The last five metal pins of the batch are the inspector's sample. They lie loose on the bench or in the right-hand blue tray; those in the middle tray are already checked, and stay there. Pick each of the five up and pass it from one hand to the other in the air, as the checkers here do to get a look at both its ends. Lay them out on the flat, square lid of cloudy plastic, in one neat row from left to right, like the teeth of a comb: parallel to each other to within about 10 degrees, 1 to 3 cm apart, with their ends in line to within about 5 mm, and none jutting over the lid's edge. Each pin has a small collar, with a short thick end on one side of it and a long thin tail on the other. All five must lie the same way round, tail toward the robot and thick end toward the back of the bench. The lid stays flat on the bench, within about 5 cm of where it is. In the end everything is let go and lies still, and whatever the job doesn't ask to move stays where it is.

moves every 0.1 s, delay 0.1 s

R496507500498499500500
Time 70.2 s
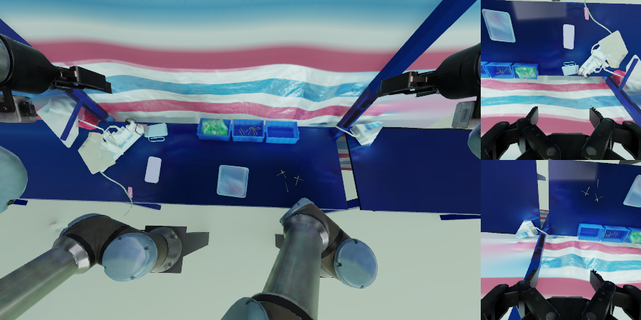C569 R592587329500587548400501498088 L413585330501587550400501501087

R484526500494495501500
R466552499488489501500
R449575494482484500500
R438589484479480498500
R435593473477478496500
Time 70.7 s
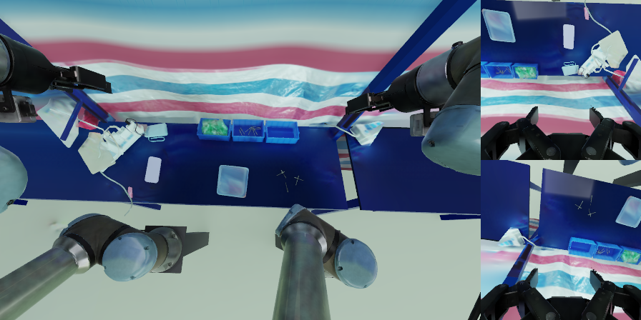C569 R579607327493594533401499483088 L413585330501587550400501501087

R438589464478477494500
R447578460481479492500
R460561462485483492500
R476538473491489494500
R490516488496495497500
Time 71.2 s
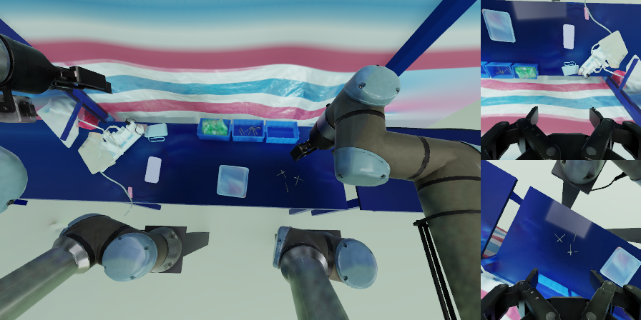C569 R555642311498600501411499454088 L413585330501587550400501501087

R498504498
hold
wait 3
R499505501
R498519503
R496538505
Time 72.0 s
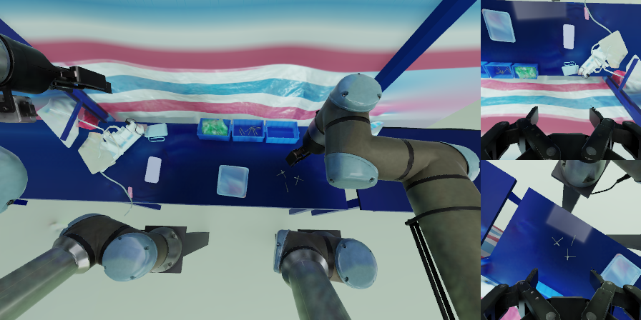C569 R553645310500600500413500451088 L413585330501587550400501501087

R495553504
R493561500
R492562494
R492556490
R493545488
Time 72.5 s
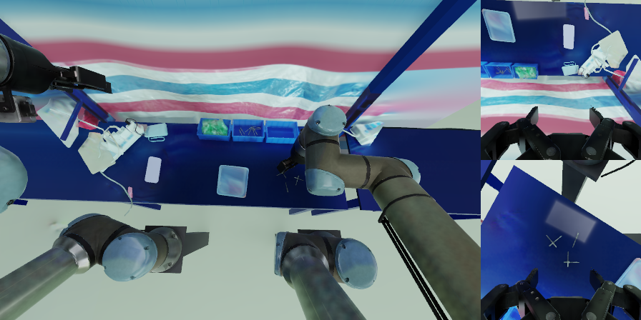C569 R551670310500600500413500451088 L413585330501587550400501501087

R496529491
R498513495
R500503499
hold
hold
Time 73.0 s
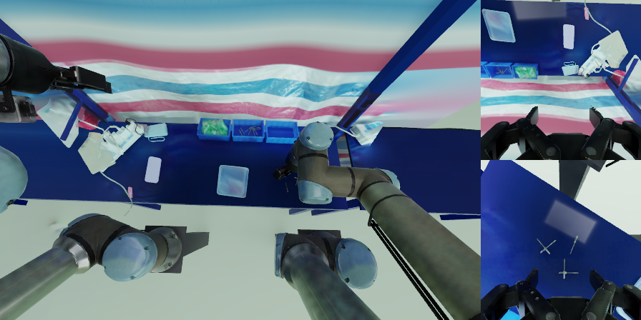C569 R549680307500600500413500451088 L413585330501587550400501501087

hold
R500503499500500500460
R500506498500500500460
R500509497500500500460
R500509497500500500460
R500509498500500500460
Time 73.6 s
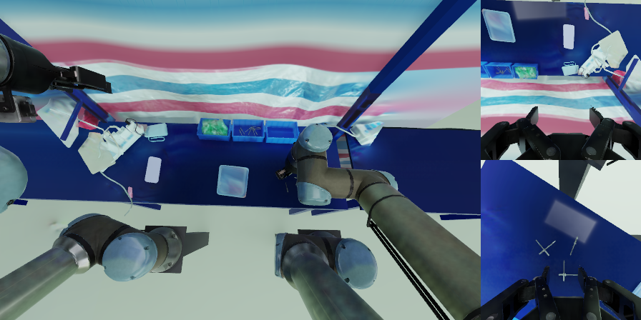C569 R549682307500600500413500451048 L413585330501587550400501501087

R500509498500500500465
R500509499500501500481
R500509499
R500509499
R500509499
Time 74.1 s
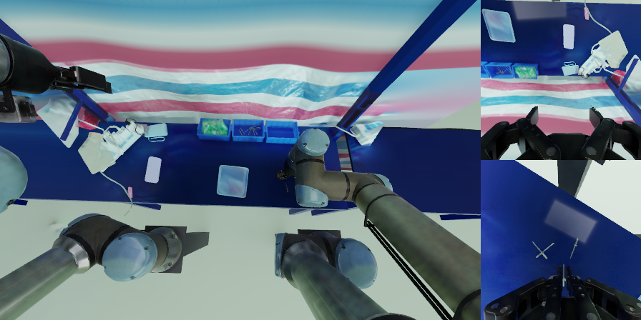C569 R549685306500600500412500452008 L413585330501587550400501501087

R500508499
R500507500
R500505500
R500504500
hold
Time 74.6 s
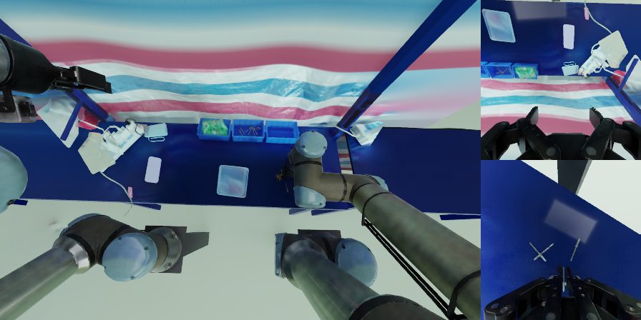C569 R549689306500600500412500452008 L413585330501587550400501501087

hold
hold
hold
R500500500500500500492
R500500500500500500492
R500500500500500500493
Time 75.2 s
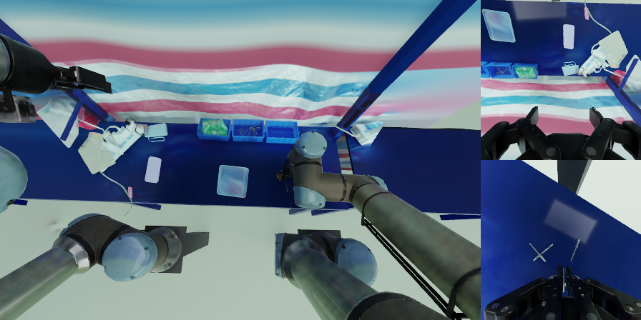C569 R549689306500600500412500452004 L413585330501587550400501501087

hold
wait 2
R500495500
R500490500
R500486501
R500486501
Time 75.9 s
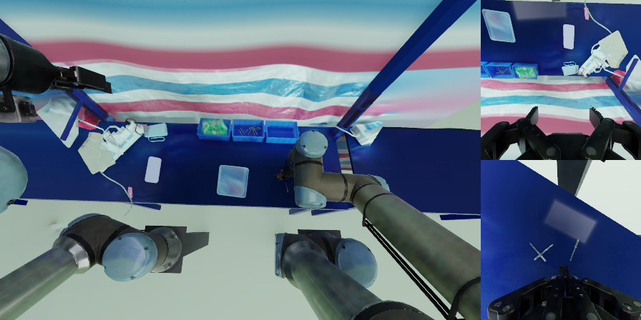C569 R549687305500600500412500452001 L413585330501587550400501501087

R500486501
R500486501
R500486501
R500486501
R500490501
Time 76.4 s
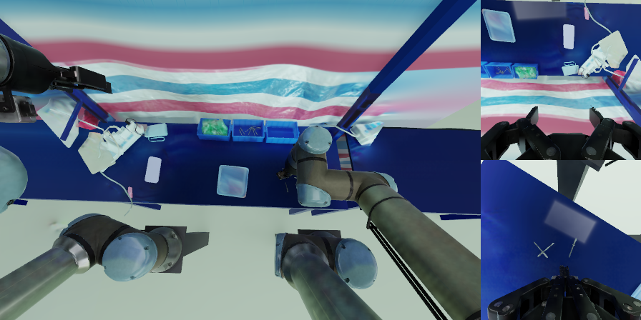C569 R549681306500600499412500452001 L413585330501587550400501501087

R500495501
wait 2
L502502502
L509507506500500498500
L519515513500501496500
L530524519499501493500
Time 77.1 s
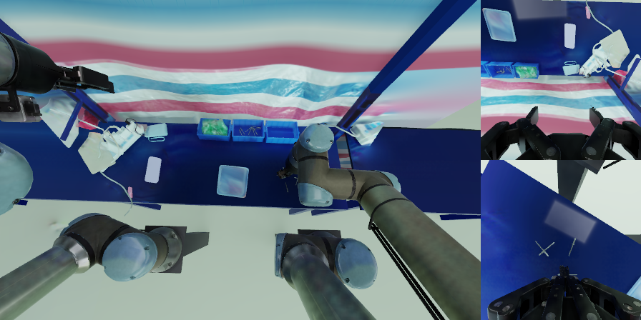C569 R549679306500600500412500452001 L415587332503587550400502501087

L539532524498501491500
L547540525498501490500
L554547524497502489500
L560553520497503487500
L563557516495503486500
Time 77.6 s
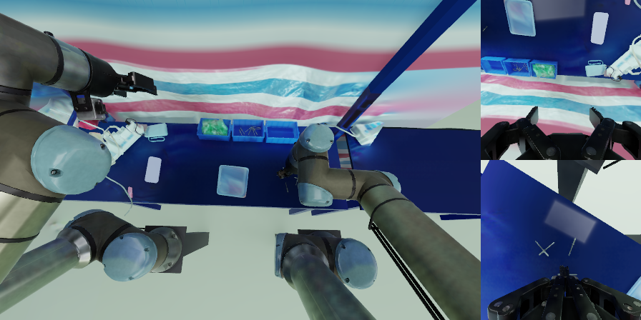C569 R549679306500600500412500452001 L432601341515587548401515503087

L565561508495503485500
L566563500493503485500
L564564490493503485500
L561562482491504485500
L556560473491504486500
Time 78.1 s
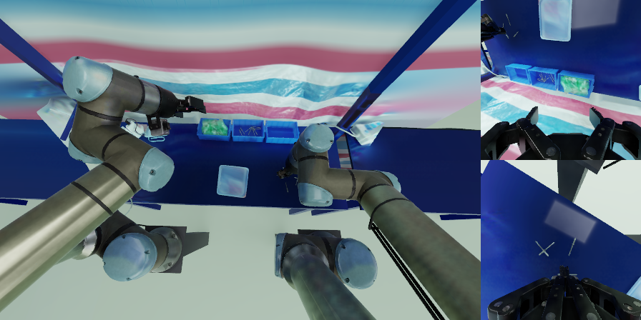C569 R549679306500600500412500452001 L465631344540584538409541505087

L551556465490504486500
L544552458489504487500
L536546454489504488500
L529540451489505489500
L523533451490505491500
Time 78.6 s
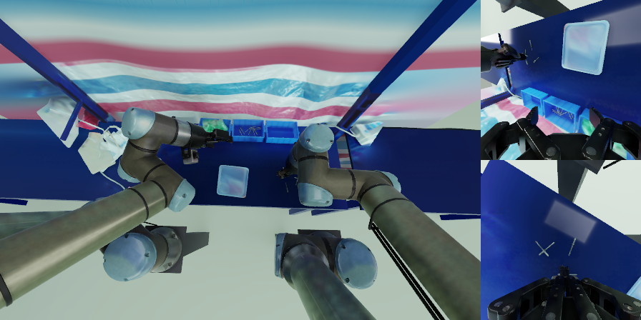C569 R549679306500600500412500452001 L486655326559578522420560503087

L517527452490504492500
L512521456491503493500
L507517460491503494500
L505512467493503495500
L502508476495502497500
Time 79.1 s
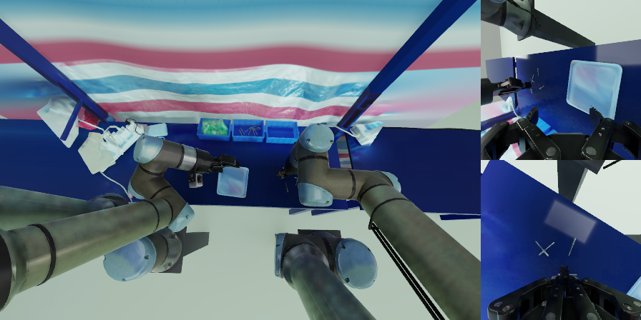C569 R549679306500600500412500452001 L493665308568572508427569499087

L501504485497501498500
L500502494
L500500498
hold
hold
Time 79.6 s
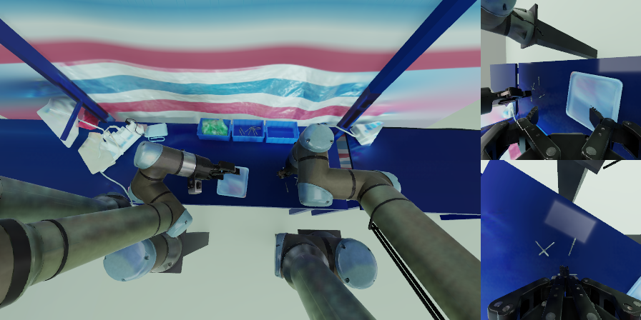C569 R549679306500600500412500452001 L493667301571571503430571497087

hold
hold
R496501499499500502499
R483504496498503507499
R466506492497506514499
R449507488496510520499
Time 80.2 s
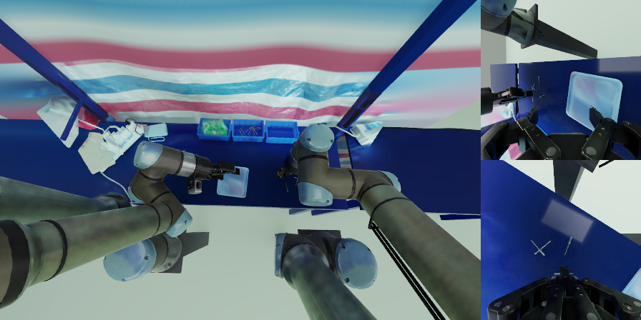C569 R545680305495600498412495454001 L493667301571571503430571497087

R437504485494512524499
R430499483491514527499
R429492482489515529499
R433486483488515529499
R440481485488514526499
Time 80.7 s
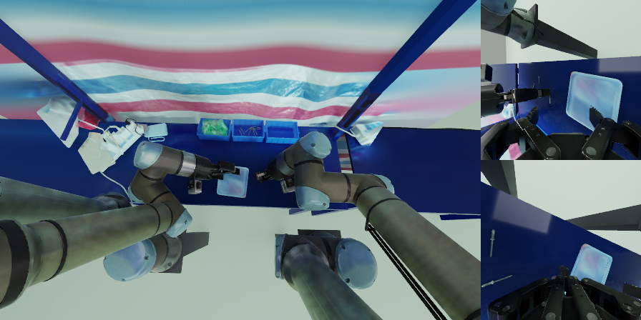C569 R516679298455589492414455475001 L493667301571571503430571497087

R450480488488512523499
R462482491490509518499
R477488495493506511499
R490495498497503504499
R498500498
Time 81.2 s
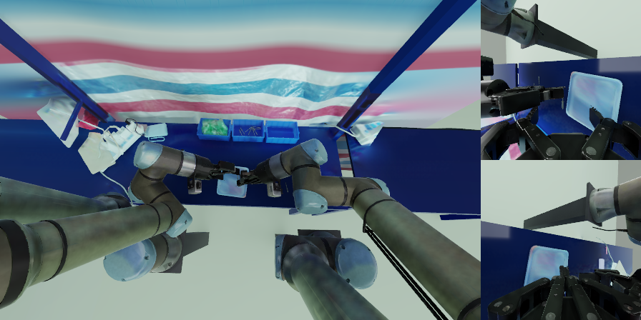C569 R498671294430571489429429496001 L493667301571571503430571497087

hold
hold
hold
hold
R498498500 L500500500500500500460
R496496500 L500500500500500500460
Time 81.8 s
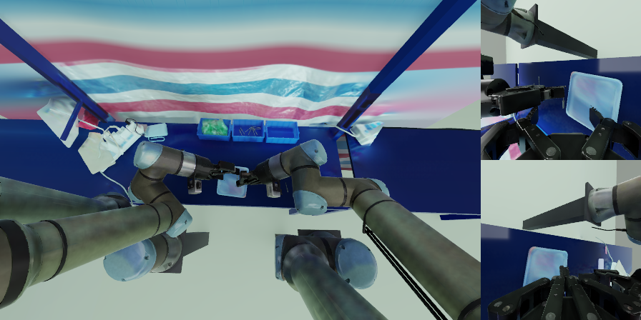C569 R497671294430571489429429497001 L493667301571571503430571497087

R494494500 L500500500500500500460
R494494501 L500500500500500500460
R494494501 L500500500500500500460
R494493501 L500500500500500500466
R494493501 L500500500500500500475
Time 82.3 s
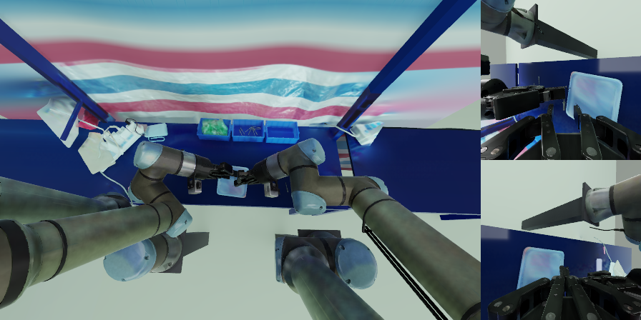C569 R495669293430571489429429497001 L493667301571571503430571497030

R494493501 L500500500500500500490
R494494500
R494494501
R496495501 L500500500500500500487
R498497501 L500500500500500500487
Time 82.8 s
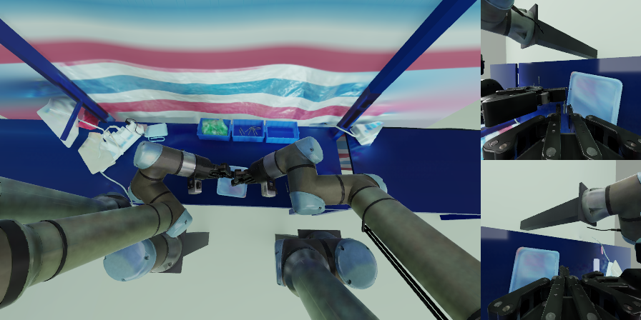C569 R492667293430571489429429497001 L493667301571571503430571497013

L500500500500500500487
hold
R499499501500500501514
R499499501500500501511
R504495501500500500524 L499497500
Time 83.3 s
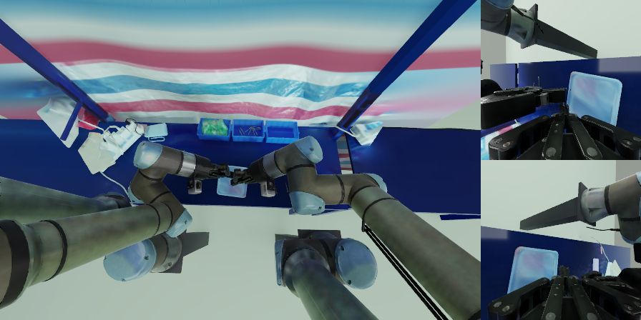C569 R492666294430570489430429497008 L493667301571571503430571496002

R509492501500500500512 L497494500
R512488502500500500512 L495491500
R511488502 L495491500
R511488503 L495491500
R511489503 L495491500
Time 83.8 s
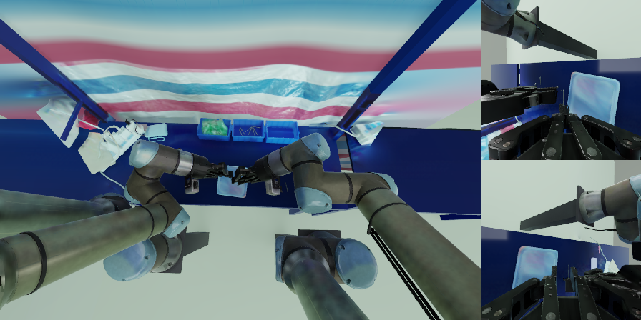C569 R496662294430570489430429498026 L492664301571571503430571496002

R507493502 L497494501
R503496501 L499497501
hold
hold
hold
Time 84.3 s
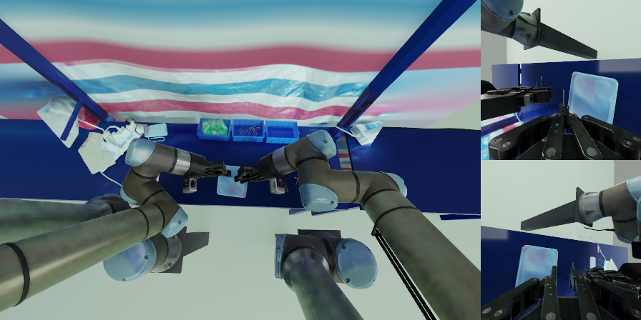C569 R498660294430570489430429498026 L491662301571570503430571497002

hold
R504503501500501498500
R516511503500502493500
R533522505499505486500
R550531507498508480500
R564536508498512475500
R575535508498514471500
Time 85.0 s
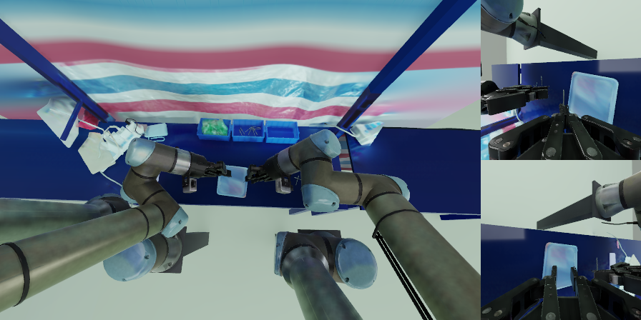C569 R511668297443582493418443504026 L491662301571571503430571497002

R583531506498516469500
R585524504498516470500
R581517501498517472500
R571510498499515476500
R556505497499512481500
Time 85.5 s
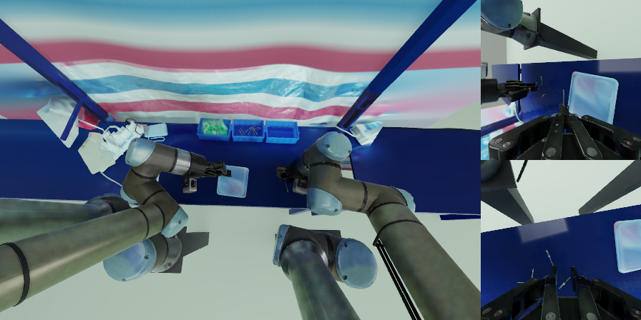C569 R548680299485599499405486527026 L491662301571571503430571497002

R535502497500508488500
R515501499500504495500
R503501499
hold
hold
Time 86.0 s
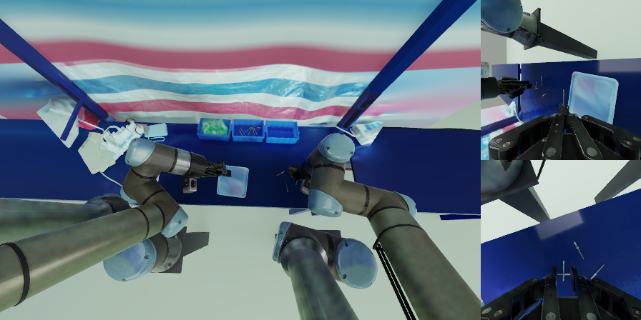C569 R560680299500600500407500536026 L491662301571571503430571497002

hold
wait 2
R500502500500500500482 L498505501500500504498
R500503500500500500482 L495511502500500508498
R500504500500500500485 L494513502500501511498
R500504499 L494513502500501511498
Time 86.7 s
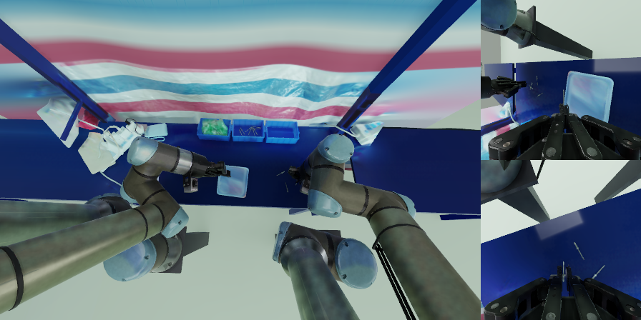C569 R560681299499600500407500536008 L489665302566575503425566496002

R500504499 L495513503500500511498
R500504500 L495514503500500511498
R500504500 L495513503500500511498
R499505500 L495513502499500512498
R499504499 L495513502499500513498
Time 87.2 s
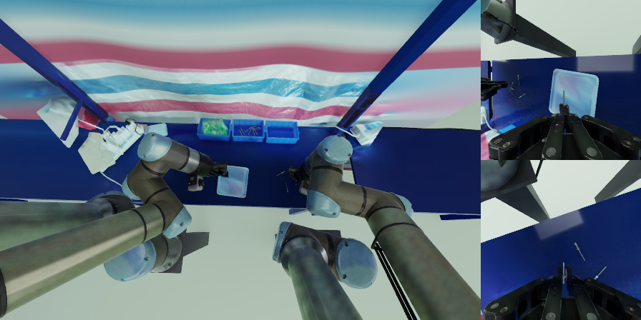C569 R560683299499600500407500536009 L487671303551586502414552496002

R499504500 L495513502499500513498
R500504500 L495513502500500514498
R500504500 L495514502500500515498
R500504500 L496514502500500516498
R500504500 L496514502500500516498
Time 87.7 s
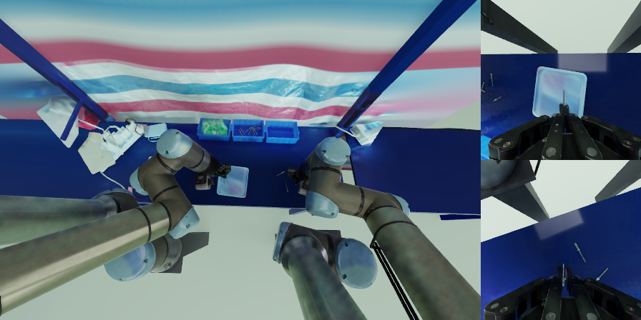C569 R560685299499600500407500536009 L484678304531595501405531496002

R500504500 L496514501500500518498
R500504499 L496514501499500519498
R500504500 L497513501499500517498
R500504500 L498513501499500513498
R500504500 L499510500500500507498
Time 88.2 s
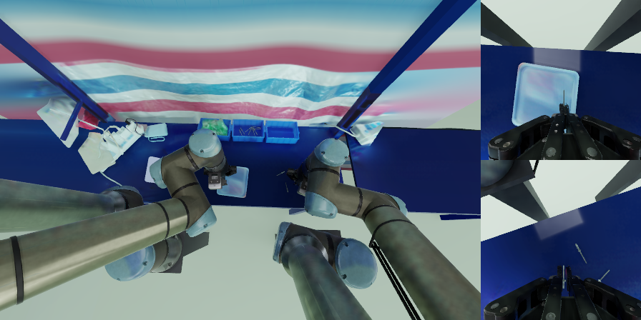C569 R560686299499600500407500536009 L482684304504600500400504496002

R500504499 L500508500
R500505500 L500504500
R500505500 L499504499
R500505500 L499502499500500500514
R500504499 L499502499500500500505
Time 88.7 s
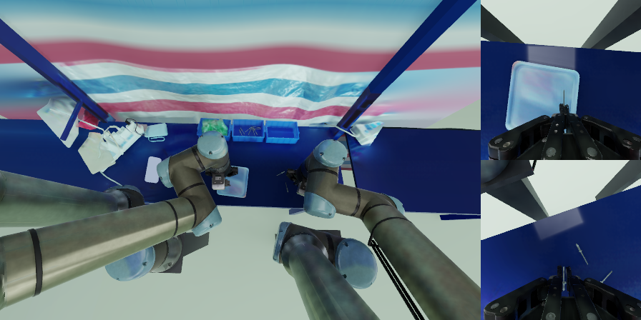C569 R560688299499600500407500536009 L482687305500600500400500496002

R500502500 L500501499500500500505
L500501499500500500495
L500496499
L499492500
R500500500500500500492 L502488499500500492500
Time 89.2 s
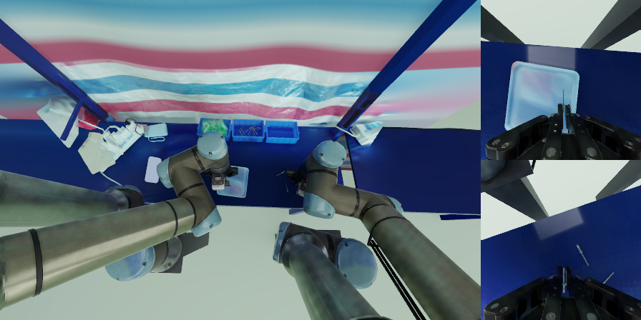C569 R560689299499600500407500536009 L482686304500600500400500496007

R500500500500500500492 L506489499501500483500
R500500500500500500492 L508489497501500477500
L508489497501500478500
L509487497500500479516
L509487497500500481516
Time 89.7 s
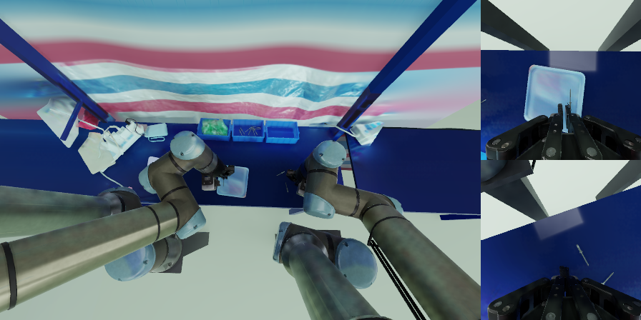C569 R560689299499600500407500536001 L484682304523597502403523496007

L506491497500500487516
R500495500 L506492497500500489505
R500490500 L507490497500500487500
R500486501 L509487496500500484500
R500487500 L509487496501500484500
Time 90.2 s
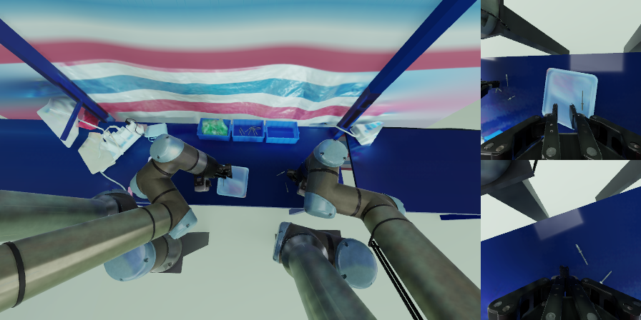C569 R560687299499600500407500536001 L488676303548588502413548496023

R500487500 L509487496501500485500
R500487500 L509487496500500486500
R500486501 L509487495500500487500
R500486500 L509487496500500487500
R500491500 L505492497500500492500
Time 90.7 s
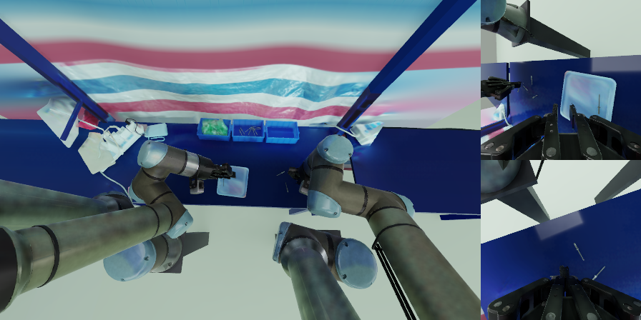C569 R560682299499600500407500536001 L492670301566575503425566497023

R500496500 L502497499499500497500
hold
hold
hold
hold
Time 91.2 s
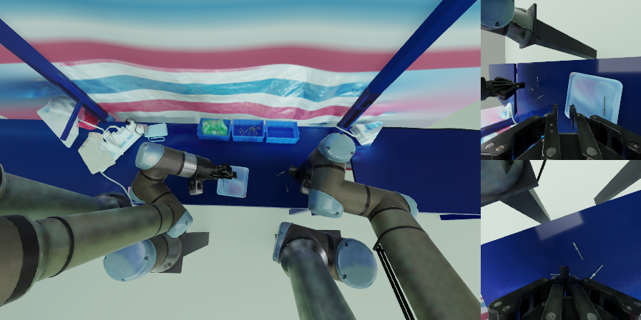C569 R560679299499600500407500536001 L494668301570571503429570496023

R495501501500499502499
R480503502500496507499
R458505503500491514499
R438505502501487520499
R423502500501484525499
R415497497501483528499
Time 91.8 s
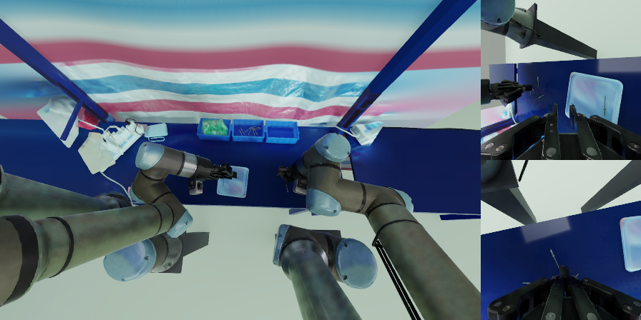C569 R544681299481598499405481525001 L494668301570571503429571496023

R413491493501483530499
R416485490502484530499
R425481488502486528499
R436480488501489525499
R452482490501492519499
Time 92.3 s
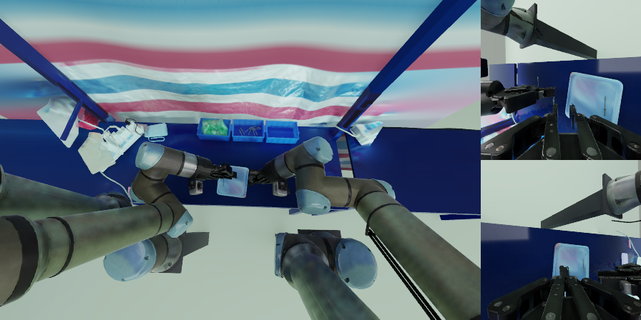C569 R506675295440580491420440502001 L494668301570571503429571496023

R471487494501495512499
R488494497501498505499
R497499500
R500501499
hold
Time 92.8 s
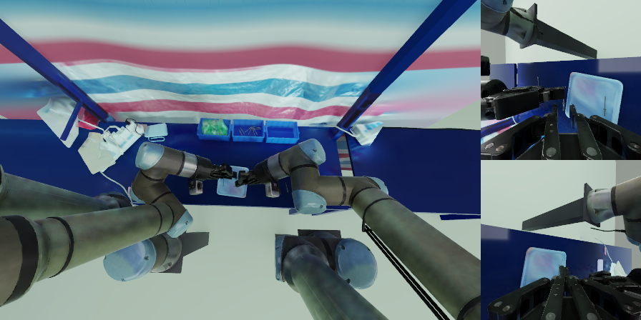C569 R496671293430570488429429497001 L494668301570571503429571496023

hold
hold
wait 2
R497496500 L500500500500500500490
R493492500 L500500500500500500490
R491489501 L500500500500500500490
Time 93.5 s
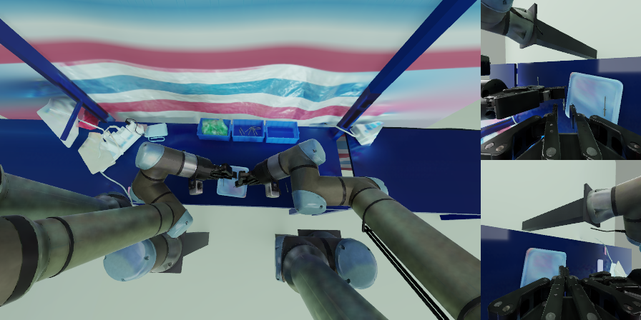C569 R496671293430570488429429497001 L494668301570571503429571496018

R491490501
R494493501
R497496500 L500500500500500500487
R499498501 L500500500500500500487
L500500500500500500487
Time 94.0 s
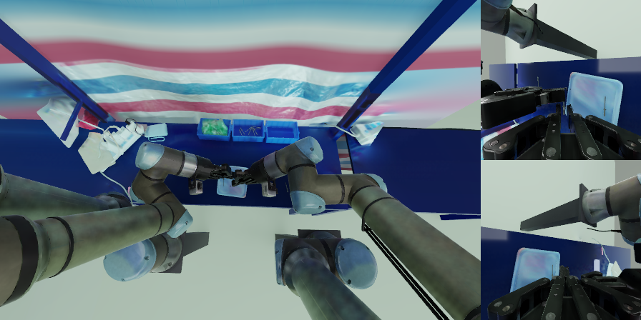C569 R493668293430570488429429497001 L494668301570571503429571496007

hold
R499499501500500500514
R499499501500500500511
R504495502500500500524 L498496500
R508491502500500500512 L496493500
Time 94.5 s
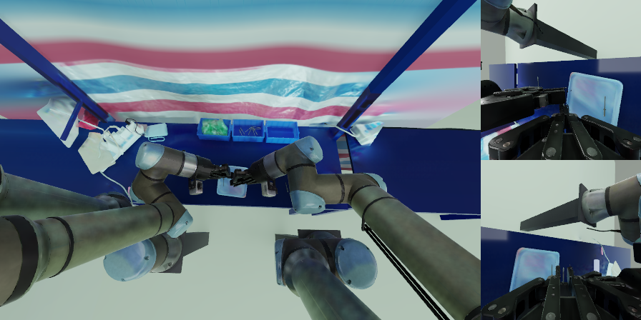C569 R493667293430570488429429497014 L494668301570571503429571496002

R512488503500500500513 L495491500
R511489502 L495492500
R512489502 L495491500
R512489502 L494491500
R508493502484516497500 L496494500
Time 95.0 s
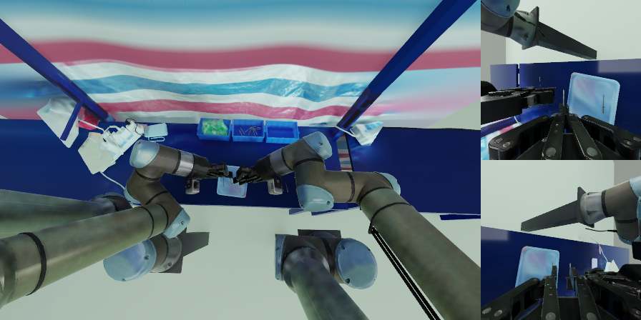C569 R498662294430570488430429498026 L492664301570571503429571496002

R503497501467533495500 L498498500
R500500500471529495500
R500500500488512498500
hold
hold
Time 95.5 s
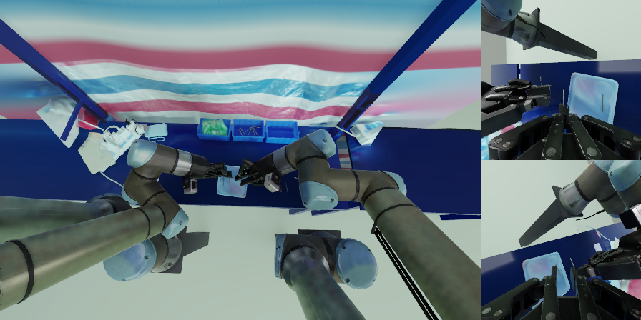C569 R499661294430570488431438537026 L491663300571571503429571496002

hold
hold
R503502500499501498500
R510509502497503494500
R521518505494507487500
R532526508492511481500
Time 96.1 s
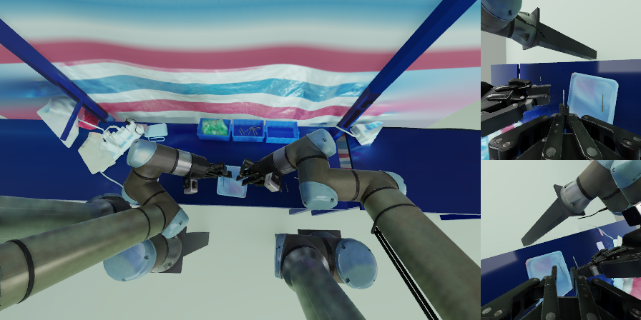C569 R501663295433573488429442540026 L491663300571571503429571496002

R543530511491515476500
R551531515491519473500
R557528519493522471500
R560524521495524470500
R560518521498525472500
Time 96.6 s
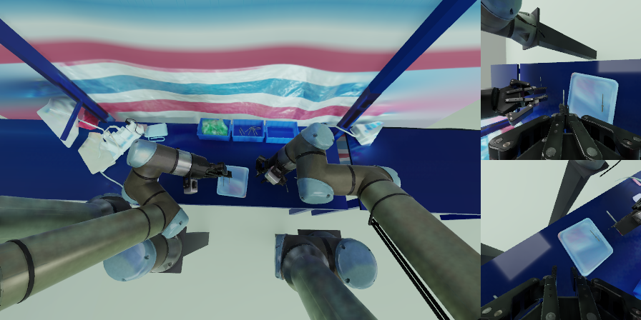C569 R522676301464593492428478566026 L491663300571571503429571496002

R557512520500524474500
R549507518502521478500
R538504514502517483500
R524501510502511490500
R511500504501505496500
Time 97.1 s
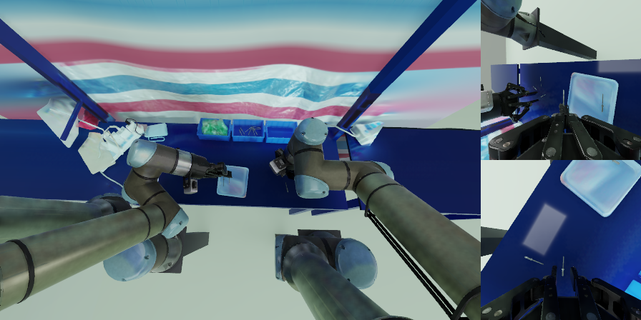C569 R545681310497600499450499586026 L491663300571571503429571496002

R503500502
hold
hold
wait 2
R500501500500500500482 L499506502500500504498
R499503500500500500482 L498511503500500509498
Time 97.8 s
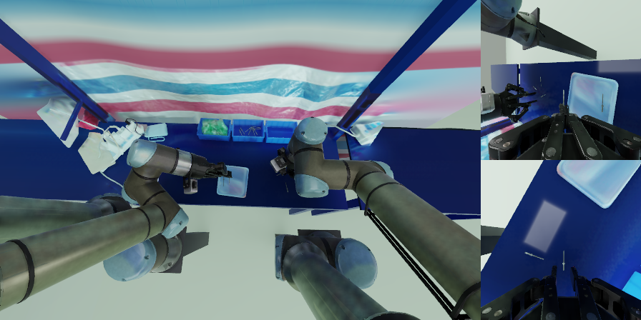C569 R546681311499600500452500588025 L491664301570571503429570496002

R499504500500500500484 L498514504500501512498
R499505499 L498513504500501513498
R500505499 L498514504500500513498
R499505499 L498514504500500513498
R499505499 L498514504500500514498
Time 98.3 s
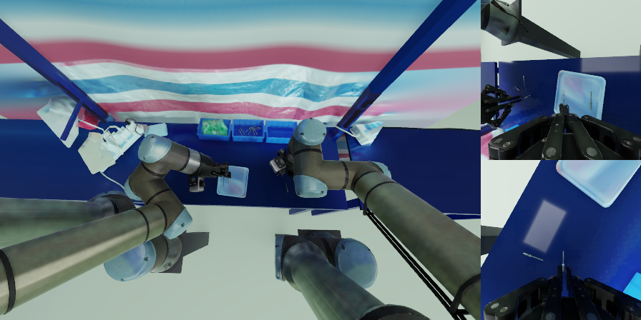C569 R546682311499600500452500588008 L489670302555583502417555496002

R499505499 L498514504500500514498
R500505499 L498514504500500516498
R500505499 L498514504499500516498
R500505499 L498514503499500517498
R499505499 L498514503499500518498
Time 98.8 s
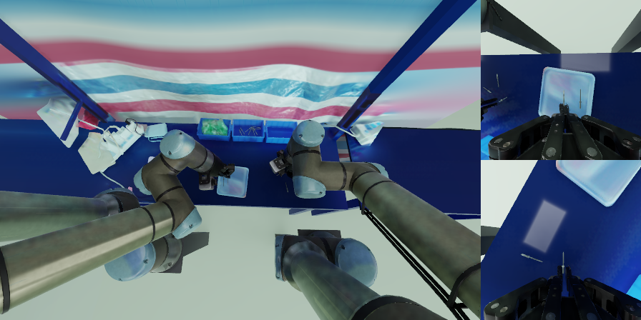C569 R546684311499600500452499588008 L488677304533594501406533496002

R499505500 L498514502500500520498
R499505499 L498514503500500521498
R500505499 L498514501500500517498
R500505499 L499513501500500513498
R500505499 L500510500500500507498
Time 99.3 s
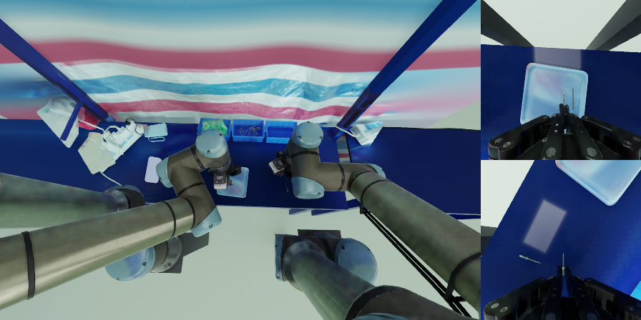C569 R546686311499600500452499588008 L486684305504600500400504496002

R500505499 L501507501500500503498
R500505499 L501504501
R500506500 L501503500
R500505499 L500502499500500500514
R500504499 L500501499500499500505
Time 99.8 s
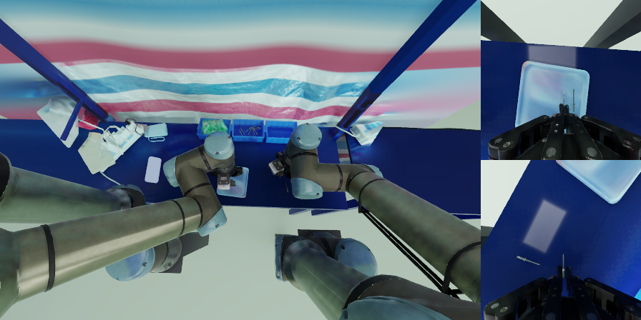C569 R546689311499600500452500588008 L486687305500600501400500496002

R500502499 L500500500500499500505
L500500500500500500495
L500495500
L500491500
R500501499500500500492 L503488500500500492500
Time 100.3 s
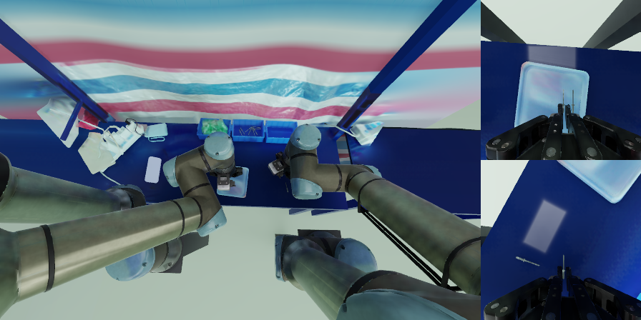C569 R546689311499600500452500588008 L486686304500600500400500496007

R500500500500500500492 L506489499500500484500
R500500500500500500493 L507489498500499478500
L508488497500499478500
L508487497501500479516
L509487497501500480516
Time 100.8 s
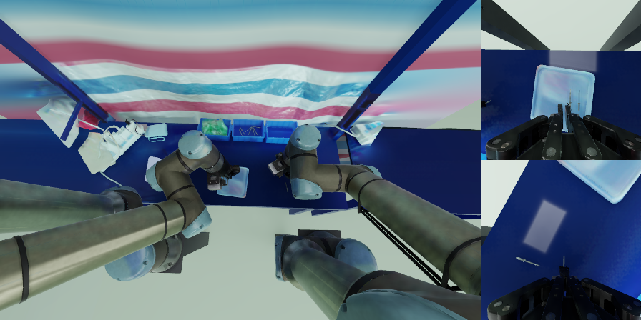C569 R546689311499600500452500588001 L489681304526597501403526496007

L506491498500500487516
R500495500 L506491498500500488505
R500490500 L506489497500500487500
R500486501 L508486496500500484500
R500486501 L509487496500500485500
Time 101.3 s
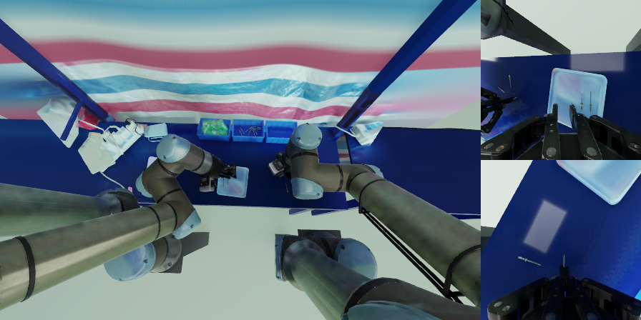C569 R546687310499600500452500588001 L493676303548588502413548497023

R500486501 L509487497500500485500
R500486501 L508487497500499486500
R500486501 L508486497500499486500
R500485501 L509487496500500487500
R500490501500476500499 L505492497500500492500
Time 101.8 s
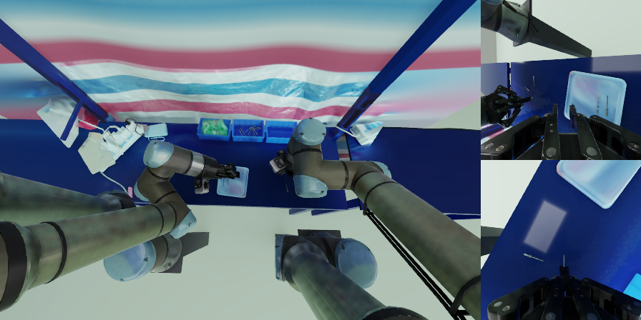C569 R546681310499600500452500588001 L497670301567574503426567497023

R500495501500453500499 L502497498
R500500500500459500499
R500500500500483500499
hold
hold
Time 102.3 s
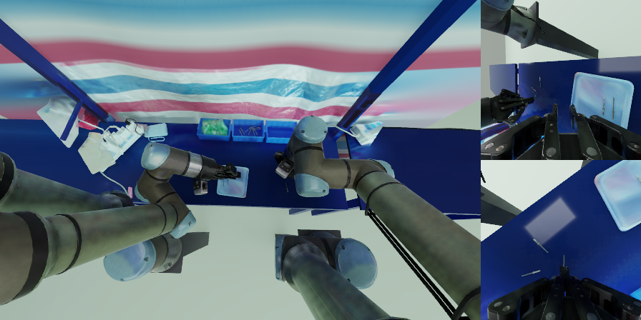C569 R546680310499600499421500561001 L498668301571571503429571497023

R496501500500498502499
R485503498500494507499
R469505497500487514499
R454506495501482520499
R443503495502477525499
R437498494505475528499
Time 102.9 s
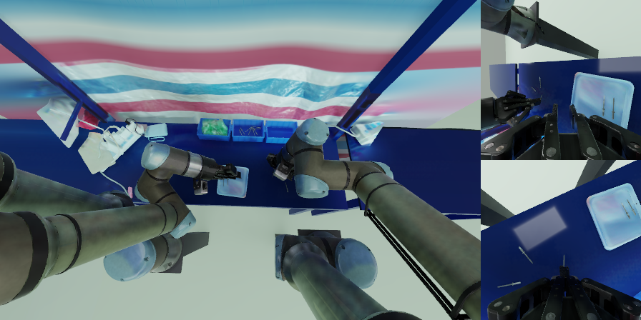C569 R534681309481598498413484547001 L498668301571571503429571497023

R436491496508475530499
R439485496511477530499
R446480498512480529499
R455478499513484525499
R467481501511488520499
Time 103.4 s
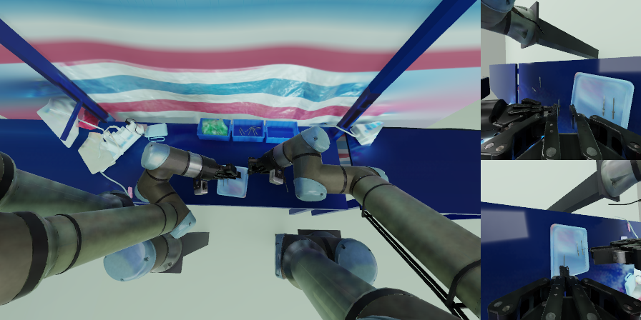C569 R507675307440580496420440509001 L498668301571571503429571497023

R480487501507493512499
R492494501503497505499
R498498500
hold
hold
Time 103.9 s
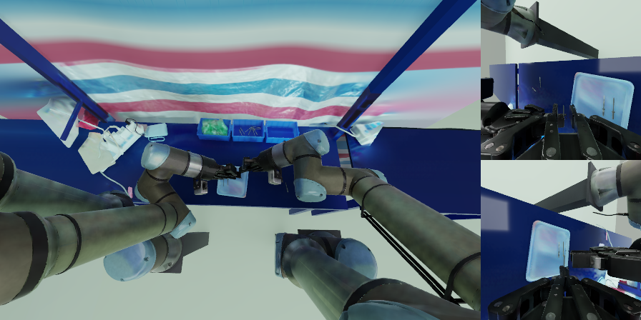C569 R500671308429571497429429497001 L498668301571571503429571497023

hold
R496497500 L500500500500500500490
R493493499 L500500500500500500490
R491490500 L500500500500500500490
R492490501
R494493501
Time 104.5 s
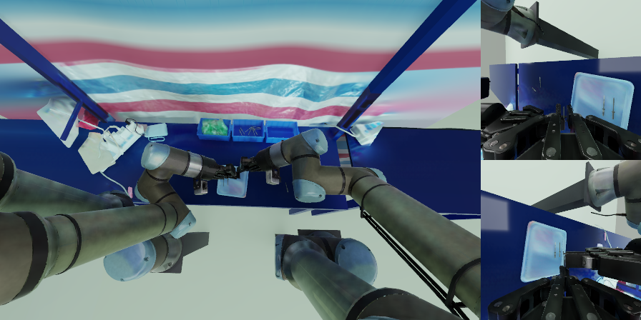C569 R497669307429571497429429497001 L498668301571571503429571497013

R496496500 L500500500500500500487
R498498500 L500500500500500500487
R499498501 L500500500500500500487
hold
R500499501500500500514
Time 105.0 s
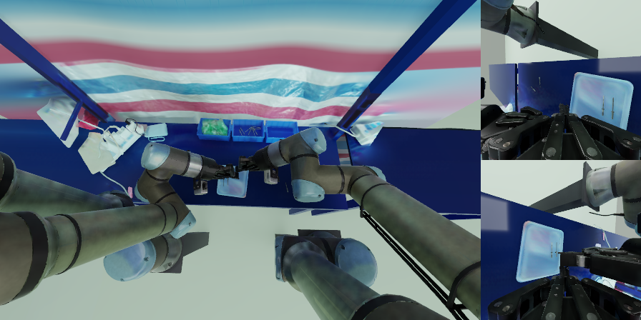C569 R496668307429571497429429497001 L498668301570571503429570497002

R499499501500500501511
R504495501500500501524 L499496500
R508491501500500500512 L497493500
R512488501501500500512 L495491501
R511488501 L495491501
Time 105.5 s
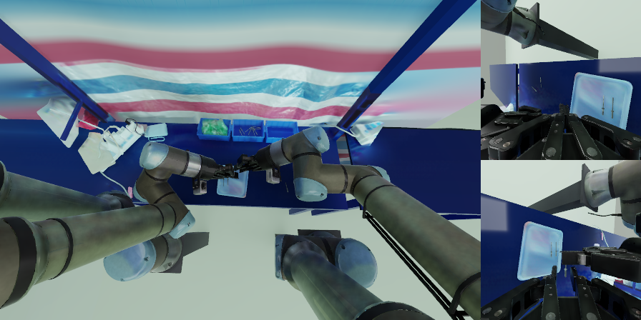C569 R498666307429570497430429498026 L497667301570571503429571497002

R512488501 L495491501
R511488501 L495490500
R508493501517483500500 L497494500
R503497501534466500500 L499497500
R501500501529471500500
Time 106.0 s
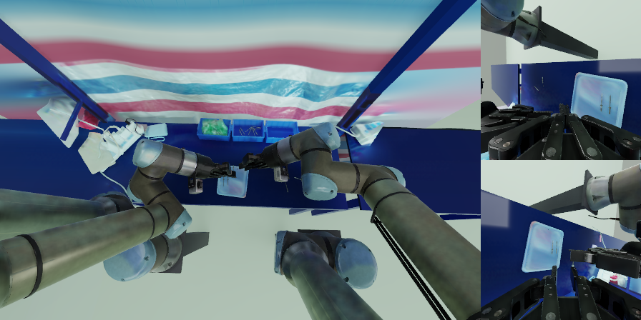C569 R502661307429570497431430481026 L495663301571571503429571497002

R500500501512488500500
hold
hold
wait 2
R504502500501499499500
R513509500504496495500
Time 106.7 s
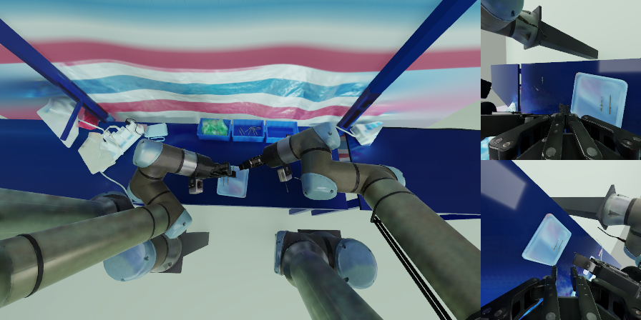C569 R502661308429571497437435457026 L495663301571571503429571497002

R527519499509491489500
R541527499513487482500
R554531498515483478500
R563531498514480475500
R570529496513477473500
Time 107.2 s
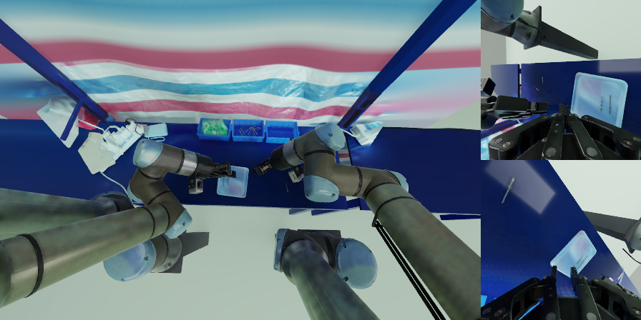C569 R519671308448586499435460436026 L495663301571571503429571497002

R574524495511475472500
R574518493508476473500
R569513493504478475500
R559508492502481479500
R546504493500485483500
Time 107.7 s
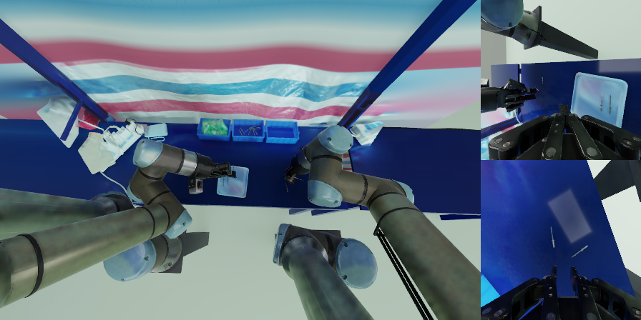C569 R551680306488599500454494411026 L495663301571571503429571497002

R529501494500491490500
R513500497500497495500
R503500499
hold
hold
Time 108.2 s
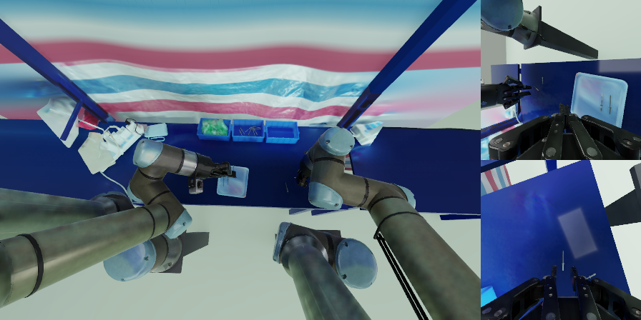C569 R561680305500600500464500407026 L495663301571571503429571497002

hold
hold
R500502500500500500482 L499506499500500504498
R500504500500500500482 L498511498500500509498
R500505499499499500485 L498515496500500512498
R500505499 L498514496500500513498
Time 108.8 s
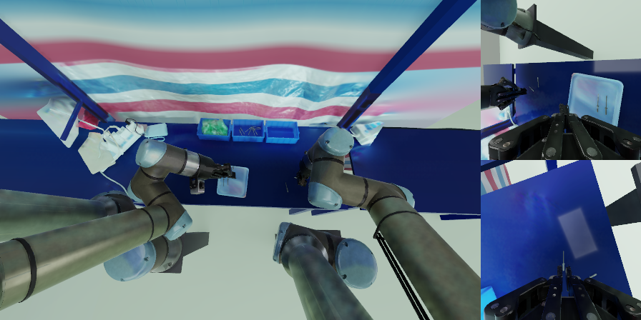C569 R561681305501600500464500407008 L494666300565576503425566497002

R500505499 L498515496499500513498
R500504500 L498514497499500514498
R500505499 L498515497499500514498
R500505500 L498514497500500515498
R500505500 L498515497500500515498
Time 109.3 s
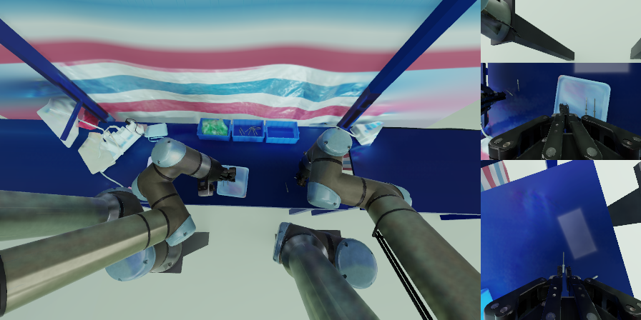C569 R561683305501600499464500407009 L493673299547588502412547496002

R500505499 L498514497500500516498
R500505499 L498515497499500517498
R500505499 L498515497499500519498
R500505499 L498515497499500520498
R500505499 L498515498500500521498
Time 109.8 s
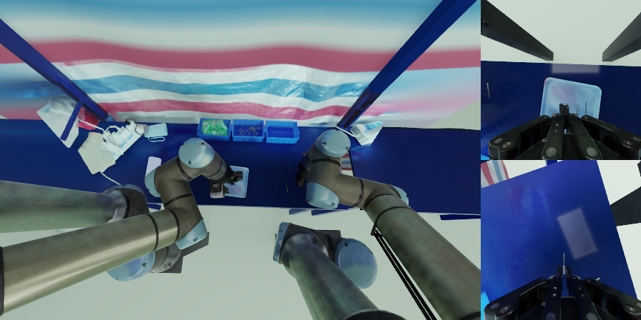C569 R561685305501600499464499407009 L492679297525597501403525496002

R500505499 L498514498500500517498
R500505499 L498514499500500514498
R500505499 L499511499500500507498
R500505499 L500508500
R500505500 L500504500
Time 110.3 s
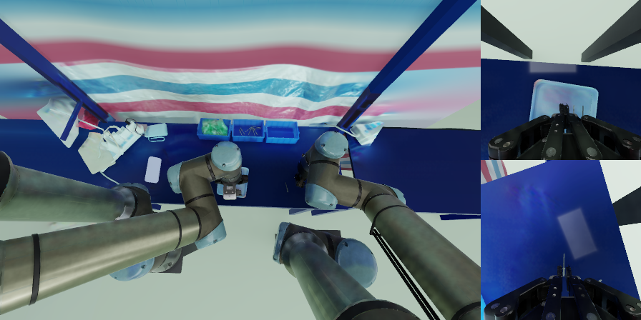C569 R561687305501600499464499407009 L492686297500600501400500496002

R500506499 L499503500
R500505499 L499502500499499500514
R500504499 L499502499500499500505
R500502499 L499501499500500500505
L499500499500500500495
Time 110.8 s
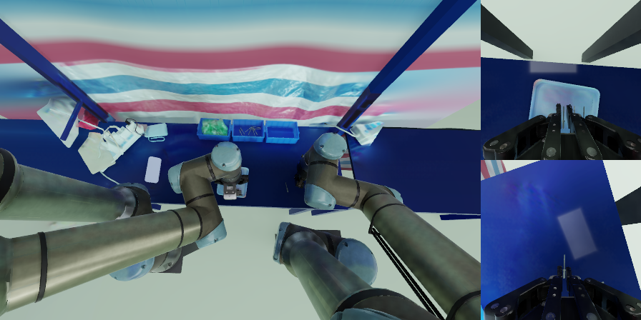C569 R561689305501600499464499407009 L492687297500600500400500496010

L499496500
L499491500
R500501500500500500492 L503489501500500492500
R500500500500500500492 L505489502501500484500
R500500500500500500492 L506490502501500478500
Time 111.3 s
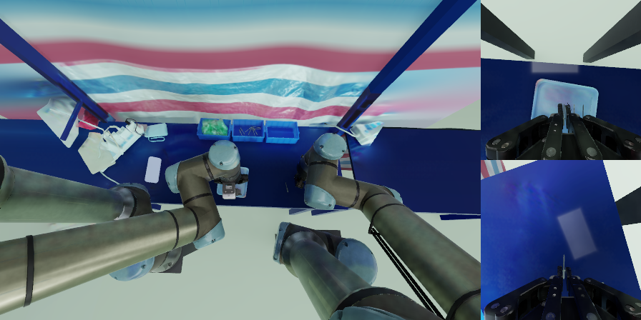C569 R561689305501600499464499407005 L492684297505600500400505496007

L506488502501500478500
L507488502500500479516
L508487503500500481516
L505492502500500488516
R500495500 L504492502501500489500
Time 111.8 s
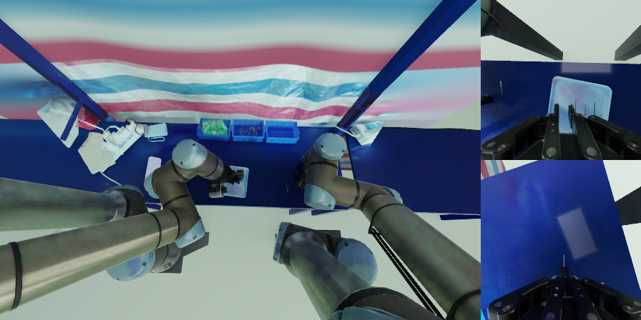C569 R561689305501600499464499407001 L496679298537593502407537496021

R500491500 L505491502501500487500
R500486501 L507488503500500484500
R501486501 L508488503500501484500
R501485501 L508487503500501486500
R500486501 L508487503501500486500
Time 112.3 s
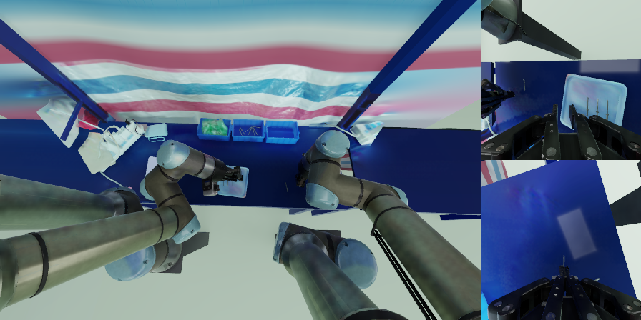C569 R561685304500600499464499407001 L499673300557582502418557496023

R500486501 L508487503500500487500
R500486501 L507488503500500487500
R500490501501524500499 L504493501500500492500
R500495501501548500499 L502497500500500497500
R500499501500542500499
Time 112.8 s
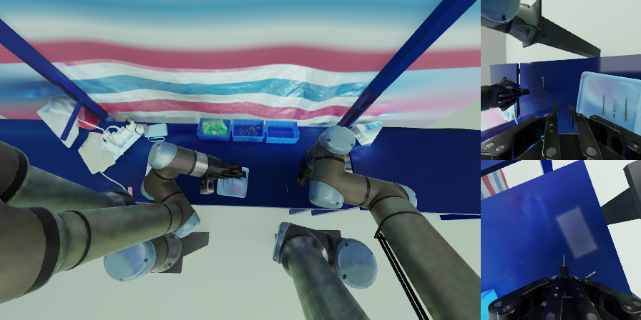C569 R562679304500600499450500413001 L502668301571571503429571497023

R500500500500517500499
hold
hold
hold
hold
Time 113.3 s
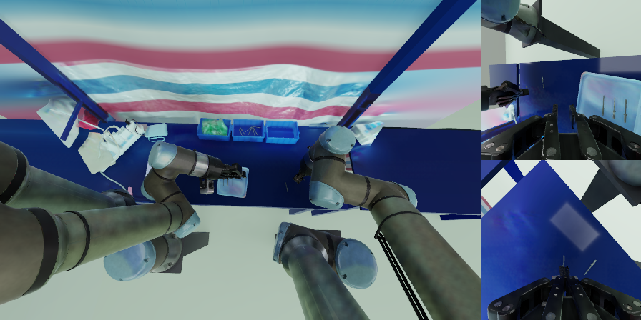C569 R561679304500600499430500429001 L503668301570571503429571497023

R496501501500501502499
R484502502500505506499
R468504504500511512499
R452504506499516518499
R440503507497520522499
R432499507494522526499
R428493506491524527499
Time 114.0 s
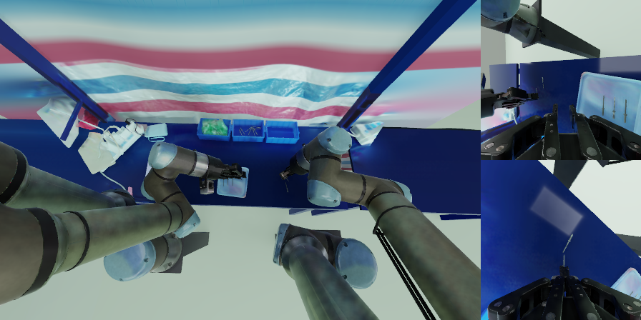C569 R543681306476597499419479446001 L503668301570571503429571497023

R429487505488524528499
R433484503486523526499
R441481502485521524499
R451481502486517521499
R464483502489513516499
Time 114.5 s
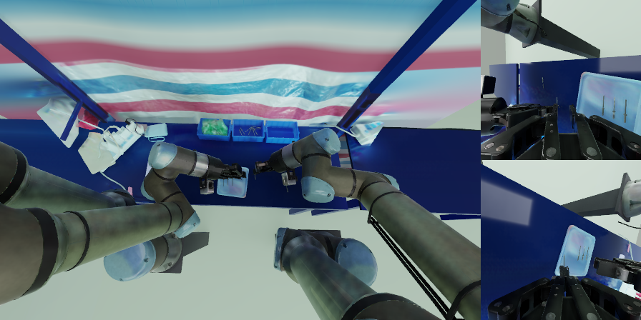C569 R514676307441581497421442481001 L503668301570571503429571497023

R478489501493508510499
R490495500497503504499
R497499500
hold
hold
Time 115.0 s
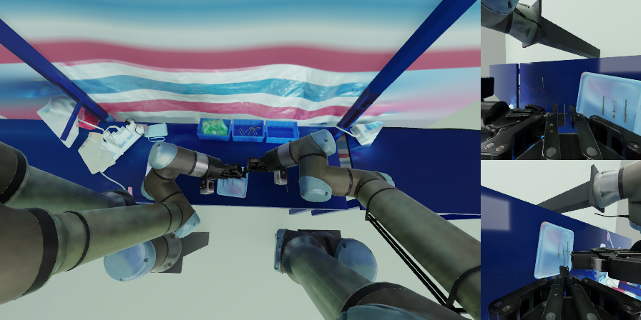C569 R504671308429571497429429497001 L503668301570571503429571497023

hold
hold
R497496500 L500500500500500500490
R494492500 L500500500500500500490
R491489500 L500500500500500500490
R492490500
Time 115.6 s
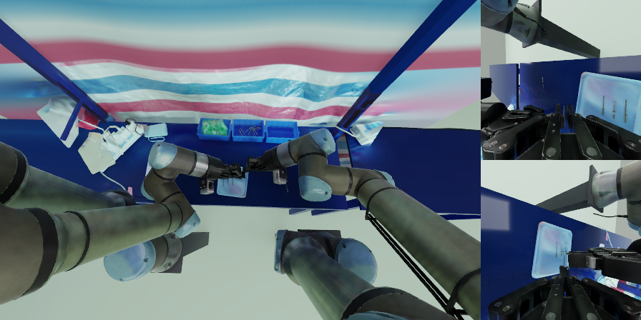C569 R503670308429571497429429496001 L503668301570571503429571497013

R494493500
R497496500 L500500500500500500487
R498498501 L500500500500500500487
L500500500500500500487
hold
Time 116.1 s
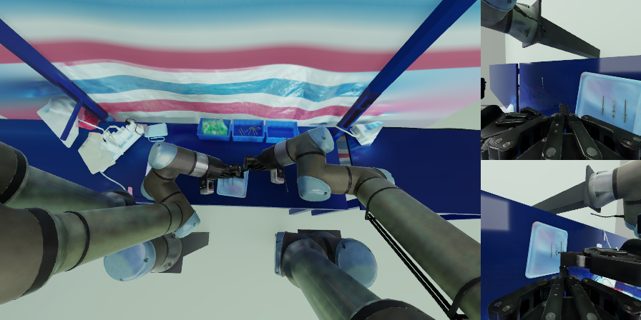C569 R501667307429571497429429497001 L502668301570571503429570497002

R500499501500501500514
R500499501500501500511
R504495501500500500524 L498497500
R508491500500500500512 L496494500
R512488501500500500513 L495491500
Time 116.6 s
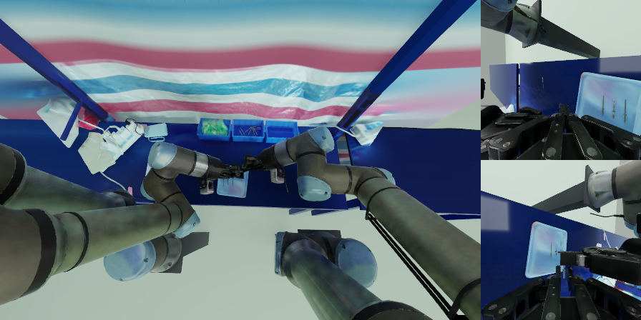C569 R502667308429571497429429497020 L502668301570571503429571497002

R512488501 L495491500
R512489501 L495491500
R512488501 L495491501
R508493501 L497494501
R503496501 L499497501
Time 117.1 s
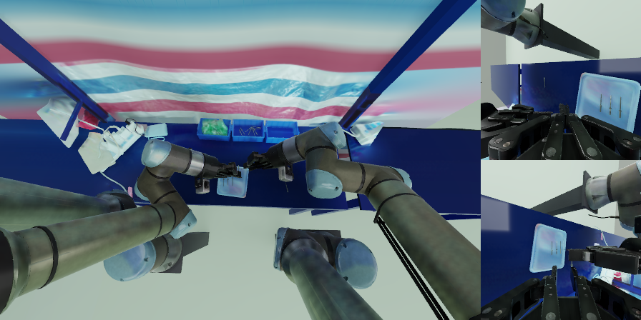C569 R507661308429571497430429497026 L500664301570571503429570497002

R500500500
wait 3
R503503498500500498500
R509511494500498494500
R519522488501497487500
R530530484501495480500
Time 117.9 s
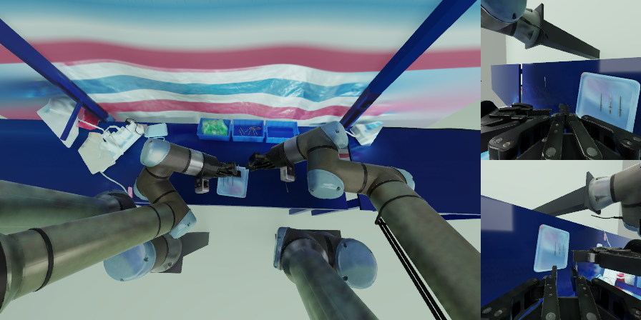C569 R509663307433574496426433496026 L500663301571571503429571497002

R541534482502495475500
R549533483502495472500
R555530484503495470500
R557523487503496470500
R556516490503497472500
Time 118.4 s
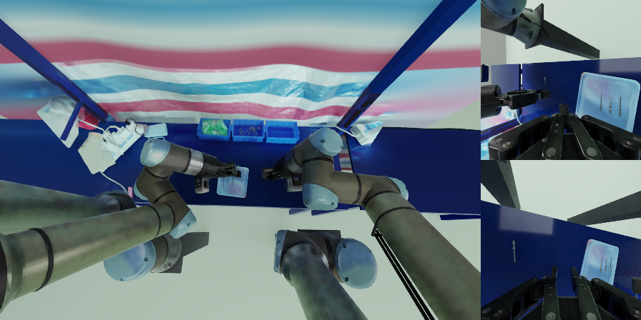C569 R530677300469595495406468488026 L500663301570571503429571497002

R549509493503498476500
R539504495503499482500
R524502497502499489500
R511501499501500495500
R502501499
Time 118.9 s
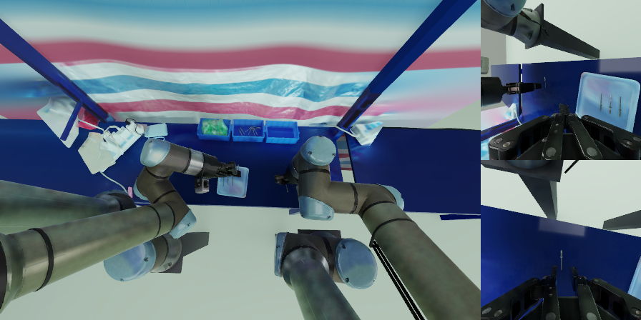C569 R549680297499600499401499484026 L500663301570571503429571497002

hold
hold
hold
hold
R500502500500500500482 L499505499500500504498
R500503500500500500482 L499511497500500509498
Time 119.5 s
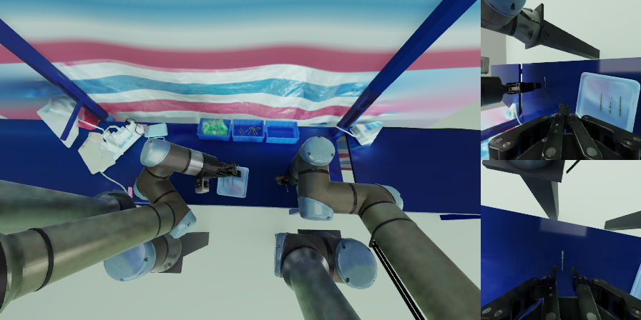C569 R549681297500600499401500484025 L500664301570571503429570497002

R501504500500500500484 L498514496500500512498
R501504500 L498515496500500513498
R501505500 L498514497500500513498
R500505500 L499514496500500513498
R500505499 L499514496500500514498
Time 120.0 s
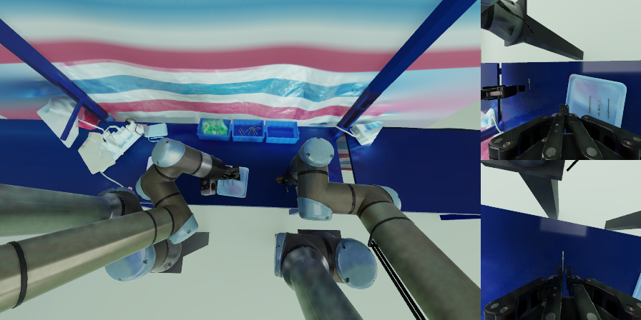C569 R549682297500600499401500484008 L499670299555583502417555496002

R500504500 L498515496499500515498
R501505500 L498514497499500516498
R501505500 L498514497500500516498
R501505499 L498514497500500517498
R500504500 L498515498500500518498
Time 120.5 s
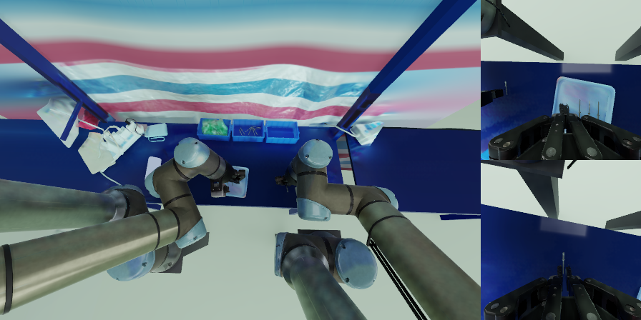C569 R549685297500600499401500484008 L497677298533594502406533496002

R500504500 L498515498499500519498
R500505500 L498515498499500520498
R500505499 L499514498499500517498
R500505500 L499514499500500514498
R500504500 L499511499500501507498
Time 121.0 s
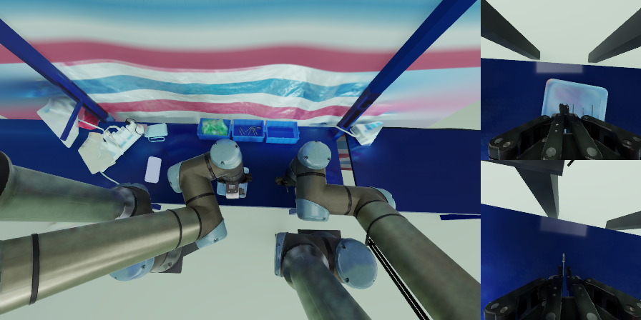C569 R549687297500600499401500484008 L496684297504600500400504495002

R500504500 L500507500
R500505500 L500504500
R500506500 L500503500
R500505500 L499502499500500500514
R500503500 L499502499500500500505
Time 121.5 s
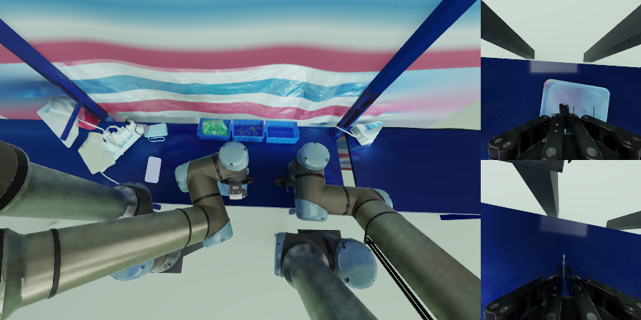C569 R549689297500600499401500484008 L496687297500600500400500496002

L499501499500500500505
L500500500500500500495
L500496500
L500491500
R500501500500500500492 L503488501500500492500
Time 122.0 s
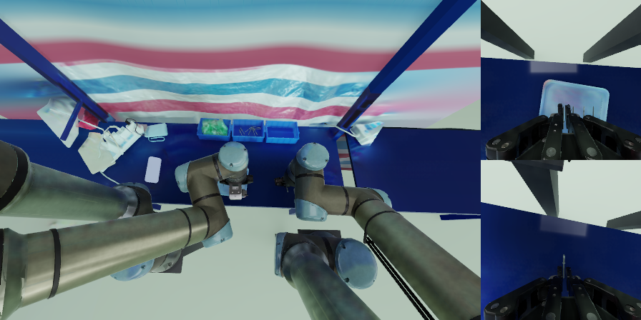C569 R549689297500600499401500484008 L496686297500600500400500496007

R500501500500500500492 L505489502500500484500
R500500500500500500493 L506490502501500478500
L500500500500500500500
R500500500 L500500500500500500500
hold
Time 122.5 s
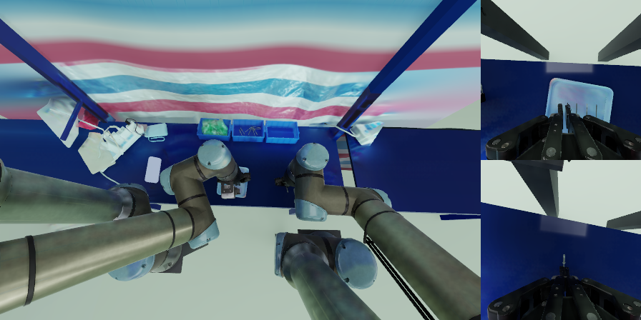C569 R549689297500600499401500484001 L498683297514599501401514496007

L500498500500500494500
hold
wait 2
R500495500 L503496500500500493500
R501490501 L505491500500500486500
R501486502 L506488501500500481516
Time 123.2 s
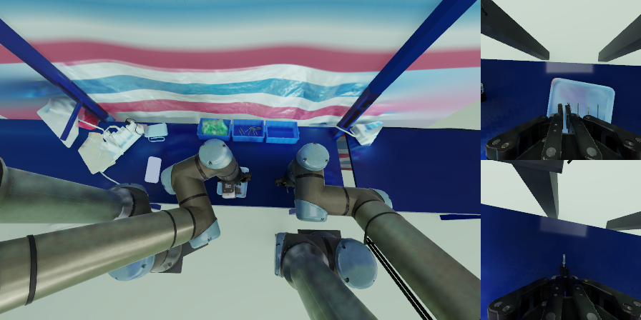C569 R549688296500600499401500484001 L499682298520598501402520496007

R501486501 L507487502501500480516
R500486501 L508487504501500481516
R500486501 L508488504501500483505
R500486501 L508488504500500484500
R500486501 L507488503500500485500
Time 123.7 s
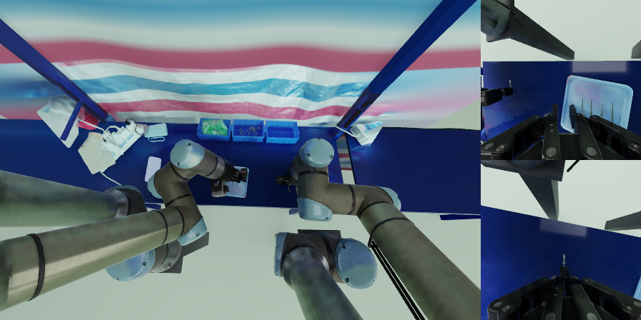C569 R549682297500600499401500484001 L503676299548587502413549496023

R500491501500510500499 L505490502500500488500
R500496501500518500499 L504493501500500493500
R500500500500523500499 L502496501500500495500
R500499501500520500499 L502497501500500496500
R500499501500519500499 L501497501500500496500
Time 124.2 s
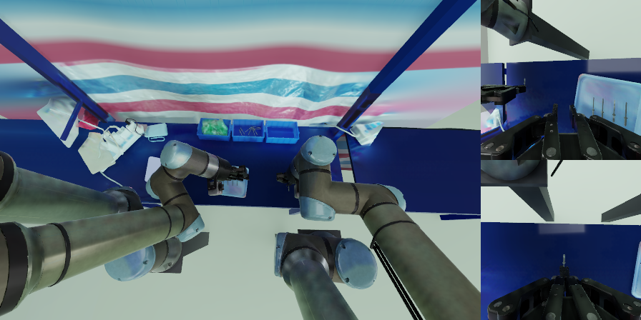C569 R549679297500600499400500505001 L505672300561579502421561497023

R500499501500517500499 L502497500500500497500
R500500500500513500499 L501498500
R500500500500512500499 L501499500500500498500
R500500501500511500499 L500499500500500497500
R500500501500512500499 L500498501
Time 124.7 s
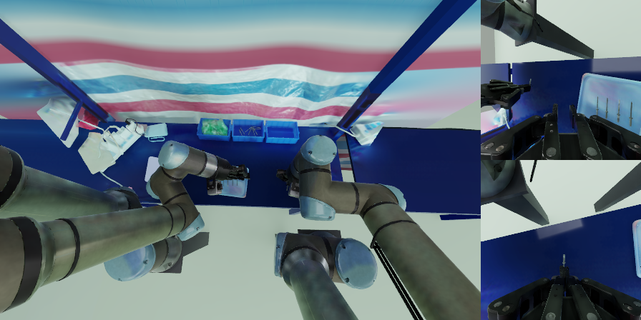C569 R549679297499600499404500527001 L506670300564576503424564497023

R500500501500511500499 L501498501500500498500
R500499501500512500499 L501498501500500498500
R500499501500512500499 L502498500
R500500500500512500499 L501498500500500498500
R500500500501511500499 L501498500500500498500
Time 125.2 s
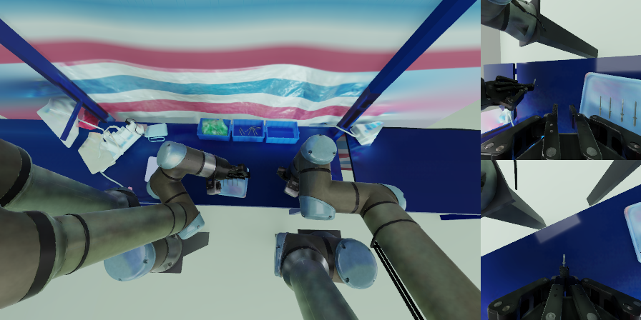C569 R549679297499600499410500545001 L507669301568574503426568497023

R500500500501511500499 L501498501500500497500
R500500501500511500499 L501499500
R500500501500512500499 L500499500499500498500
R500500501500508500499
R500499500500527500499
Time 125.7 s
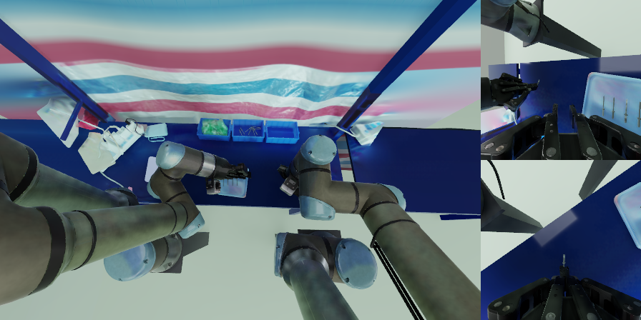C569 R549679297499600500421500561001 L507668301570571502429570497023

R500500500500548500499
R500500500500565500499
R500500501500565500499
R500500501500564500499
R500500501500565500499
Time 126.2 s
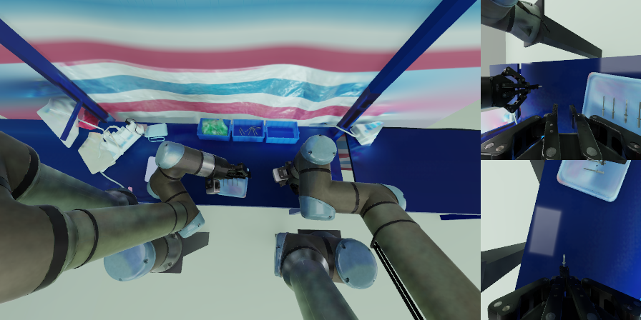C569 R548679297500600500489500599001 L507668301570571502429570497023

R500500501500564500499
R500499501500565500499
R500499501500541500499
R500499501500517500499
hold
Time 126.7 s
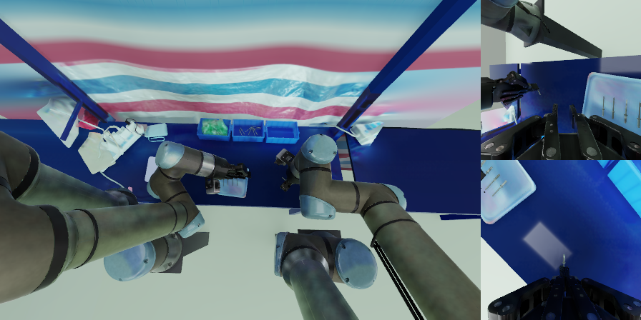C569 R548679297500600500569500572001 L507668301570571502429570497023

hold
R497501500500502502499
R488503497499506507499
R474506492496512513499
R461506488493517520499
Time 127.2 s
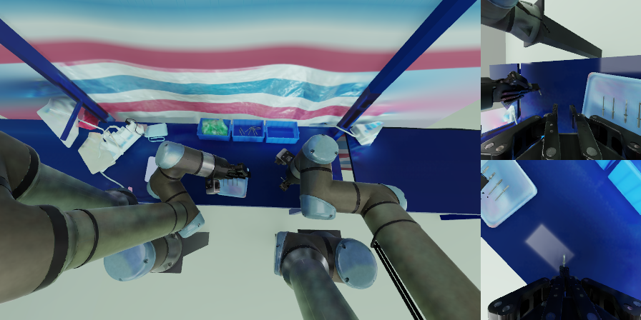C569 R546680297495600499572504569001 L507668301570571502429570497023

R452503488491522524499
R447498490489526527499
R445491494488528528499
R448485498487528528499
R454481503487526526499
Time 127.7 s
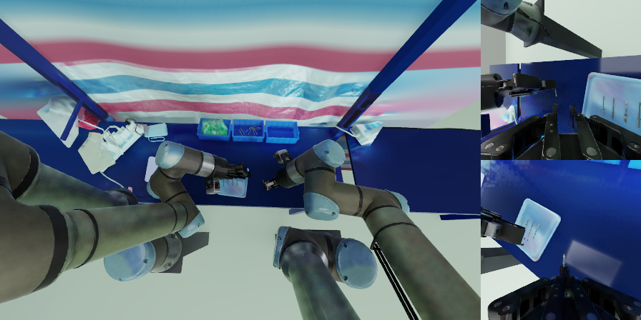C569 R526679293460591493583540540001 L507668301570571502429570497023

R463480505488522523499
R472482506490517518499
R484488505494511511499
R493494503497505505499
hold
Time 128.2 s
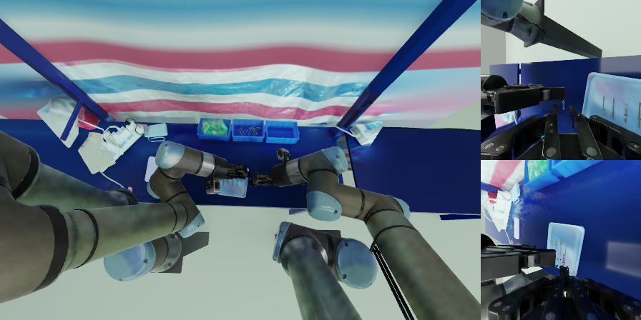C569 R510671295430572498571570504001 L507668301570571502429570497023

hold
hold
hold
R496496500 L500500500500500500490
R493493500 L500500500500500500490
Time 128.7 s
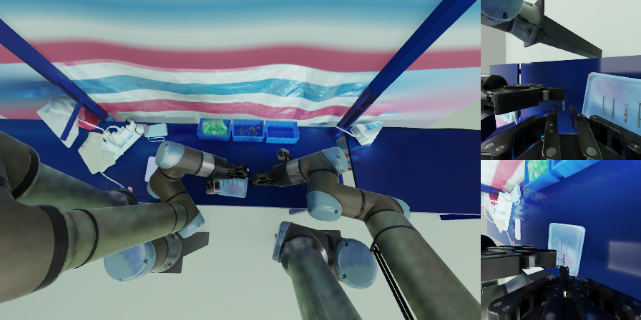C569 R509671295430571498571570503001 L507668301570571502429570497023

R491490500 L500500500500500500490
R492490501
R494493501
R496496500 L500500500500500500487
R498498500 L500500500500500500487
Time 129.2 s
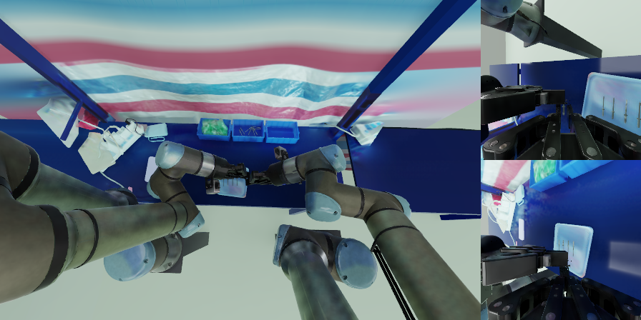C569 R506667295430571498571570503001 L507668301570571502429570497013

L500500500500500500487
hold
R500500500500500500514
R500500500500500500511
R504496500500500500524 L499496500
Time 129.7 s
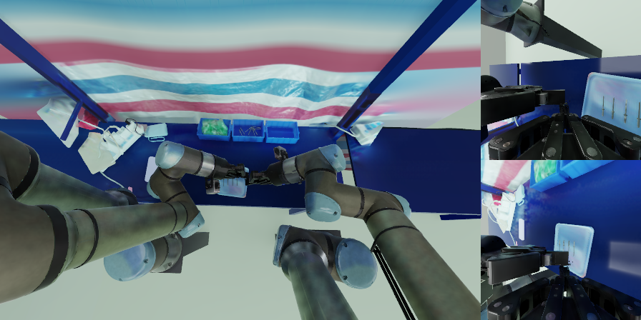C569 R506667295430571498571570503008 L507668301570571502429570497002

R508491500500500500512 L497493500
R512488501500500500512 L496490500
R512489501 L495490501
R512489501 L495490501
R512489500 L495490501
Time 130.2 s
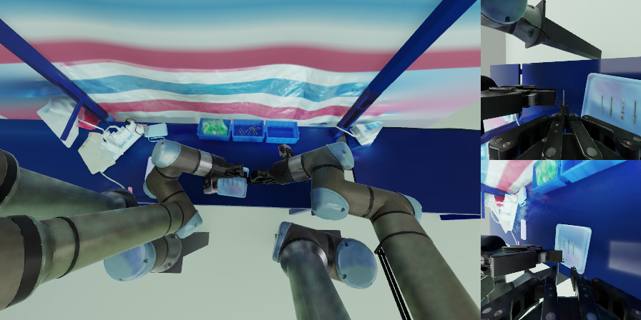C569 R510663295429571497571571503026 L505665301570571502429570496002

R508493500 L498494500
R503498500 L500497500
hold
hold
hold
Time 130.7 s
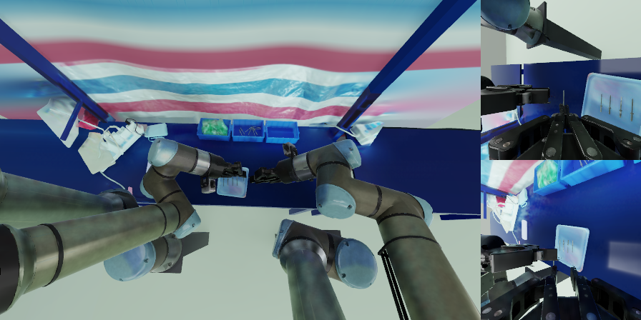C569 R512661295430571498571571503026 L505663301570571502429570497002

hold
R504497500500500499500 L499505502500500504498
R508494500500500498500 L498511503500500509498
R512490501500500497500 L498514504500500512498
R512490501500500496500 L498514503500500512498
R512490501501500496500 L498515503500500513498
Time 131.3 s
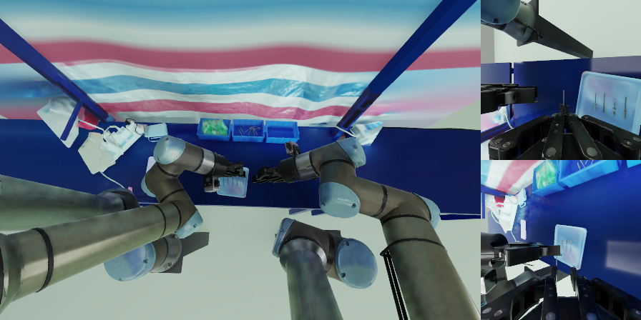C569 R515658295431573497573569503026 L504667302562578502422562496002

R512491500501500496500 L498515503500500514498
R512491501501500497500 L498515504500500514498
R512491501500500497500 L498514503500500514498
R511490501500500497500 L497515503500500516498
R511490500500500496500 L498515503499500517498
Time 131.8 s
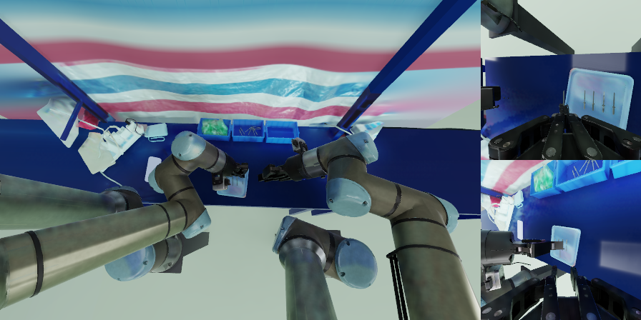C569 R520654295435576498576565503026 L503674303543590502410543496002

R511490501500500496540 L498515503499500518498
R512491501500500497540 L498515502499500518498
R512491501500500497540 L497515502500500519498
R512490500501500497540 L497515502500500520498
R512490500501500496533 L498514501500500518498
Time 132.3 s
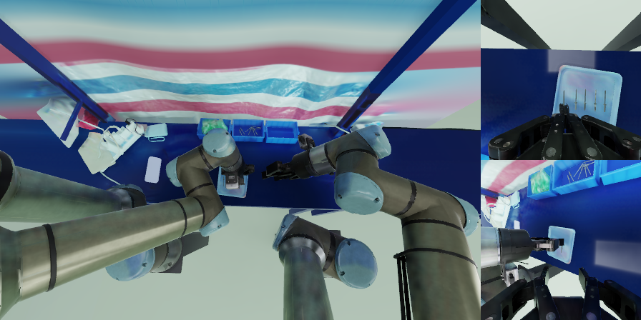C569 R525650296439579498579561503061 L501681305516599501401516496002

R512490501501500497520 L499514501499500514498
R512491501500500497507 L499511500499500507498
R511490501500500497500 L499508500
R511490500500500496500 L499504499
R511490500500500496500 L499504500
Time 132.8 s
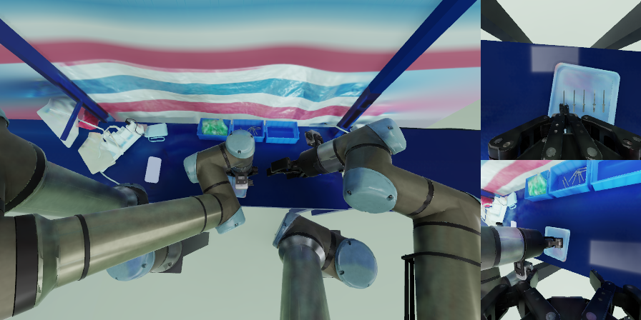C569 R530646296443582498582557503088 L501686305500600500400500496002

R512491500500500496500 L499503500500500500514
R512491501500500497500 L499502500500500500505
R512490501501500497500 L499501500500500500505
R512490501501500497500 L499500500500500501495
R512490500500500496500 L499496500
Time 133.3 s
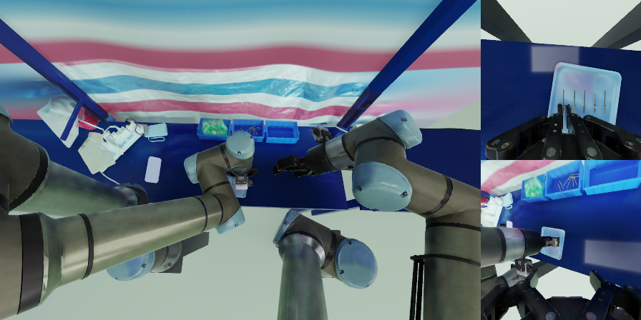C569 R535642296448585498585552503088 L501687305500600500400500496007

R512491500500500496500 L500491500
R511490500500500497500 L499486500
R511491501500500497500 L497485500
R511490501500500497500 L495485501
R512491501500500496500 L494485501
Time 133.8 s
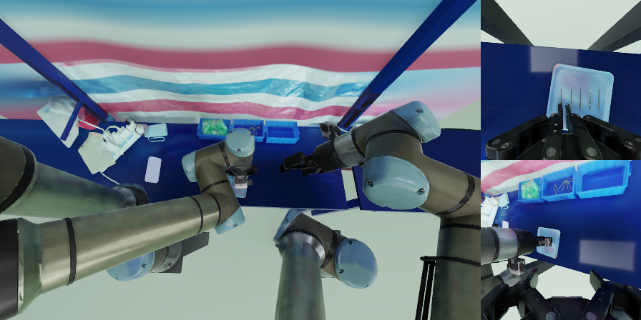C569 R540638296452588498588548503088 L500682305499600500400499496007

R512490500500500497500 L494485501500500499540
R512490500501500497500 L494484501500500499540
R512490500501500497500 L494485501500500500540
R512490501500500496500 L494485501500500500540
R511490501500500496500 L494485501500500500540
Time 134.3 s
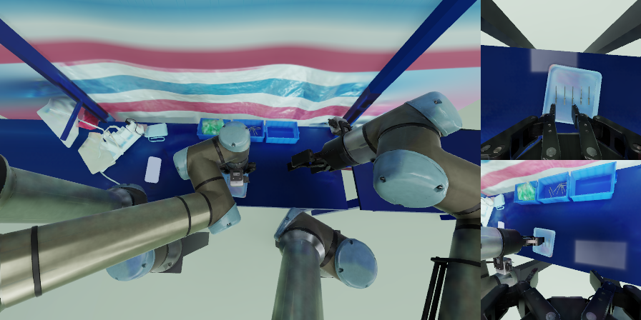C569 R545634296457590499590543504088 L497676305500600500400500496037

R511491500500500497500 L494484502500500499540
R511491500500500497500 L494485501500500500532
R512490500500500497500 L494485501500500500520
R508493500 L496490500500501500508
R504497500 L498495501
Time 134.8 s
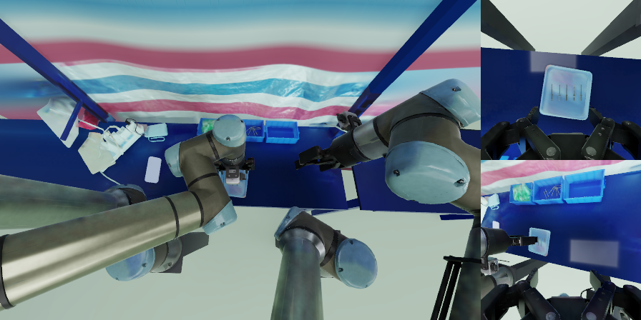C569 R550629297461592499592539503088 L494670305500600500400500496087

hold
hold
hold
hold
hold
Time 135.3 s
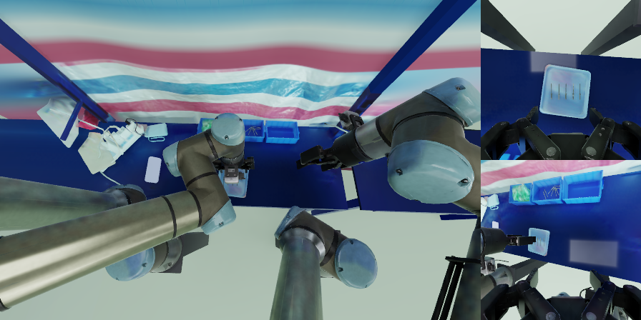C569 R551629297462592499592539503088 L494669306500600500400500496087

hold
hold
hold
hold
hold
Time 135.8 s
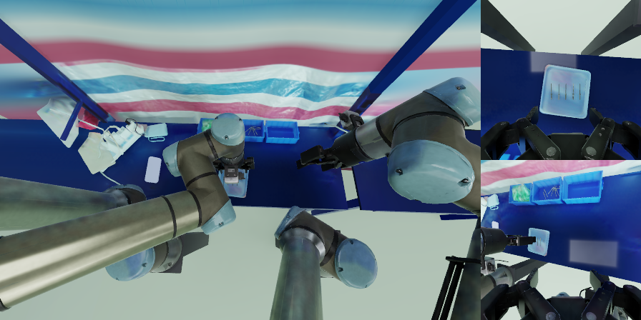C569 R551629297462592499592538503088 L494669306500600500400500496087

hold
hold
hold
hold
hold
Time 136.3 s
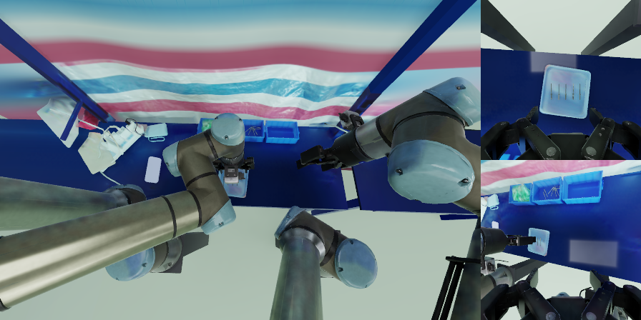C569 R551629297462592499592538503088 L494669306500600500400500496087

done
